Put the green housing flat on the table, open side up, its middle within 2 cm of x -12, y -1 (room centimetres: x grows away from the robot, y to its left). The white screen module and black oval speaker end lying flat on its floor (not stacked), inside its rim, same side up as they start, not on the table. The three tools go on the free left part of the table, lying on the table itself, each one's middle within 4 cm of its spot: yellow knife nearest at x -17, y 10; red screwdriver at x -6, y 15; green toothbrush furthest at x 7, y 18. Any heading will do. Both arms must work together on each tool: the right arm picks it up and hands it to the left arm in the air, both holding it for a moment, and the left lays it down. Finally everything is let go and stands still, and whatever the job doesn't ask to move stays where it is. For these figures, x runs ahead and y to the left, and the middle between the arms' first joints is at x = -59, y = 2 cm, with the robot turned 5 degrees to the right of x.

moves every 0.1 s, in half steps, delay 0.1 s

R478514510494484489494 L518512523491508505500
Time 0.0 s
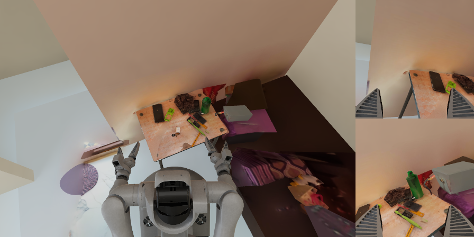C561 R558793376498537593595529490119e530755220 L422799371498540591594469516119e439753213

R458526521489468480494 L536526547484518511500
R445524530489460475490e620590536 L546522564485524513492e409628591
R441522533489460475493e631592554 L546518569485524513492e409630619
R441524533489458475490 L549516568485524513500
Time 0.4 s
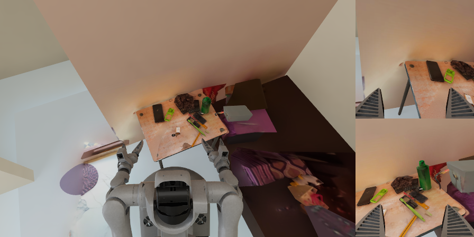C561 R549800380483547587598514512106e546767227 L430806380506553585597477507110e428770227

R446522533490458474494 L546514569485522513500
R446524533490460474491 L543518570485522513492
R447524531489460475494 L542516572485524513492
R447526531489460475490 L536528571480524515500e321482681
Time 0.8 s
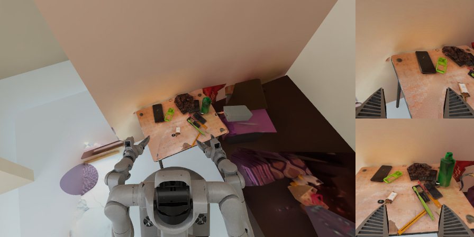C561 R538806385469558575592499539093e569780247 L440810391514560579598483496102e412785254

R450526533490460474493e612516655 L536536575476526520500e338470710
R452524533488460473491e608496665 L534536585475526522493e348446723
R462524536489460471494 L525534590477522522493e321372729
R467522540492462470490 L513528593479514521500e340330715
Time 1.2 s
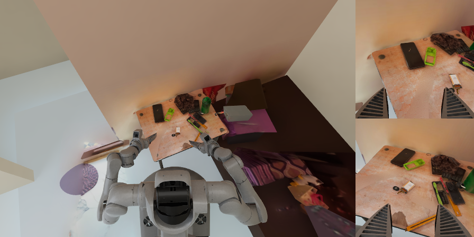C561 R525813388459571557576492565079e589781278 L453816401523570567597487480094e391777282

R473522545493464471493 L497530591482506520500e391330694
R475516550493464471491 L483516597489500519492e452364667
R471510550493462473494e529416664 L494494602496500514492
R473502560497464472490 L519490594496504509500
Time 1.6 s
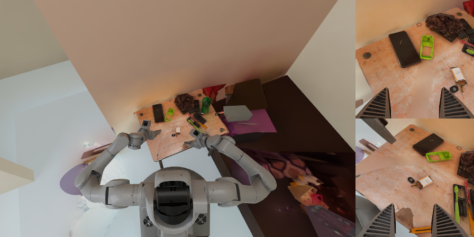C561 R515823390460584536552488585066e600769308 L458826414519581556597494476085e378755315

R469496569499464473494 L535498584494506508500e540458612
R461494568496462474491e469416648 L538496583495506506492e548464603
R455492567495462476494e454412642 L541498580493506506492
R448492571497460477490e438410634 L546506573491508505500
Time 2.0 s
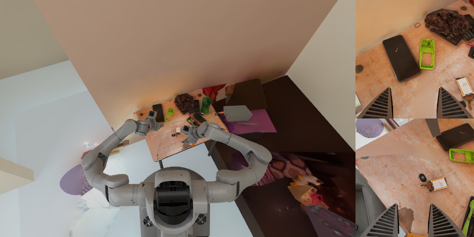C561 R508831395469593518525489596052e595756335 L464830428516586549596498472077e387748336

R444490571497460477493 L553510568489510504500
R441492563496460479490 L551512567489508506488e579446588
R440500552495460478494 L551510567489508506488e587434585
R438508545493460477491 L544498579493506506494
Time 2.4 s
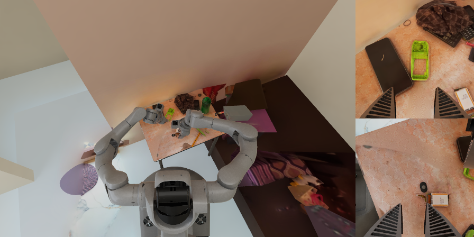C561 R499834403482598504495495600039e579742355 L474836439516591539594498466064e402742352

R437512542491460476494 L546504573492508507500
R456516529495476487500 L534514546494506504500
R474520515501492498500 L521514527
R496524500 L508518512
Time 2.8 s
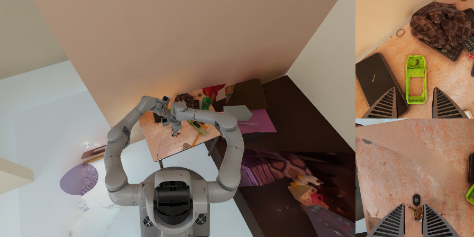C561 R491838409491600498478500598032e563737363 L480839448514593534593500463064e417733361

R499524497 L505514509
R500512500 L501506507e506488505
R500506500e497492503 L500500504e503486503
Re497492503 L500490509
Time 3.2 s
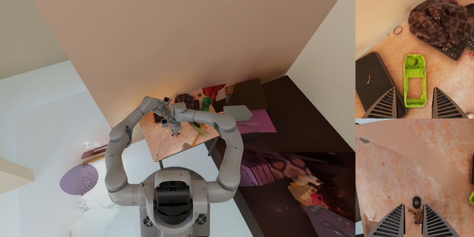C561 R491841408492600498478500598032e563739363 L481842449514593534593500463064e420732362

R498496505 L498494505
R498498505
R498498504
hold
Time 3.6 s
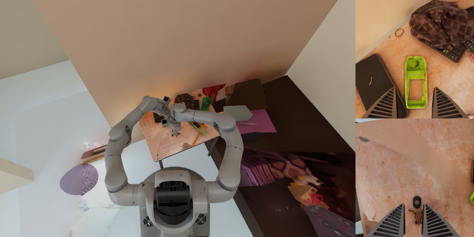C561 R491841408492600498478500598032e562739363 L481841449514593535593500463064e421732362

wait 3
R498520505 L507520510
R496538509500502500500 L511538520
R498550504 L512542523
R498550499 L513536521
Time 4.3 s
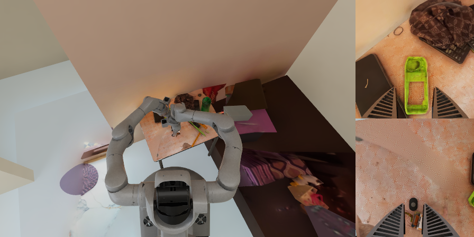C561 R490846410491600499479499598032e561741363 L482847452514593534593499463064e426731363

R502540496 L509526515
R502528496 L507516510
R503520497 L504510506
R503514497 L502506505
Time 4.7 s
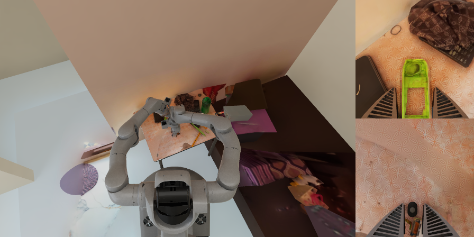C561 R490851410491600498479500598032e559744362 L483852454514593534593499463064e432731364

R503510497 L501502503
R503508497
R505506498
R505506498
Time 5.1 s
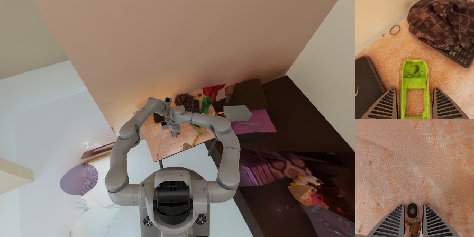C561 R490851410491600498479500598032e558744362 L483852454514593535593499463064e433731364

R505506498
R503504499
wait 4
R500502500
R500504500
R500504500
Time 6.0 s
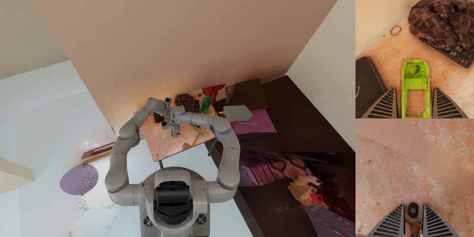C561 R490852410491600498479500598032e558745362 L483852454514593535593500463064e433731364

hold
hold
hold
R501502498500500500476 L500500500502498501474
R501502498500500500476 L500500500502498501474
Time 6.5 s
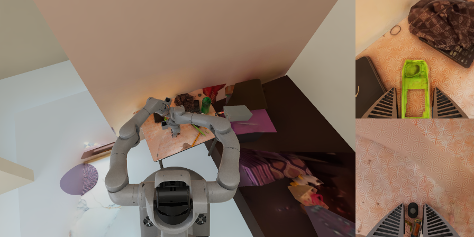C561 R490852410491600498479500598019e558745361 L483851455513592536593501463049e433731364

R501502498500500500490 L501504498498500499490
R501502498500500500493 L498502499498500499493
R501502498500500500493 L499502497500500500493
R501502498500500500493 L497502497500500500493
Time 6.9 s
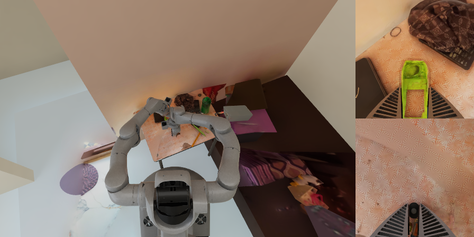C561 R490852410491600498479500598016e559744362 L483851455514592536593500463046e432731364

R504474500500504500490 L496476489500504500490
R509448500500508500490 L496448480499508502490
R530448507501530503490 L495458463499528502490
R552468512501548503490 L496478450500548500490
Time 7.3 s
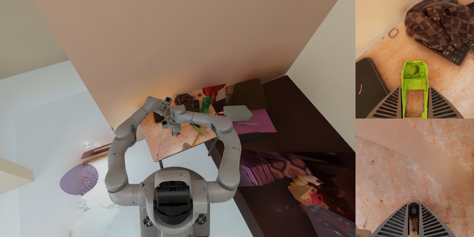C561 R492845411490600500487499599016e562743361 L485846450518593533589500454046e425730363

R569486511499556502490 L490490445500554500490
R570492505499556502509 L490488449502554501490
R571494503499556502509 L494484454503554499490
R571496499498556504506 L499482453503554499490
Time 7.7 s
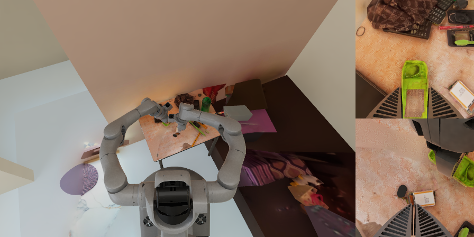C561 R504841415489599506527497596006e568745359 L484846436529593522563499423046e415726362

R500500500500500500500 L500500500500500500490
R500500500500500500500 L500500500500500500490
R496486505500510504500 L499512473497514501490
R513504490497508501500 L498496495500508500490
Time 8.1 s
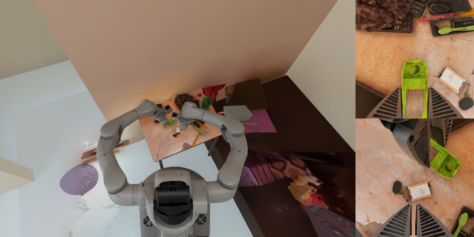C561 R507842415489599507535498594008e570746358 L483847432531593518555498417046e413724362

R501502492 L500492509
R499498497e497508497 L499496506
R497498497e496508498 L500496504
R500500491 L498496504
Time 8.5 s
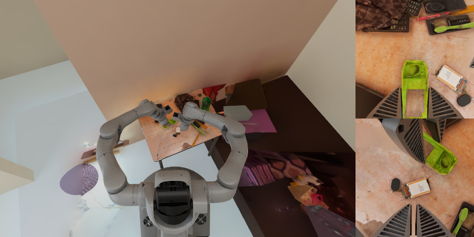C561 R507842414488599506535498593008e571747358 L483846433531593519555498417046e412723362

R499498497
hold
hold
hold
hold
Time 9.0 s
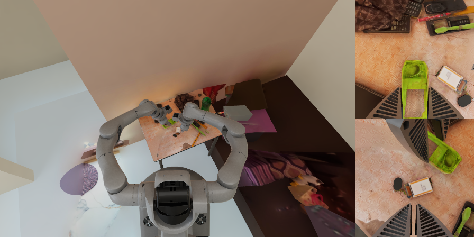C561 R507842414488599506536499593008e571747357 L484846433531593519555499416046e412723362

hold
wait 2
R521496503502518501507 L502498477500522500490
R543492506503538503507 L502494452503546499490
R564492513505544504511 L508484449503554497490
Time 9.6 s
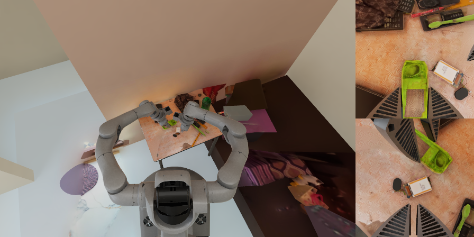C561 R509842413487599507547500589013e574747356 L483847427533593514541499409046e411721361

R569490518506546505508 L508480449502554496490
R569496511505546504512 L508482449502556496490
R566500503502546505509 L508482449502556496490
R561504501500540504512e551498468 L508484447502554496490
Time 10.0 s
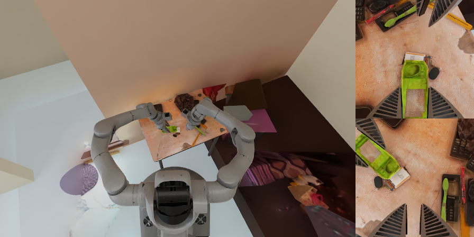C561 R521838416486598516573499569028e583748351 L483845415537593500502499400046e408717360

R554506502501536503509e553482474 L508484447501554498490e493500497
R537490516505526502505 L507486444501556498490e496504498
R527490514505518502500 L506494437499556497490
R512498503502508501500 L504512462501532498490
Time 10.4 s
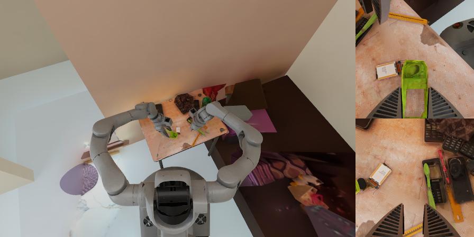C561 R529838417487597519584500554036e590747347 L483843403534593486463500407046e407716360

R504500500e510482502 L507522490501510498490
Re509476504 L502526495
R498490510 L502522495
R497492507 L503512497
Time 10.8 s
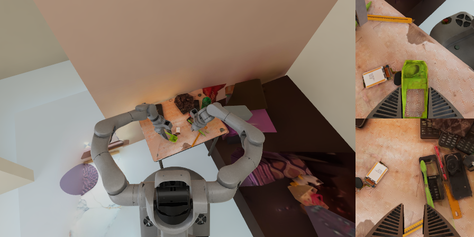C561 R529839417488597520585500553036e592745347 L483846403534593486459501409046e408718361

L503506497
L503502497
L504502495
L504502495
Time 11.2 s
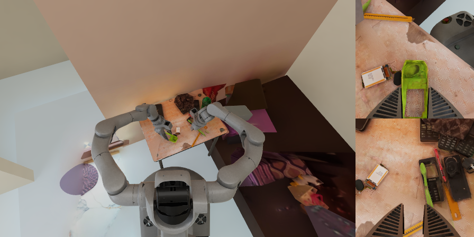C561 R529839417487597520585500553036e592745347 L483847403534593486459501409046e409719361

L503502497
hold
hold
hold
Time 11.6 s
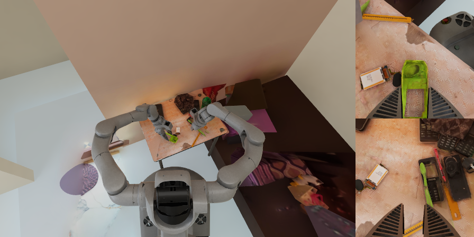C561 R529839417487597520585500553036e592745347 L484847402534593485459501409046e409719361

hold
L501510494
L499520487
L499520487
L496516494
L496512498
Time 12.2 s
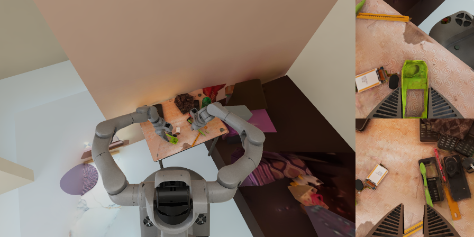C561 R529839417487597520585500553036e592745347 L484850401535593485459501409046e409720361

L498510499
L500504500497500501515
L500502500497500501515
L501500498500500500512
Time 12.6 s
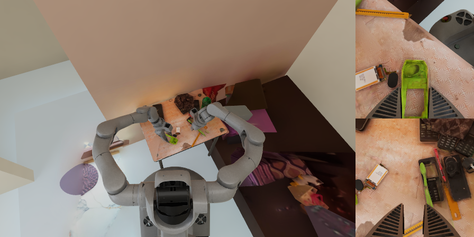C561 R529839417487597520585500553036e592745347 L484852401534593485459500409057e410721361

hold
hold
hold
hold
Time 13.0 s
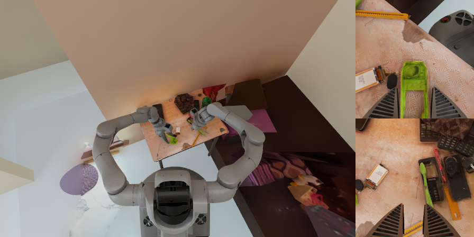C561 R529839417487597520585500553036e592745347 L484852400534593485459500409059e409720361

L499474502500492500500
L501448503500486500500
L507452508500466500500
L509470510500450500500
L505486504499444502500
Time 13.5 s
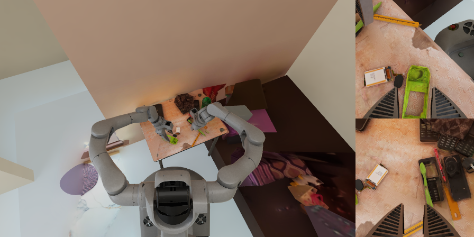C561 R529839417487597520585500553036e592745347 L486844402537592493480500402059e404717359

L504492502498444504500
L504500495497444503500e472538483
L502504495497446503500e477554483
L499516482494446504495
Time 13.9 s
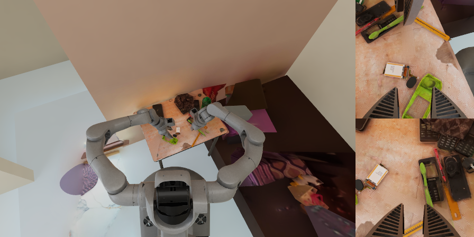C561 R529839417487597520585500553036e592745347 L489840406537592509522501402059e399721355

L502516481494446504495
L506516483496446505500
L507518479495448502500
L511516481495444502490
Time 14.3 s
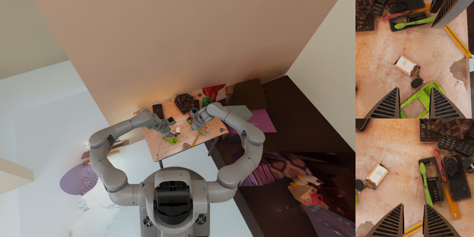C561 R529839417487597520585500553036e592745347 L490839407530593522557501418054e398733353

L509514484495438502490e519528502
L512506492497432503500e522510510
L507494510498428504500
L508504512499456502500
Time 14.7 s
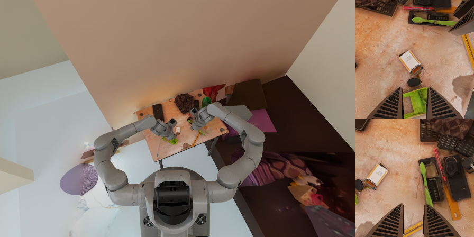C561 R529839417487597520585500553036e592745347 L491843403518595527584499445043e401737354

L506504531504482500500e519462522
L506516516e515470515
L508502521
L505498513
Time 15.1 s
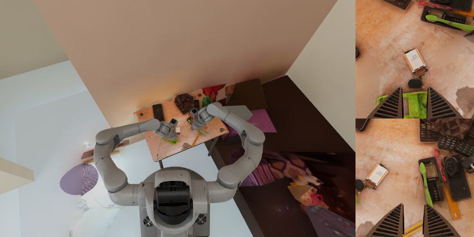C561 R529839417487597520585500553036e592745347 L492845407516594530588500452043e405732357

L503500503
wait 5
L506516507
L510532513501502498500
L507532508
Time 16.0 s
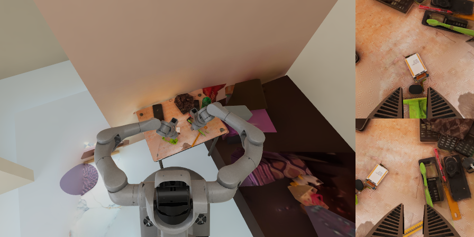C561 R529839417487597520585500553036e592745347 L494848410517594531588500452043e407732358

L502524501e514492508
L501514498e513484510
L504498511
L505498504
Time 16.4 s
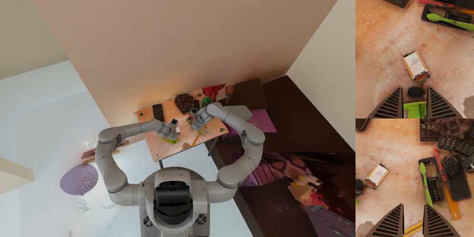C561 R529839417487597520585500553036e592745347 L494851410517594531587500451043e409732359

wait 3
L498506495
L497512492
L498510495
L497506497
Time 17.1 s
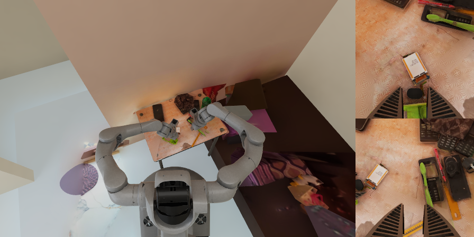C561 R529839417487597520585500553036e592745347 L494852409517594530587499451043e409732359

L498504499
L498504499
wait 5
L499502502
L501504503
L500500500
hold
L500498500
L499496497
L499498497
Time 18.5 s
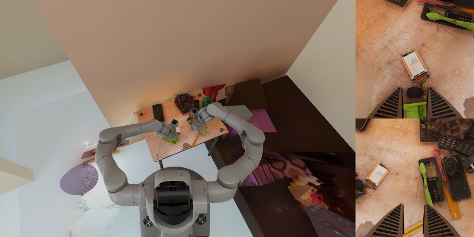C561 R529839417487597520585500553036e592745347 L494852409517594530587500451043e409732359

L500498500
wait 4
L504498502
L506498505
L505498504
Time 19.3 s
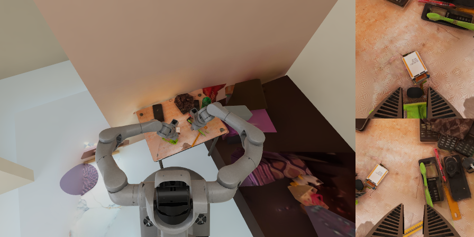C561 R529839417487597520585500553036e592745347 L494852410517594530588500452043e409732359

hold
hold
hold
L502498501500500500482
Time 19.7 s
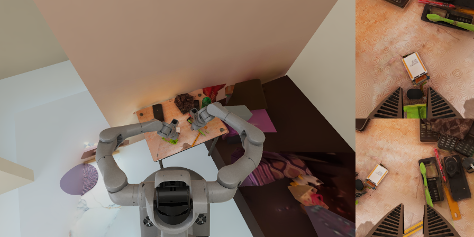C561 R529839417487597520585500553036e592745347 L494852410517594530587500452043e409732359

L500500500500500500482
L500500500500500500492
hold
hold
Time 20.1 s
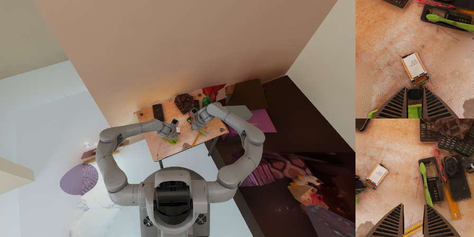C561 R529839417487597520585500553036e592745347 L495852410517594530587499452026e409732359

hold
L500496500
L500492500
L500482500
L497476501
L497484501e500474504
L497494501e502480505
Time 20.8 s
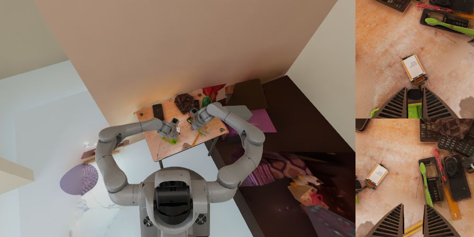C561 R529839417487597520585500553036e592745347 L494849409517594529587500451026e409730359

L503492508
L503496503
hold
hold
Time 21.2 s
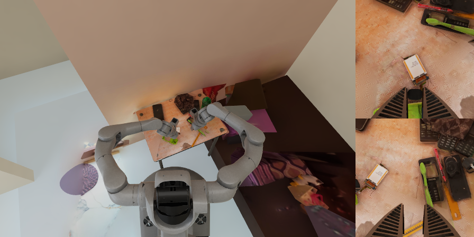C561 R529839417487597520585500553036e593744346 L494848410517594530587500452026e408728359

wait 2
R494476493494506513500 L501474498501502498500
R489450486488512523500 L501448498502502496500
R491454485483516532500 L497444497510506483500
R492472483484518537500 L498454490517512468500
R495486478481520538500 L491468485516510463500
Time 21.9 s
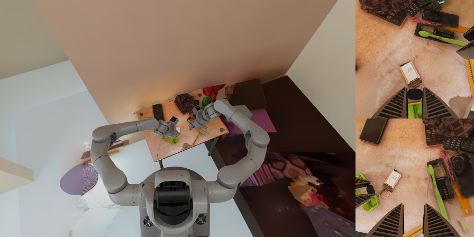C561 R525830413467594512587525544036e597742343 L497837409532588535584491446026e398726354

R493490477481522538500e529498469 L488476484516510463500
R490488478480522539500e526498470 L488478484516510463500
R490484483480520539500 L487480481516510463500
R491486481480520539500 L488482482516510463500
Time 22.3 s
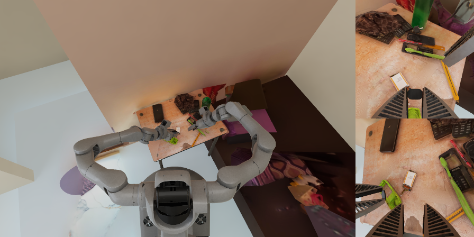C561 R521826409443582505580554526036e602743337 L498830406558571541574477436026e381728339

R490488478478520539500 L489484480516510465500
R490488478478520539500 L488482482516510465500
R487486479480520539500 L488482484516510463500
R488488477480520539500 L489484484516510463500
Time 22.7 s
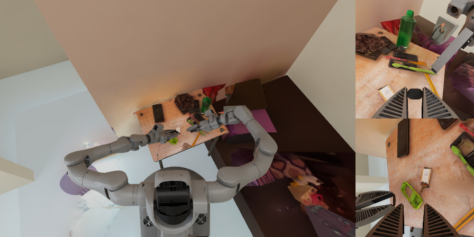C561 R518823404422563503563577507036e604747332 L498823403578546542559467426026e374733328

R490488478478520539500 L493484482516510463500
R488488477478520539500 L496482480516510463500
R487490475478520539500 L498484479516512463500
R488494473478520539500 L499484478518512464500
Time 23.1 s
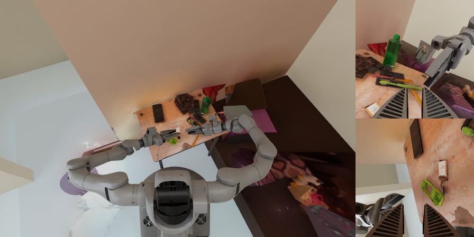C561 R515818400408539508538592488036e605752326 L497817400590518539543463417025e376743326

R490494474478520539500 L502480481516512463500e541582501
R487492475478520539500 L504484482515510467500e546578501
R484492473478518539500 L504500476510508472500
R484494473478518539500 L506498483508508482500
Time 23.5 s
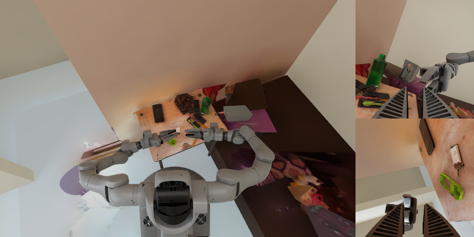C561 R512814396402513518508596472036e604758320 L497811397594491532528465410025e383756327

R484492473478518539500 L505498489506504487500
R477500483486512522500 L502500495501502494500
R469508497495504506500 L504506495
R472504503 L501504498
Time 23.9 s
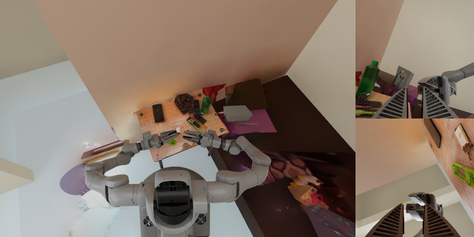C561 R508813394403499526489592463036e603763316 L497810395594485530524466409025e388761328

R479502502 L500504500
R489502500
R495502498 L500504500
R496502498
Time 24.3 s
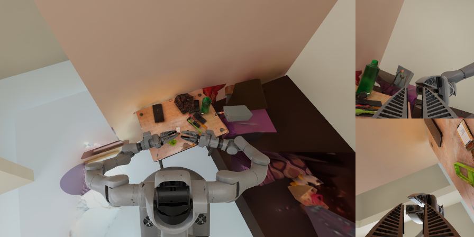C561 R506813394403498525489592463036e602764317 L497811395594486530524465409025e387760328

R496502498
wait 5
R504510506507490485500 L472510509496496518500
R510520513513482471500 L442520516492492533500
R513514525517478466500 L422520522491490540500
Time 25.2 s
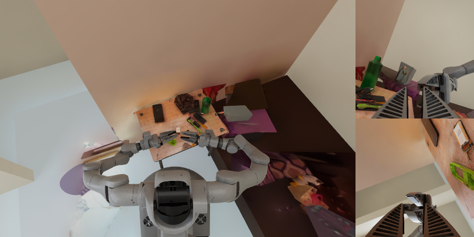C561 R506816394402507519501594466036e602762320 L493813397594497533530465411025e382754326

R514512528518478464500 L420520523490490542500
R513508530518480464500 L420518521490490542500
R514510528518478464500 L420518521490490542500
R511508525519478467500 L423520520488490543506
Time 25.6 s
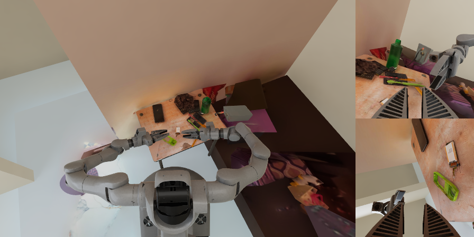C561 R508821397405532505530593479036e600757328 L478819401588527538546469417025e371736320

R511508529519478467500 L422518522489490543506
R511510525518478464500 L422516522490492542510
R510510526518478464500 L423518520490492542507
R510512522517476466495 L425518521490490542500
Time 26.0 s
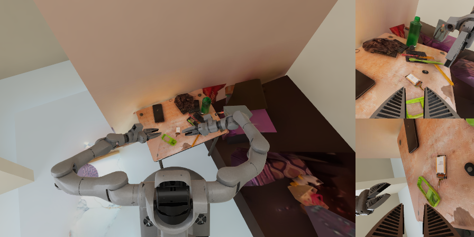C561 R511825402416554497554584497036e598751337 L463824405573555540559477423035e366723314

R510512522517476466495 L427518522490490542500
R509512524518478464491e483456543 L427518520488492541500
R510514522518478464494e481454542 L427516520489492539500
R509502535519478467500 L440514517491492535500e507502518
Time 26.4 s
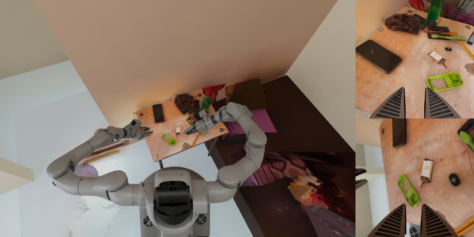C561 R513830405434574492573567515025e593745345 L447829409550577539569491429035e366717315

R508506532519476467500 L451512516491494531500e509510524
R509512524518476464500 L469532486488496521500
R510514522518476464500 L478518495493498515500
R509512519516476465500e467462535 L491504500498498505500
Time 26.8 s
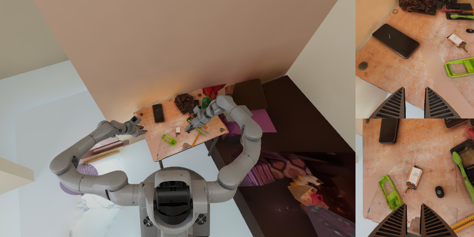C561 R516834410456589493583544535025e587739352 L439832411535586537573500431035e367718318

R511514520516476463500e465460535
R504502535519478467500
R501506531519478467500
R505512524517476466500
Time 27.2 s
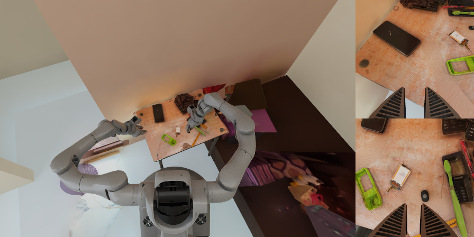C561 R519838414481598499584516551025e579734358 L439831411535586537573500432035e368718319

R504514521517476466500e450474528
R502520514510486478500e466480518
R489516515504494495500
R495518511
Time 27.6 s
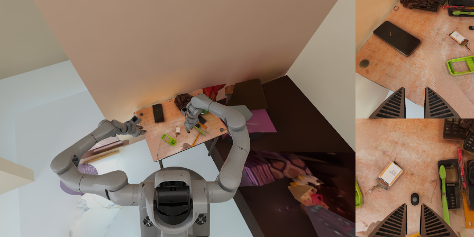C561 R519842417496600505579500561025e573732362 L439831411535586537573500432035e368718319

R500518504
R501510503e502492501
R502504501e504490502
R497492507
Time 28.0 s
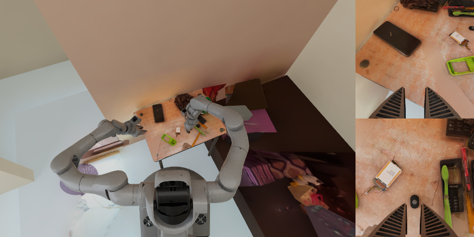C561 R520846416497600504579500561025e572732362 L439831412535586537573500432035e368718319

R496494505
R496494505
R498494505
R498496504
hold
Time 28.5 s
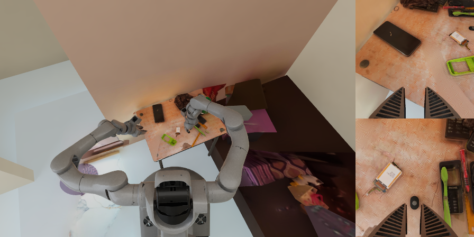C561 R519845417496600505579500561025e571732362 L439831412535586537573500432035e368718319

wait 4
R498516504
R498534505
R496536500
R498528495
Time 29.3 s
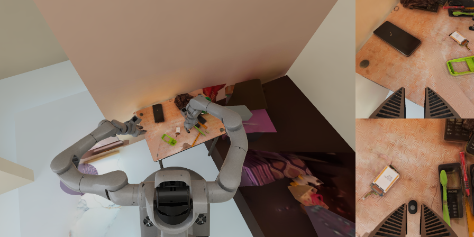C561 R519848418496600505579500561025e570733363 L439831412535586537573500432035e368718319

R500518496
R502514496e502492501
R502510496e504490502
R495500502
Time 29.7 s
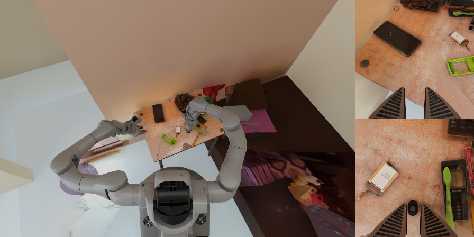C561 R520851418496600505579500561025e569734363 L439831412535586537573500432035e368718319

R496500498
R497502497
R497502497
R499502497
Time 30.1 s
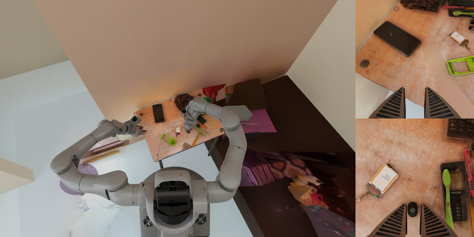C561 R519851418496600505579500561025e569733363 L439831412535586537573500432035e368718319

hold
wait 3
R499506497
R499510497
R499510497
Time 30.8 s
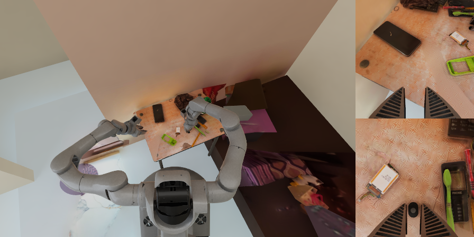C561 R519852418496600505579500561025e569733363 L439831412535586537573500432035e368718319

R502506496
R503504499
R503504499
R503502499
R503502499
R503502499
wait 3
R502500501502498501485
R502500501502498501485
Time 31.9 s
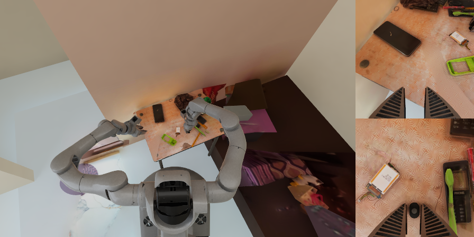C561 R519852418496600505579500562017e569734363 L439831412535586537573500432035e368718319

R500500500500500500494
R500500500500500500494
R501500498500500500494
R501492498500500500504
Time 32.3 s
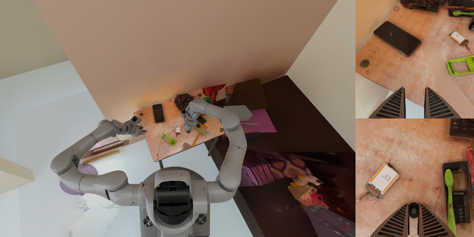C561 R519852418496600505579500562016e569734363 L439831412535586537573500432035e368718319

R498486499
R500488500
R499492502
R497496501
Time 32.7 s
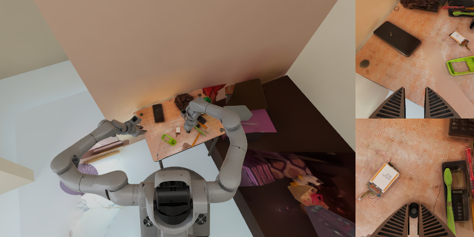C561 R519851418496600505579500562016e570733363 L439831412535586537573500432035e368718319

R497496501
R497496501
R497496501
R496498500
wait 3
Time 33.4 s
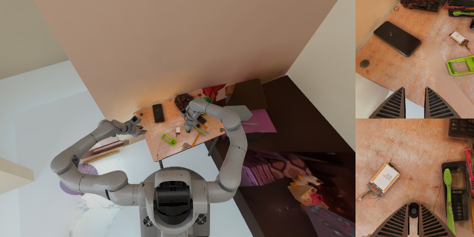C561 R519851418496600505579500561016e570732363 L439831412535586537573500432035e368718319

R483484488500494500500
R466468474500490500500
R452472465500484500500
R447484461500480500500
R464492473500488500500
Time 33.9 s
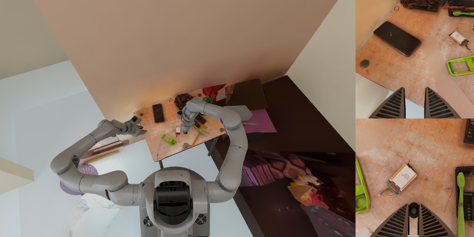C561 R511846411495600505572500569016e569731363 L439831412535586537573500432035e368718319

R462496472500488500500
R451496467502484501500
R459498473502488501500
R459498473500488500500e482486507
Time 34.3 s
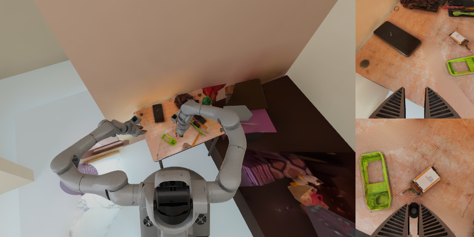C561 R503845405495600505566500575016e566730364 L439831412535586537573500432035e368718319

R453496468500484500500e474486508
R457496474502486501500
R466498478500490500500
R467498481500490500500
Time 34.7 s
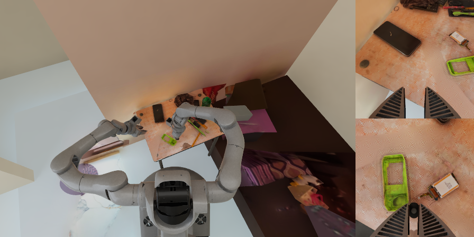C561 R496845400495600504559500580016e563728365 L439831412535586537573500432035e368718319

R471498481500490500500
R479500484500492500500
R483500488502494501500
R486500492e492488503
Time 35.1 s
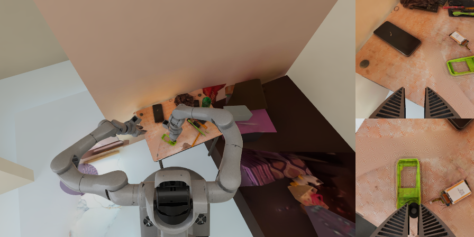C561 R491845396495600504555500583016e560728366 L439831412535586537573500432035e368718319

R490504498e492488503
R495508502
R497512501
R501512503
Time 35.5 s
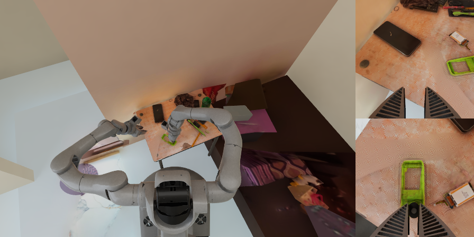C561 R490845396494600504555500584016e560727366 L439831412535586537573500432035e368718319

R502514501
R502514501
R503512499
R502508501
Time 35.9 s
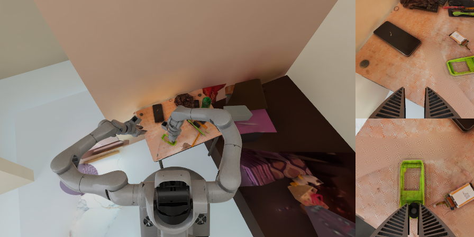C561 R490847396494600504555500584016e559728366 L439831412535586537573500432035e368718319

R502506501
R502504501
R502504501
R502504501
R500504500
hold
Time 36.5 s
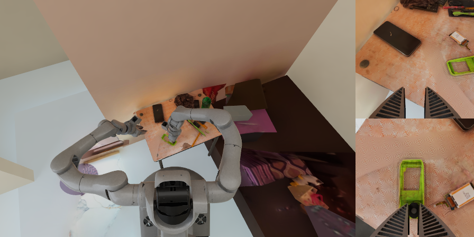C561 R490847396494600504555500584016e559728366 L439831412535586537573500432035e368718319

hold
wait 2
R501506498
R500510496498498499500
R500516496
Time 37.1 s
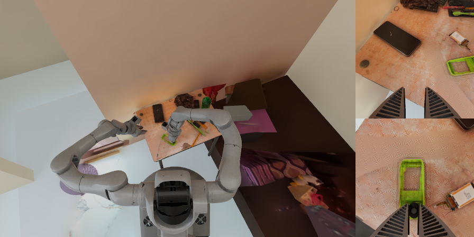C561 R490848396494600504554500584016e559729366 L439831412535586537573500432035e368718319

R502520496
R502516496
R499508497
R498504499500500500514
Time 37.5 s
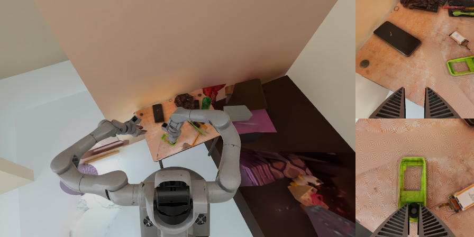C561 R490851396494600504554500584016e558730366 L439831412535586537573500432035e368718319

R500502500500500500508
hold
hold
hold
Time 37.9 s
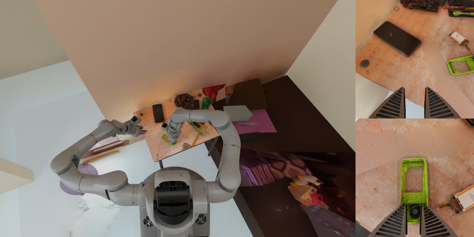C561 R490852396494600504554500584024e558730366 L439831412535586537573500432035e368718319

hold
R501476503500504500500
R504452506502510501500
R510454526504530502500
R514470541504548502500
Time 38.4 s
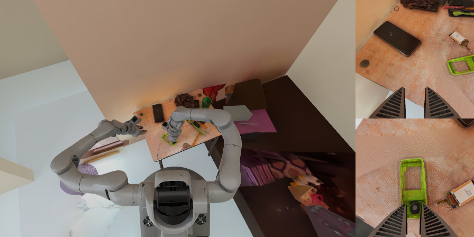C561 R491846396495600504562500578024e560728366 L439831412535586537573500432035e368718319

R517480551505554502507
R518484552505554502507
R522486549504554500510
R523488547504556500507
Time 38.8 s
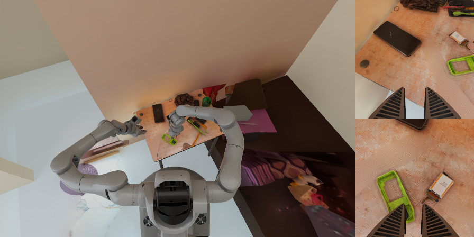C561 R494842406496600509587499549033e564728365 L439831412535586537573500432035e368718319

R522490545504556502510
R521488542504556502507
R517486540504554502510e508486501
R517488540504554502507e504486502
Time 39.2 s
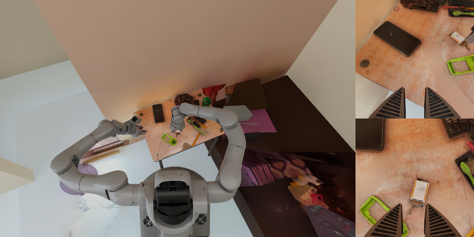C561 R498841414499599512599500510044e566729365 L439831412535586537573500432035e368718319

R509500533504532502500
R502520516502510501500
R496524500
R498518499
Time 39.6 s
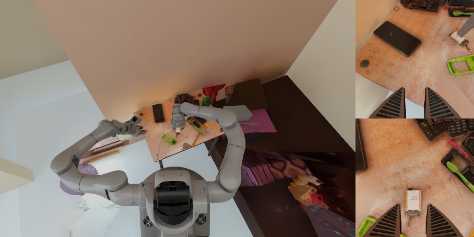C561 R500843418501599514600500496047e566729365 L439831412535586537573500432035e368718319

R499510502e495492502
R500504500e497490503
R494492504
R493494501
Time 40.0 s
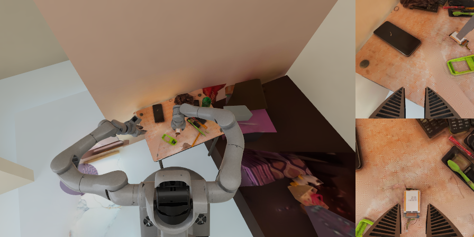C561 R501845419501599514600499496047e565729365 L439831412535586537573500432035e368718319

R494494499
R496494500
R496496500
hold
hold
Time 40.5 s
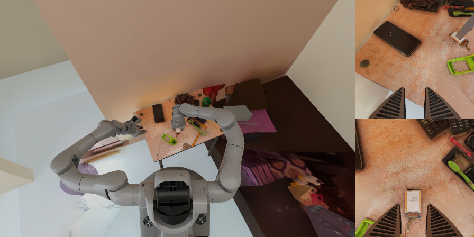C561 R500845419501599514600500496047e565729365 L439831412535586537573500432035e368718319

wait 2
R499516502
R498534504500496500500
R499536502
R503528497
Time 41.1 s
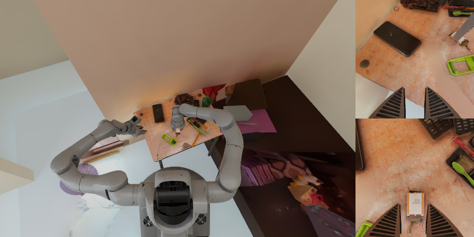C561 R499848419500599514600500497047e564730365 L439831412535586537573500432035e368718319

R504518500
R506514501
R507510499
R505508498
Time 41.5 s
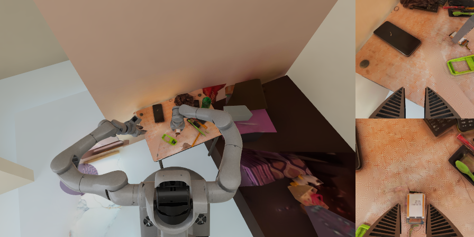C561 R499850420500599514600500497047e563732365 L439831412535586537573500432035e368718319

R505506498
R505506498
R504506500
R503504499
R503504499
hold
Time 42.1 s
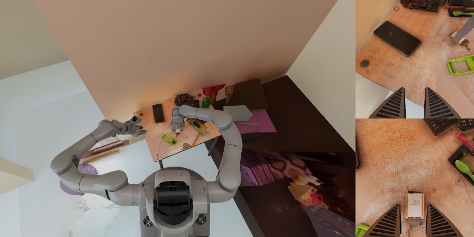C561 R499851419500599514600500498047e563732365 L439831412535586537573500432035e368718319

hold
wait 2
R500506500
R500510500
R500508500
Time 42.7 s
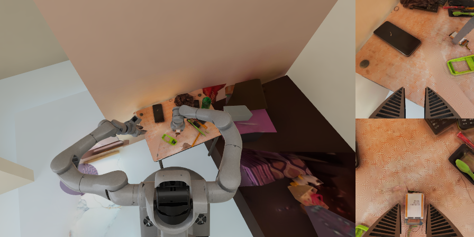C561 R499852419500599514600500498047e563732365 L439831412535586537573500432035e368718319

hold
hold
hold
R499500502500502500476
R499500502500502500476
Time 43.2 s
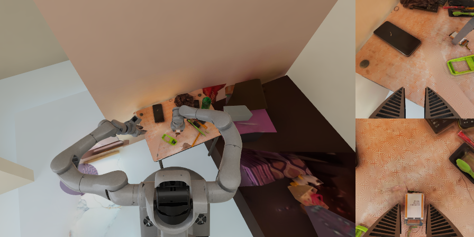C561 R499852419500599514600500498035e562733364 L439831412535586537573500432035e368718319

R504500502500502500489
R502500501500500500493
R502500501500500500493
R502500501500500500493
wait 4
R501482498
R499462497500498500490
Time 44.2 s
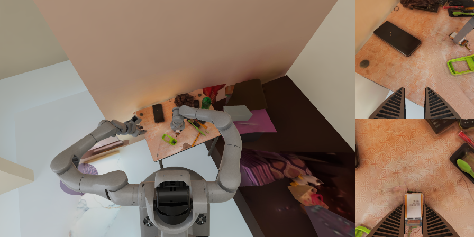C561 R500852419500599514600500498032e563732365 L439831412535586537573500432035e368718319

R486462492500484500490
R475470487502470501490
R469482482502462501490
R470490480500462500490
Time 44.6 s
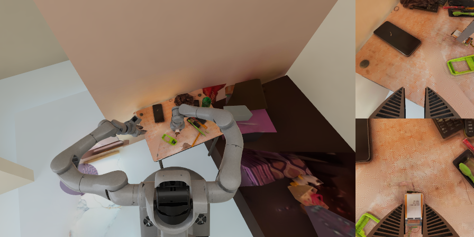C561 R497846417498599514599500515031e563729365 L439831412535586537573500432035e368718319

R470494478500462500490
R471494481500464500490
R470494478500464500490
R472494479500464500490
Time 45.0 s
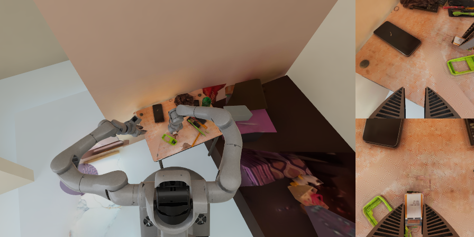C561 R491846413495599513592500540031e560726366 L439831412535586537573500432035e368718319

R472494479498462499490
R470494478498462499490
R472492479500464500490
R472492479500464500490
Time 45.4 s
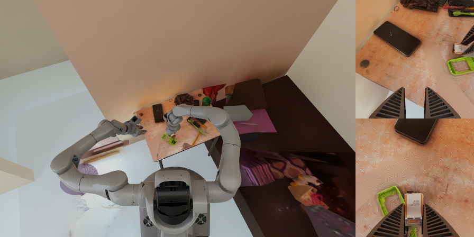C561 R486846409492599511578499563031e557725367 L439831412535586537573500432035e368718319

R469492475500464500490
R470492478499466502490
R478492486499478502490
R482492487500482500490
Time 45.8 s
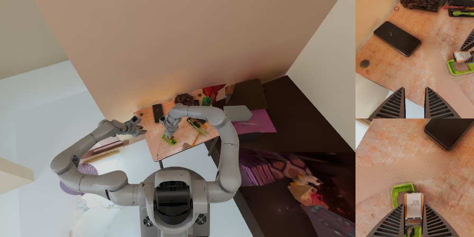C561 R483845405490599509563500578031e554724367 L439831412535586537573500432035e368718319

R479494488500480500490
R478494486499480502490
R483492490500484500490
R488494492500490500490
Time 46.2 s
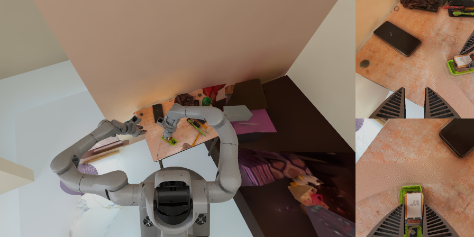C561 R480845403489599507553500585031e552723367 L439831412535586537573500432035e368718319

R493500497e501510498
R496504498e503514499
R499506497
R497504501
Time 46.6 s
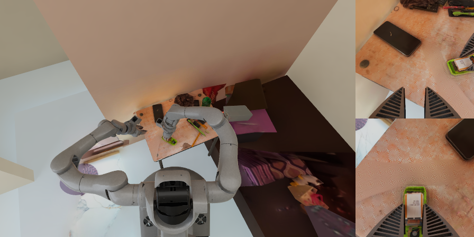C561 R479846402488599507551500586031e552724367 L439831412535586537573500432035e368718319

R497504503
R496502500
R496500500
R496498500
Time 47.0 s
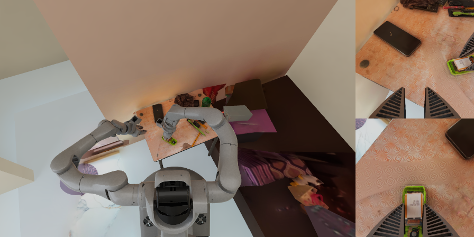C561 R479847402488599507551500586031e552725367 L439831412535586537573500432035e368718319

R496498500
R496498500
R496498500
R496498500
R496498500
R497498501
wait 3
R500504500
R500510500
R502514501
R502514501
R503514497
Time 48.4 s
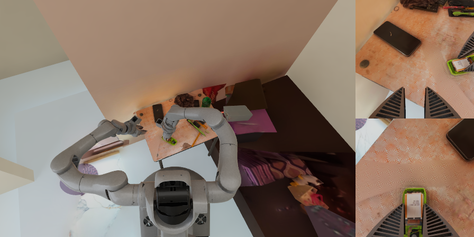C561 R478848403488599508551500586031e551726367 L439831412535586537573500432035e368718319

R503512497
R505508498500498500530
R505506498500498500530
R506504496498500499520
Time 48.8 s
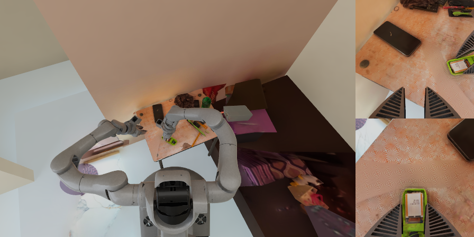C561 R478849403488599508550499587057e551727367 L439831412535586537573500432035e368718319

R505504498
R505504498
R503504497
R503502497
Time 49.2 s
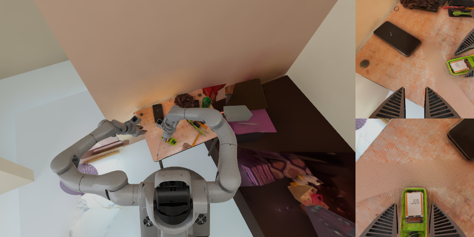C561 R478849403488599507550500586060e551727367 L439831412535586537573500432035e368718319

hold
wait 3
R508504497
R517506492
R520508494
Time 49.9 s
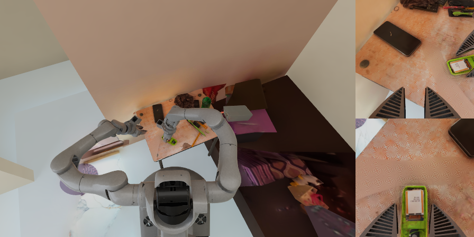C561 R480850401488599506550500587060e552727367 L439831412535586537573500432035e368718319

R522508501
R517504512
R511500516
R503498512
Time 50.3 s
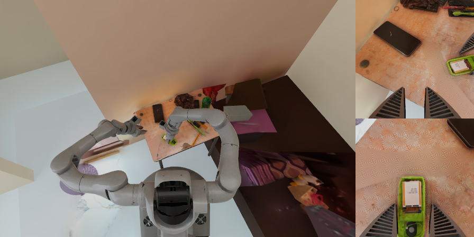C561 R484851402488599506550500587060e555727367 L439831412535586537573500432035e368718319

R504498515
R506496516
R506496516
R505498513
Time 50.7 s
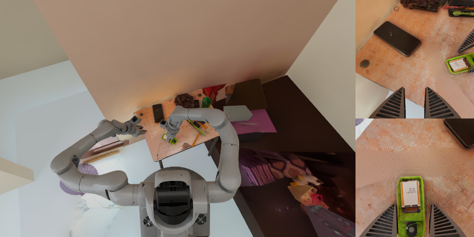C561 R485851403488599506550500587060e555727367 L439831412535586537573500432035e368718319

R507498514
R507498514
R506498516
R504496511
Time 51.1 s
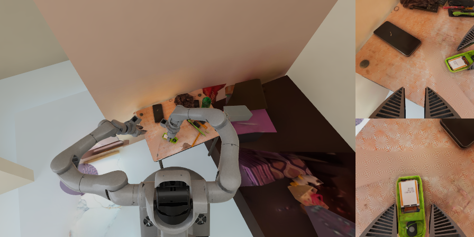C561 R486851405488599507550500586060e555727367 L439831412535586537573500432035e368718319

R501496507
R500498504
R500498504
R500498504
R500498504
R500498504
hold
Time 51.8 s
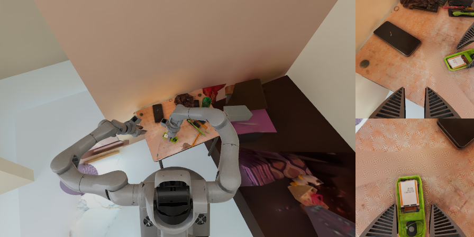C561 R486851406488599507550500586060e555727367 L439831412535586537573500432035e368718319

hold
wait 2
R499492497
R496484494
R502460495
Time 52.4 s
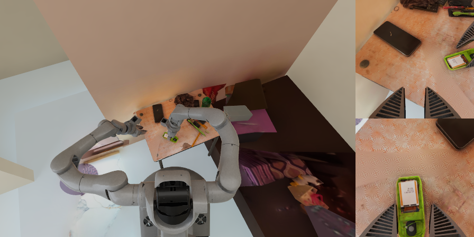C561 R486850406489599507550500587060e557725367 L439831412535586537573500432035e368718319

R507440499
R550452511504508506500
R589474516507514510500
R610488519507518510500e630504459
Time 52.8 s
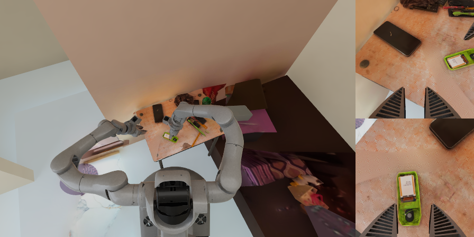C561 R495842406486599509553500585060e568721364 L439831412535586537573500432035e368718319

R611488521509518510500e624514448
R614494514507520510487
R612496513507520510487
R610490519509518510486
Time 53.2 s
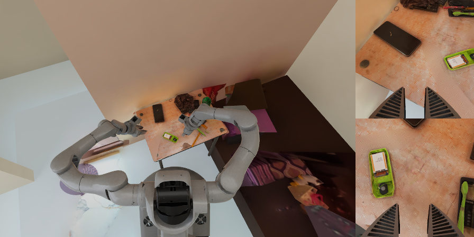C561 R518841410482597517563498577046e590721354 L439831412535586537573500432035e368718319

R606488517508518512493
R608488518506518511488e577520416
R608488518507518510492e567526414
R566514503502512505500
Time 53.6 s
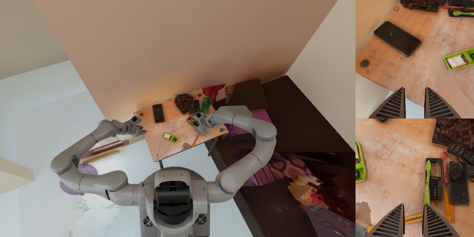C561 R540838415478594525571498570030e604723341 L439831412535586537573500432035e368718319

R515530500498504504500
R490524507
R491518505
R494508504
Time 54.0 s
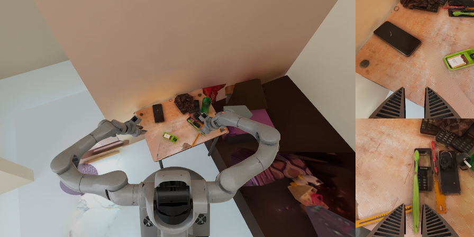C561 R542843415477594524573500569030e607726337 L439831412535586537573500432035e368718319

R495502502
R495500502
R495500502
R497500503
R497498503
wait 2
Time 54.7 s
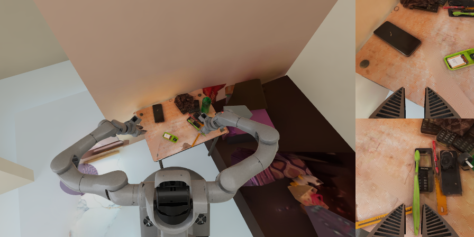C561 R542843415477594524573500569030e606726338 L439831412535586537573500432035e368718319

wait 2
R495522511500502500500
R491542525
R493538516
R491524505
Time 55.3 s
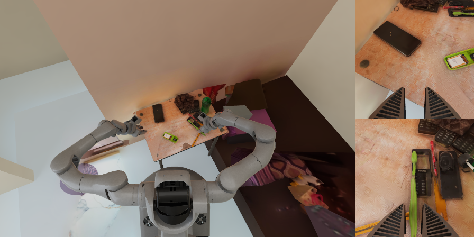C561 R541848419477594525573500568030e604728340 L439831412535586537573500432035e368718319

R495514502
R499508502
R501504503
hold
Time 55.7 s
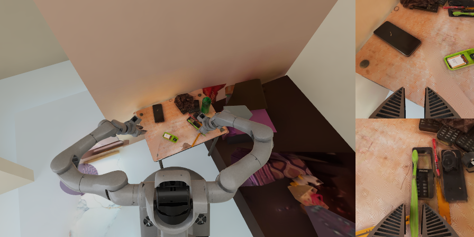C561 R540850419477594525573500568030e603729341 L439831412535586537573500432035e368718319

hold
hold
hold
R500500500500500500470
R500500500500500500470
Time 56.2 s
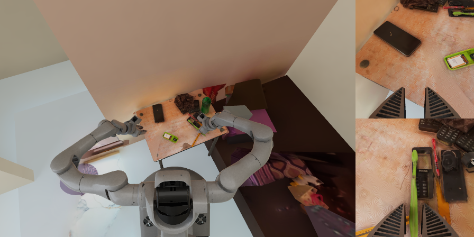C561 R540850419477594525573500568013e603729342 L439831412535586537573500432035e368718319

R500500500500500500488
R500500500500500500488
R500500500500500500488
R498472499 L524494506503510497500
R498446499 L548490510505520494500
R469442506502480501490 L560486514506522492500
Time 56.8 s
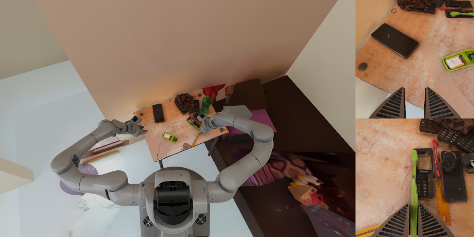C561 R539846419477594524573500568013e602728343 L443830412539585536568499427035e368718320

R441454509503460499490 L560484514506522492500
R422470507501450498490 L561484514506524492500
R424480508499448497490 L561486514506524492500
R419482510500446500490e449502545 L561484514506522492500
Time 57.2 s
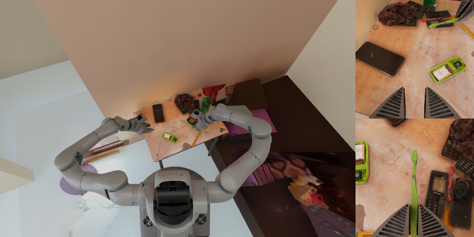C561 R526839420470594516547500588013e597724348 L455828414549581532556499417035e370721325

R418482512500446500490e445506544 L561484514506522492500
R417490504498448499490 L561484514506524492500e516526527
R416488506500448500490 L561484514506524492500e518528528
R416488506500446500490 L562496504503522493500
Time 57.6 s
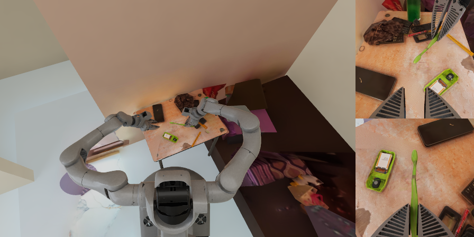C561 R509835423466594504510499599013e585724357 L466824417558577526541500409035e373724330

R416488506500446500490 L562492508504522491500
R426490504500452500490 L548502510502514495500
R435492504500460500490 L533516510
R452494505500472500490 L522518505
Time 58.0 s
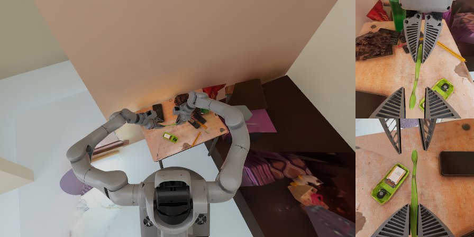C561 R495832424467594492476499597013e571726364 L475825419563575521533500405035e377727335

R466496502500480500490 L515514505
R482498501500490500490 L508508501
R492500499 L504504500
hold
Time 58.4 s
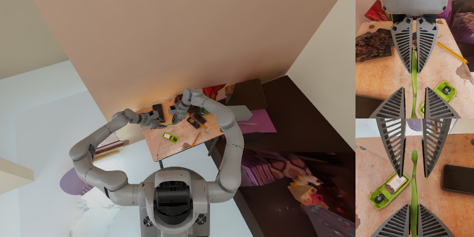C561 R491832424468594490468499595013e564728365 L477826419563574521532500405035e379729337

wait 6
L511518505
L524534511
L524528506
L518516504
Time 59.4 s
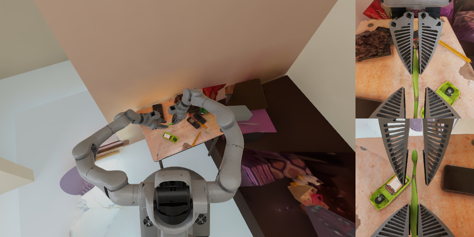C561 R491832424467594489468499595013e564728365 L480831421563575521532500405035e381731339

L508506501500500500465
L503502499500500500465
L501500498500500500485
L500500500500500500489
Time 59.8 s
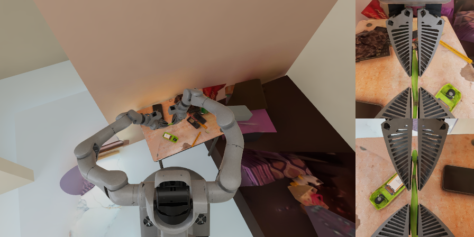C561 R491832424467594490468499595013e564728365 L481832421563574522532500405012e382732340

L500500500500500500489
L501500498500500500489
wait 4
R500500500500500500514
R500500500500500500513
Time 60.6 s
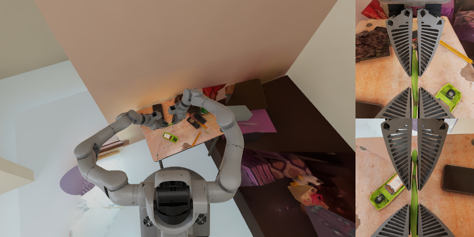C561 R491832424468594490468499595013e564728365 L481832421563574522532500405012e382732340

R499500502500500500511
hold
hold
hold
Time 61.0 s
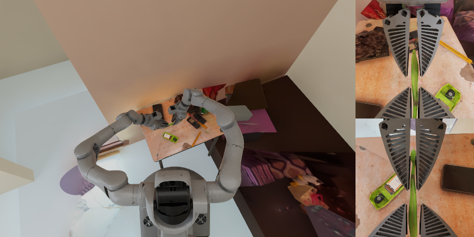C561 R491832425468594490468499595024e564727365 L482832421563574522532500405012e381732339

hold
R518476499500496500500 L487502501500494500490
R535450500501494498500 L473502501500490500490
R572474491504476495507 L457510507500470500490
R600510477505460494507 L446514518500452500490
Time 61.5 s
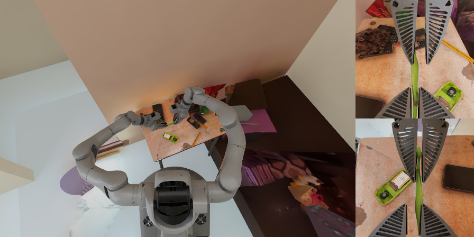C561 R498827423470595488460499592027e568725364 L477831423561574529542501409012e379732336

R612530465505454494500 L439524510497448501490
R611530467504454495500 L439526510497448501490
R609530463504454495500 L439526510497446501490
R610534464505456494500 L440526511498446499490e491534467
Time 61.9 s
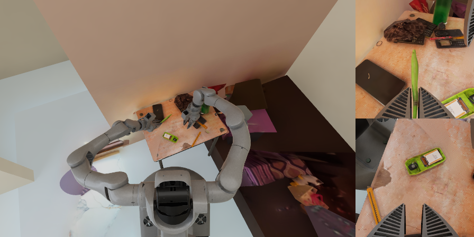C561 R520833416480596483431499573030e577725361 L465834428545574550574501433012e375735328

R609534463505456494500 L443526510498448499490e497540472
R606532464504454495500 L447536500496448500490
R561530477503474499500 L453526507496448498490
R515532487500494500500 L454518515499448497490
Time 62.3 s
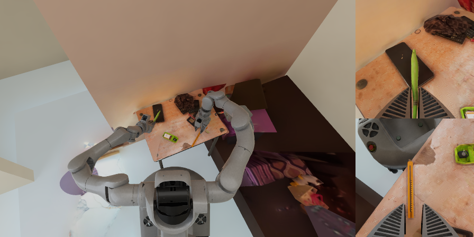C561 R539840410489598481414500551030e582727359 L451838432522575563594501466012e375742325

R499528493 L453518516501446498490
R500522496 L451520517499446497490
R502512501 L453518516499446497490
R501506503 L452516520501446498490e529510537
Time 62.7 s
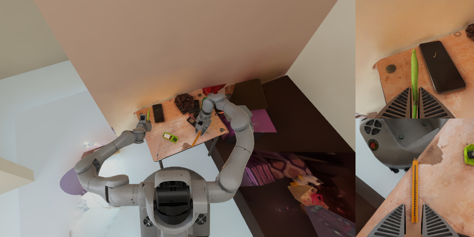C561 R539844408489597481414500551030e582728358 L438841436496574567600501505012e379748328

L480526511500468496490e523470556
Re498488504 L477496538506484501490e515478535
Re498488504 L487490534508494501490
R495494506 L500512504
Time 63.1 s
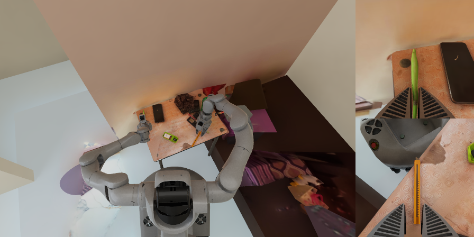C561 R540845408489598481414501551030e582728359 L436846438488574566598500519012e383747334

R497498503 L502512496
hold
hold
hold
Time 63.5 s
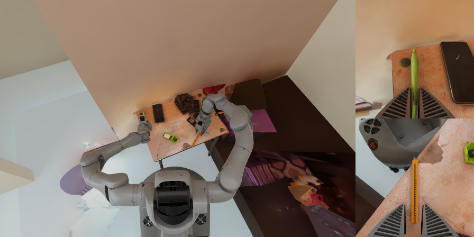C561 R539844409489598481414500551030e582728359 L436848437488574566598500519012e384748334

hold
hold
hold
R498520499 L500506500
R495542498 L500512500
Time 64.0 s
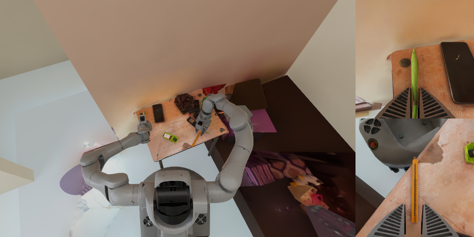C561 R539845409488598481414499551030e581728359 L436848438488574566598500519012e384749334

R497542492 L500514500
R498528490 L500512500
R501516494 L500508500
R502512496 L500506500
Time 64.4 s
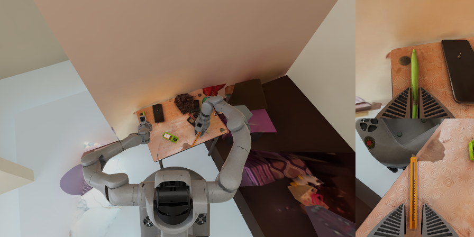C561 R538851408488597481414500551030e579731359 L436851438488574566598500519012e384750334

R503508499
R503504499
R501504498
R501504498
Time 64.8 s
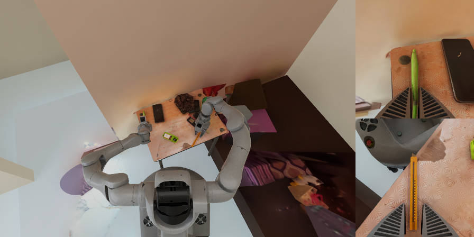C561 R538852408489597481414500551030e579732359 L436851438488574566598500519012e385750334

R501502498
hold
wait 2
R500500500500500500470 L500500500500500500514
R500500500500500500470 L500500500500500500514
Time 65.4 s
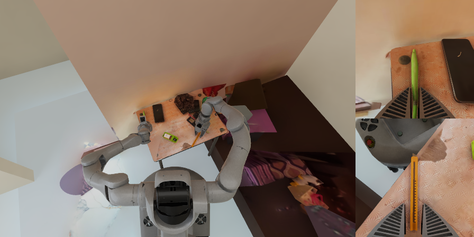C561 R538852408489598481414500551011e579732359 L436851438488574566598500519013e385750334

R501500498500500500489 L500500500500500500513
R501500498500500500490
R502500501500500500490
hold
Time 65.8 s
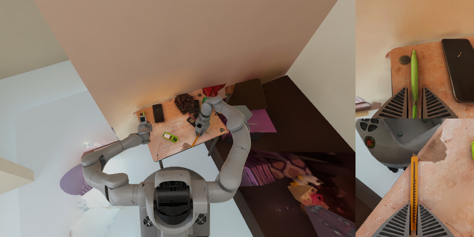C561 R538852408489597481414500551011e579732359 L436851438488574566598500519025e384750334

hold
R500474500 L503464499500502500500
R498448499 L505426498500504500500
R469444515500516500490 L521422492499526502500
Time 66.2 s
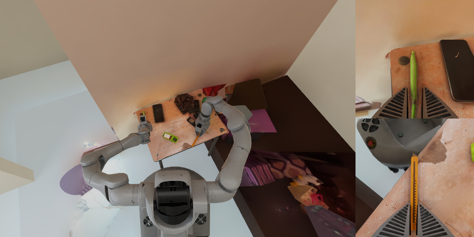C561 R538847407489597481414500550011e580730359 L438847435489575565599500517025e382746333

R442454527500530500490 L531428494501546503500
R420466532502536501490 L535456481497554503500
R408472533500538500490 L532468477498554505500
R406476535500540500490 L534470478498554504500
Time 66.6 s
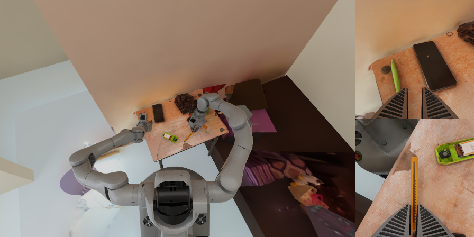C561 R523840413484597484429499570011e578725361 L447836432513576564598500480025e375734330

R406480535501540498490 L535474476497554503500
R407480533501540498490 L532474477498554505509
R404478534500538500490 L534474478498552505509
R414482530500534500490 L536474479498552504506e498486499
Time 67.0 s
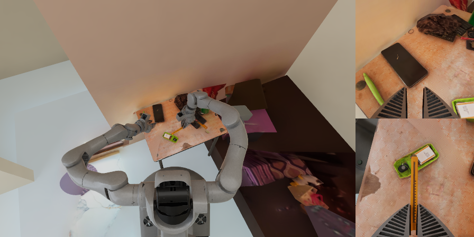C561 R504836420480597489452500588011e569724364 L457832426536577552582501443032e373727329

R427488526500532500490 L536474479498554504500e502490505
R449492517500522500490 L538486469494554504500
R466494511500514500490 L542478475495552502500
R482498505500508500490 L543468482499552502500
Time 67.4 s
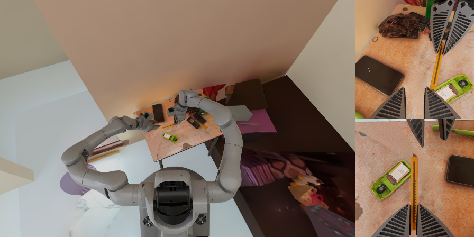C561 R493833425479598493467500594011e561724366 L465828420551579532554500416033e374724332

R493500501 L547466484500554500500
L538486499500532500500
R496500498 L528506515503508499500
R496500498 L518514508e511520509
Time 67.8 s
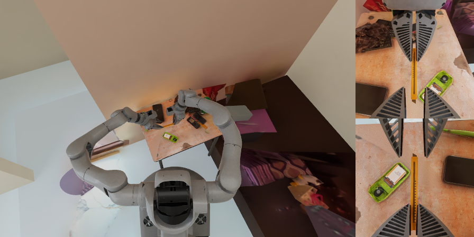C561 R493833425479598494468499595011e560725366 L472826418557580519532500405033e378723337

R496500498 L512514503
L505512498
L500506500
hold
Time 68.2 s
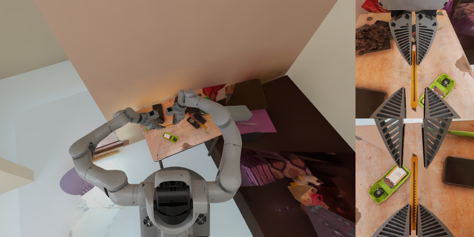C561 R492834425479598493468500595011e560725366 L474828418558579520532500405033e380726339

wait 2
L511520505
L524538511
L524532506
L518518504
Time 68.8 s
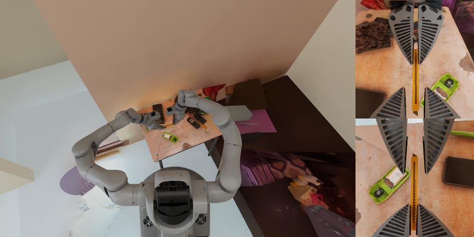C561 R492834425479598493468500595011e560725366 L477833420557580520533500405033e381728340

L508506501500500500467
L504502500500500500467
L502500501500500500486
L502500501500500500490
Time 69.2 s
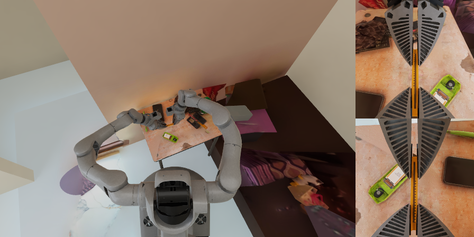C561 R492834425479598493468500595011e560725366 L478834420557580520533500405011e383729341

L500500500500500500490
L501498498500500500490
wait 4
R500500500500500500514
R500500500500500500513
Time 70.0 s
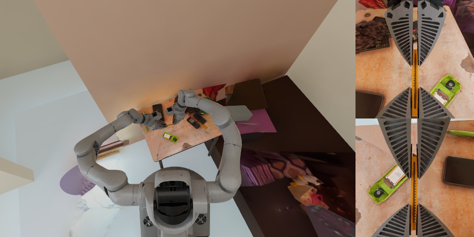C561 R492834425479598493468500595011e560725366 L478834420557580520533500405011e383729341

R500500500500500500511
hold
hold
hold
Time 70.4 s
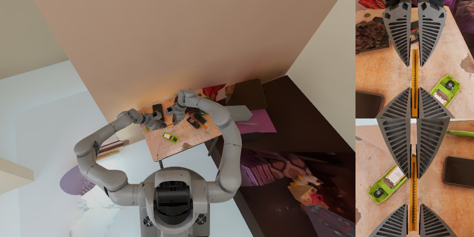C561 R492834425479598493468500595022e561724366 L478834420557580520532500405011e382729341

hold
R511474505499504502500
R525448509499508502500
R554472522502530505500 L484508471500478500490
R576510532502550510500 L468516440500458500490
R591532532502558510500 L455532410497452503490
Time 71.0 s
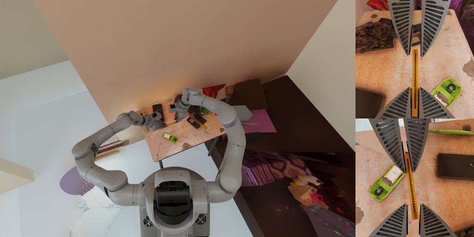C561 R500829429473596499487497599022e569722364 L476833416554579529547501411011e378729335

R590536529500558509500 L452536406497450503490
R589538527500558511495 L454534407497450501490
R589540527500558511495e564546461 L456532408497452501490
R592542526500556511491e558552458 L458526413498452499490
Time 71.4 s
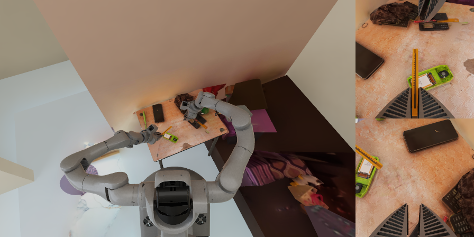C561 R515834437467593514528496596017e583727358 L467838400540579546575501434011e370731320

R595550518498558510494 L461524415498450499490e486522443
R593550517498558510500 L462526413498448499490e492534450
R590546520500556509500 L467536398495450498490
R558546506498532504500 L484536434495472498490
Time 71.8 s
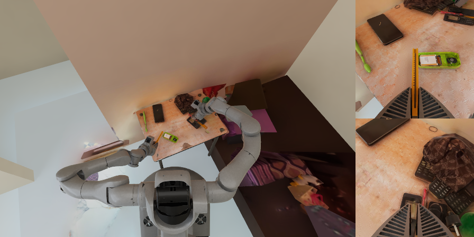C561 R532842444468590528564499577010e590734352 L458842385520579558594501465011e368735312

R526548492497510501500 L499538473496492498490
R504532495 L501528498
R502524496 L503518499
R503512499 L502508501
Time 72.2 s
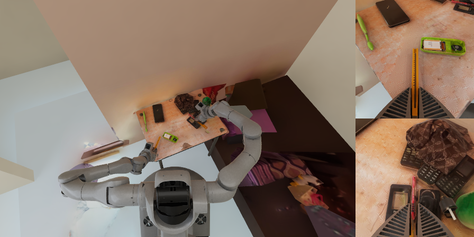C561 R535848443468590529568500574010e592738349 L458848381519580557595500469011e368739310

R503506497 L501504503
R503504497
R503504497
R503504497
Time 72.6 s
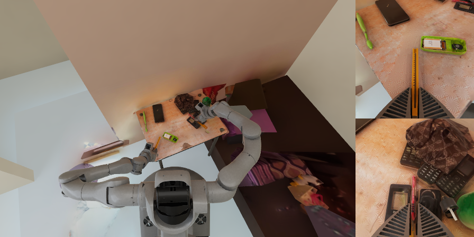C561 R535849443468590529568500574010e592739349 L458848382519580557595500469011e368740310

R503504497
R503504499
R503502499
R501502498
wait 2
R500502500 L500502500
R500504500 L500506500
R500506500 L501508498
R500506500 L501508498
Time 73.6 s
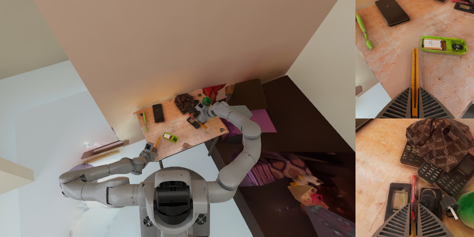C561 R535850443469591529568500574010e592739349 L458849382519580557595500469011e369740310

R502506501 L500508500
R502508501 L500510500
R500506500 L500506500
R500500500 L500500500
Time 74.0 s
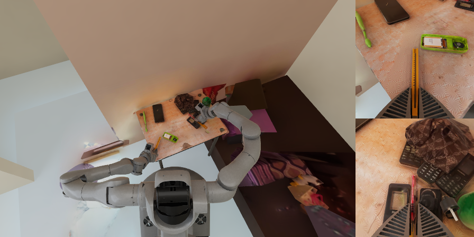C561 R535850444468590529568500574010e591739349 L458851381519580557595500469011e369741310

R500500500 L500500500
hold
R501498498
hold
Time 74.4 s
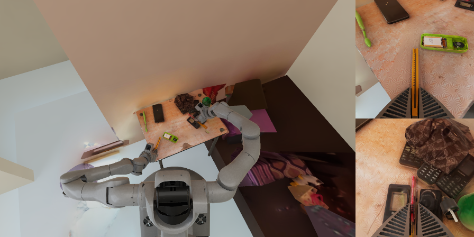C561 R535850444469590529568500574010e591739350 L458851381519580557595500469011e369741310

R502498496
R499498493
R498500495 L500502500
R500500500
R502502501 L500502500
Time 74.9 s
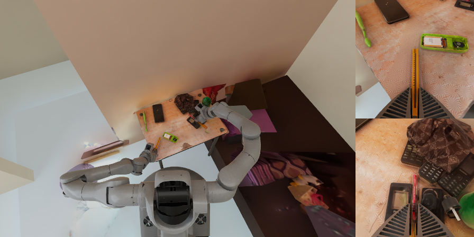C561 R534850443469591529567500574010e591739349 L458851382519580557595500469011e369742310

R500504500 L500502500
R499506502 L500504500
R501506503
hold
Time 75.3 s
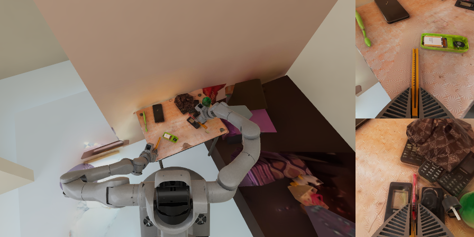C561 R535851443469591529567500574010e591740349 L458851382519580557595500469011e369742310

hold
hold
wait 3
R500500500502500501489 L500500500500500500514
R500500500502500501489 L500500500500500500514
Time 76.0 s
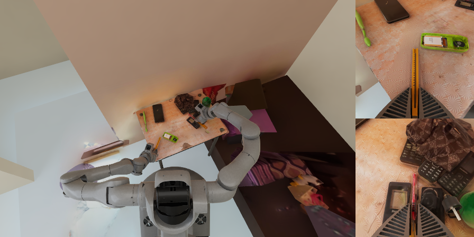C561 R535851443469590529567500574007e591740349 L458851382519580557595500469011e369742310

R500500500500500500494 L500500500500500500512
R500500500500500500494
R500500500500500500494
hold
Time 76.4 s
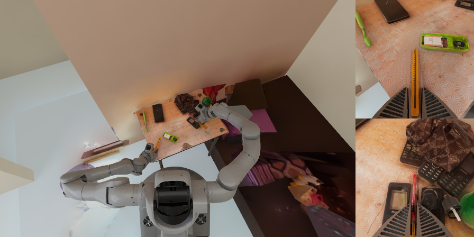C561 R535851443469590529568500574007e592739349 L458851382519580557595500469022e369740310

hold
R500480500 L500472500
R500460500 L500446500
R480446495500488500494 L505432524502514501500
R463444490502476501494 L509432543501528503500
R439458479502462501494 L512442567501542503508
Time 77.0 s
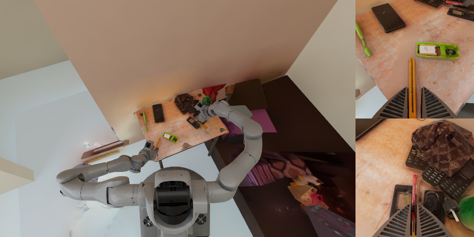C561 R532844441467591526561500579007e592736350 L461840384525580555592499460022e367734311

R421470476502452501494 L515454579501552503508
R409474473502446501494 L509460587502554505505
R410474475502446501494 L515458588500552504500e516510542
R411474473502446501494e455506528 L520458588500552504500e523520556
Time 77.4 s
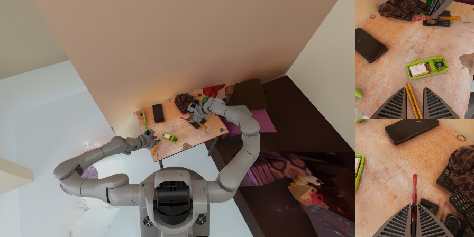C561 R516840434460591512529500596007e587733354 L465831401543580542569501428029e369728318

R411474473502446501494e448510527 L525470572497552503500
R410482466499448502494 L527460582499554502500
R410482466500448500494 L527448596502556501500
R422484469500452500494 L529466572503536499500
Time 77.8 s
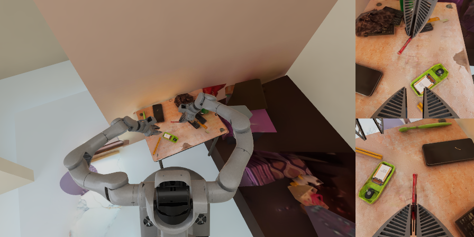C561 R500835428458591497491499600007e577734360 L469828412553582520538499408029e374730329

R430484475500458500494 L528490545504512500500
R451490482500470500494 L521508516
R464494486500480500494 L513510506
R481496494500490500494 L504508502
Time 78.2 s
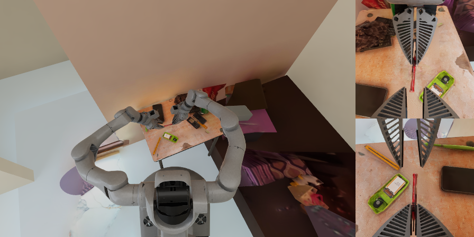C561 R490833424460591488469499595007e567735363 L473827418554582519533500405029e379731337

R490498498
hold
hold
hold
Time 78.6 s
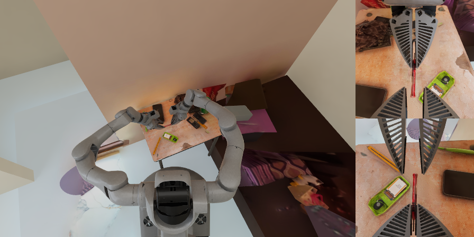C561 R489833424460591487468499595007e565735363 L473828418554582519533500406029e380732338

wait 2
L510520507
L522538514
L524532511
L517516506
L508506501501502498471
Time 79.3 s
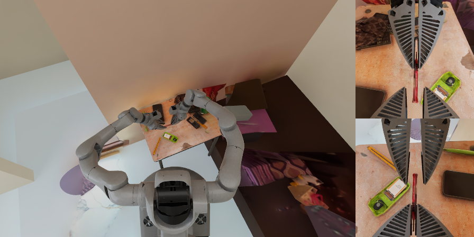C561 R489833424460591487468499595007e565735363 L476834420554582519533500406029e383734340

L504500500500502500471
L503498499498500499490
L502498501498500499492
L500498500500500500492
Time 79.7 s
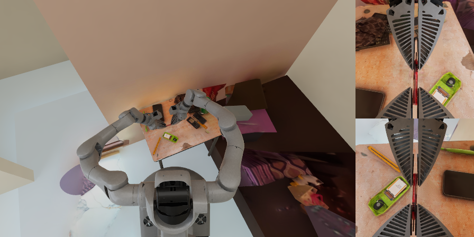C561 R489833424460591487468499595007e565735363 L477834420554582519533500405009e383734340

L502498501500500500492
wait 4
R500500500500500500514
R500500500500500500513
R500500500500500500511
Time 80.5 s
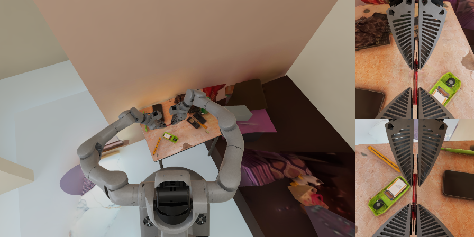C561 R489833424460591487468499595017e565735363 L477834420554582519533500405009e383734341

hold
hold
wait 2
R514474502 L485502493500496500492
R528450506500502500500 L470504489500490500492
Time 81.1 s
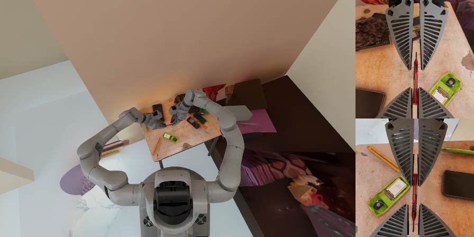C561 R489831423460591487467499594018e568734363 L477834420554582519533500406009e382734338

R567460497502514496500 L434520475500468500492
R595480483501522494500 L410532462500450500492
R614494476501526492500 L394550444495444502492
R614496476501528492500 L395554440494444504492
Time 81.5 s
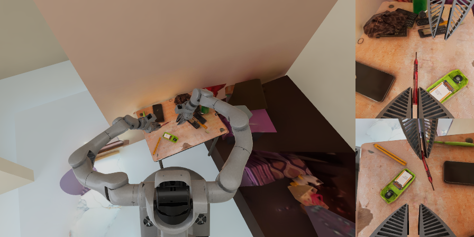C561 R504826420462592492478500598018e581727359 L463835417548580537560501420009e374734326

R602496478501526492500 L397552441494446504492
R590496481501522494500 L401550443495446502492e471500417
R563498487502514496500 L438548463497468501492e487516446
R545500492502510496500e530504472 L481564459495492502492
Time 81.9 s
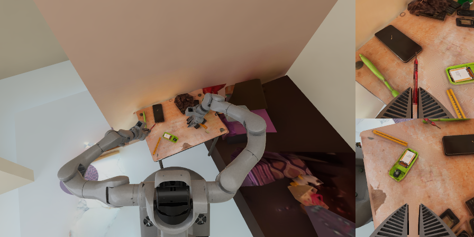C561 R521826416465594498492500600018e594723351 L445843410532581549584500445009e368735313

R524500495501506498500e515508485 L498540484
R511504494 L501522498
R506504496 L497510501
R505504498 L498504499
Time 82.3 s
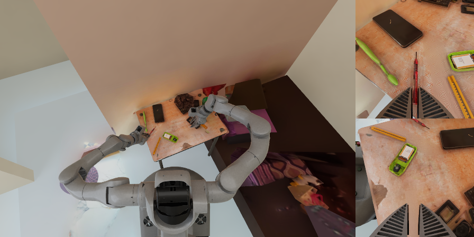C561 R523825416465594499495499600018e597724349 L445848408531582548584500446009e368737311

R505504498
R503502499
hold
hold
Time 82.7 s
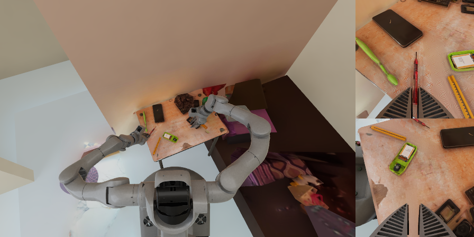C561 R524826416465594499495499600018e597724348 L445848408531582549584500446009e368738311

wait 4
L502506501
L502514501
L502514501
L503512499
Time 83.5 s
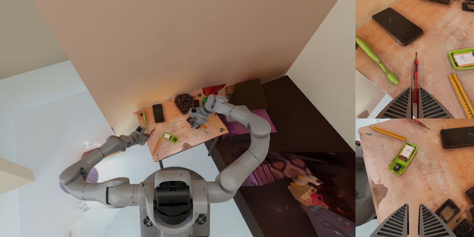C561 R524826416465594499495499600018e597724348 L445850408531582549584500445009e369739311

L502510501
L502508501
L502504501498500499514
L500502500498500499514e501510494
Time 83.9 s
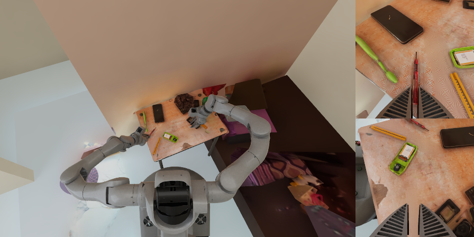C561 R524826416465594499495499600018e597724348 L445852408531582548584500445010e369740311

L500500500500500500512e501510492
L501508492
L502504495
L499496502
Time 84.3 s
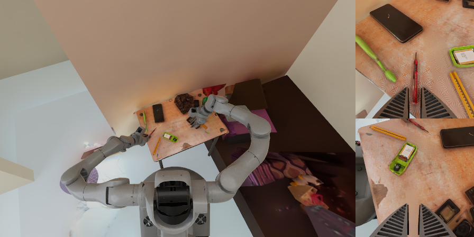C561 R524826416465594499495499600018e597724348 L445852408531582548584500445021e369740311

L499498502
L500468500
L501440498
L497424501
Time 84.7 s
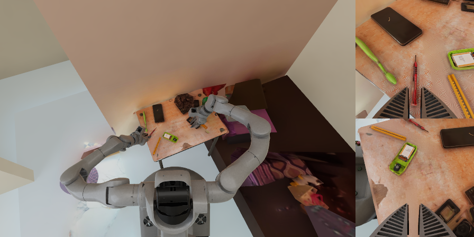C561 R524826416465594499495499600018e597724348 L446846408532582548584499445021e368738310

L495422502
L494440504e493486486
L494458504e498502486
L502496486
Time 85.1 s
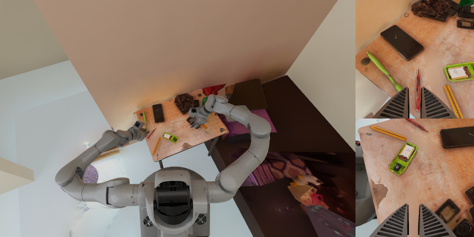C561 R524826416465594499495499600018e597724348 L444832410531581549584501446021e367733309

L505504489
L502502496
hold
hold
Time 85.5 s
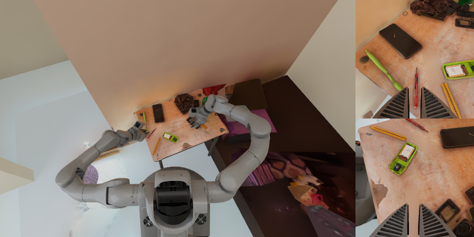C561 R524826416465594499495499600018e597724348 L445833408531582548584500445021e367734308

hold
hold
hold
hold
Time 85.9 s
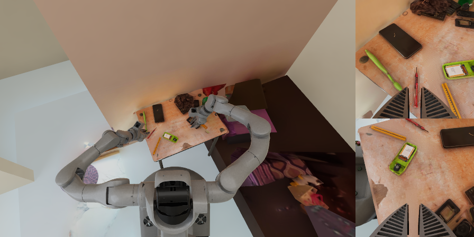C561 R524826416465594499495499600018e597724348 L445833408531582548584500445021e367734308

hold
hold
hold
hold
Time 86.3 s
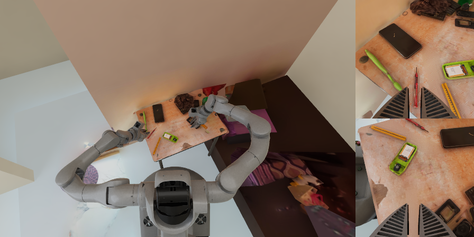C561 R524826416465594499495499600018e597724348 L445833408531582548584500445021e367734308

hold
hold
hold
hold
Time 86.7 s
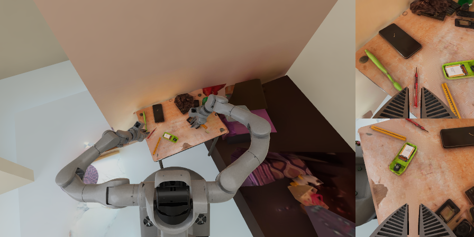C561 R524826416465594499495499600018e597724348 L445833408531582548584500445021e367734308

done
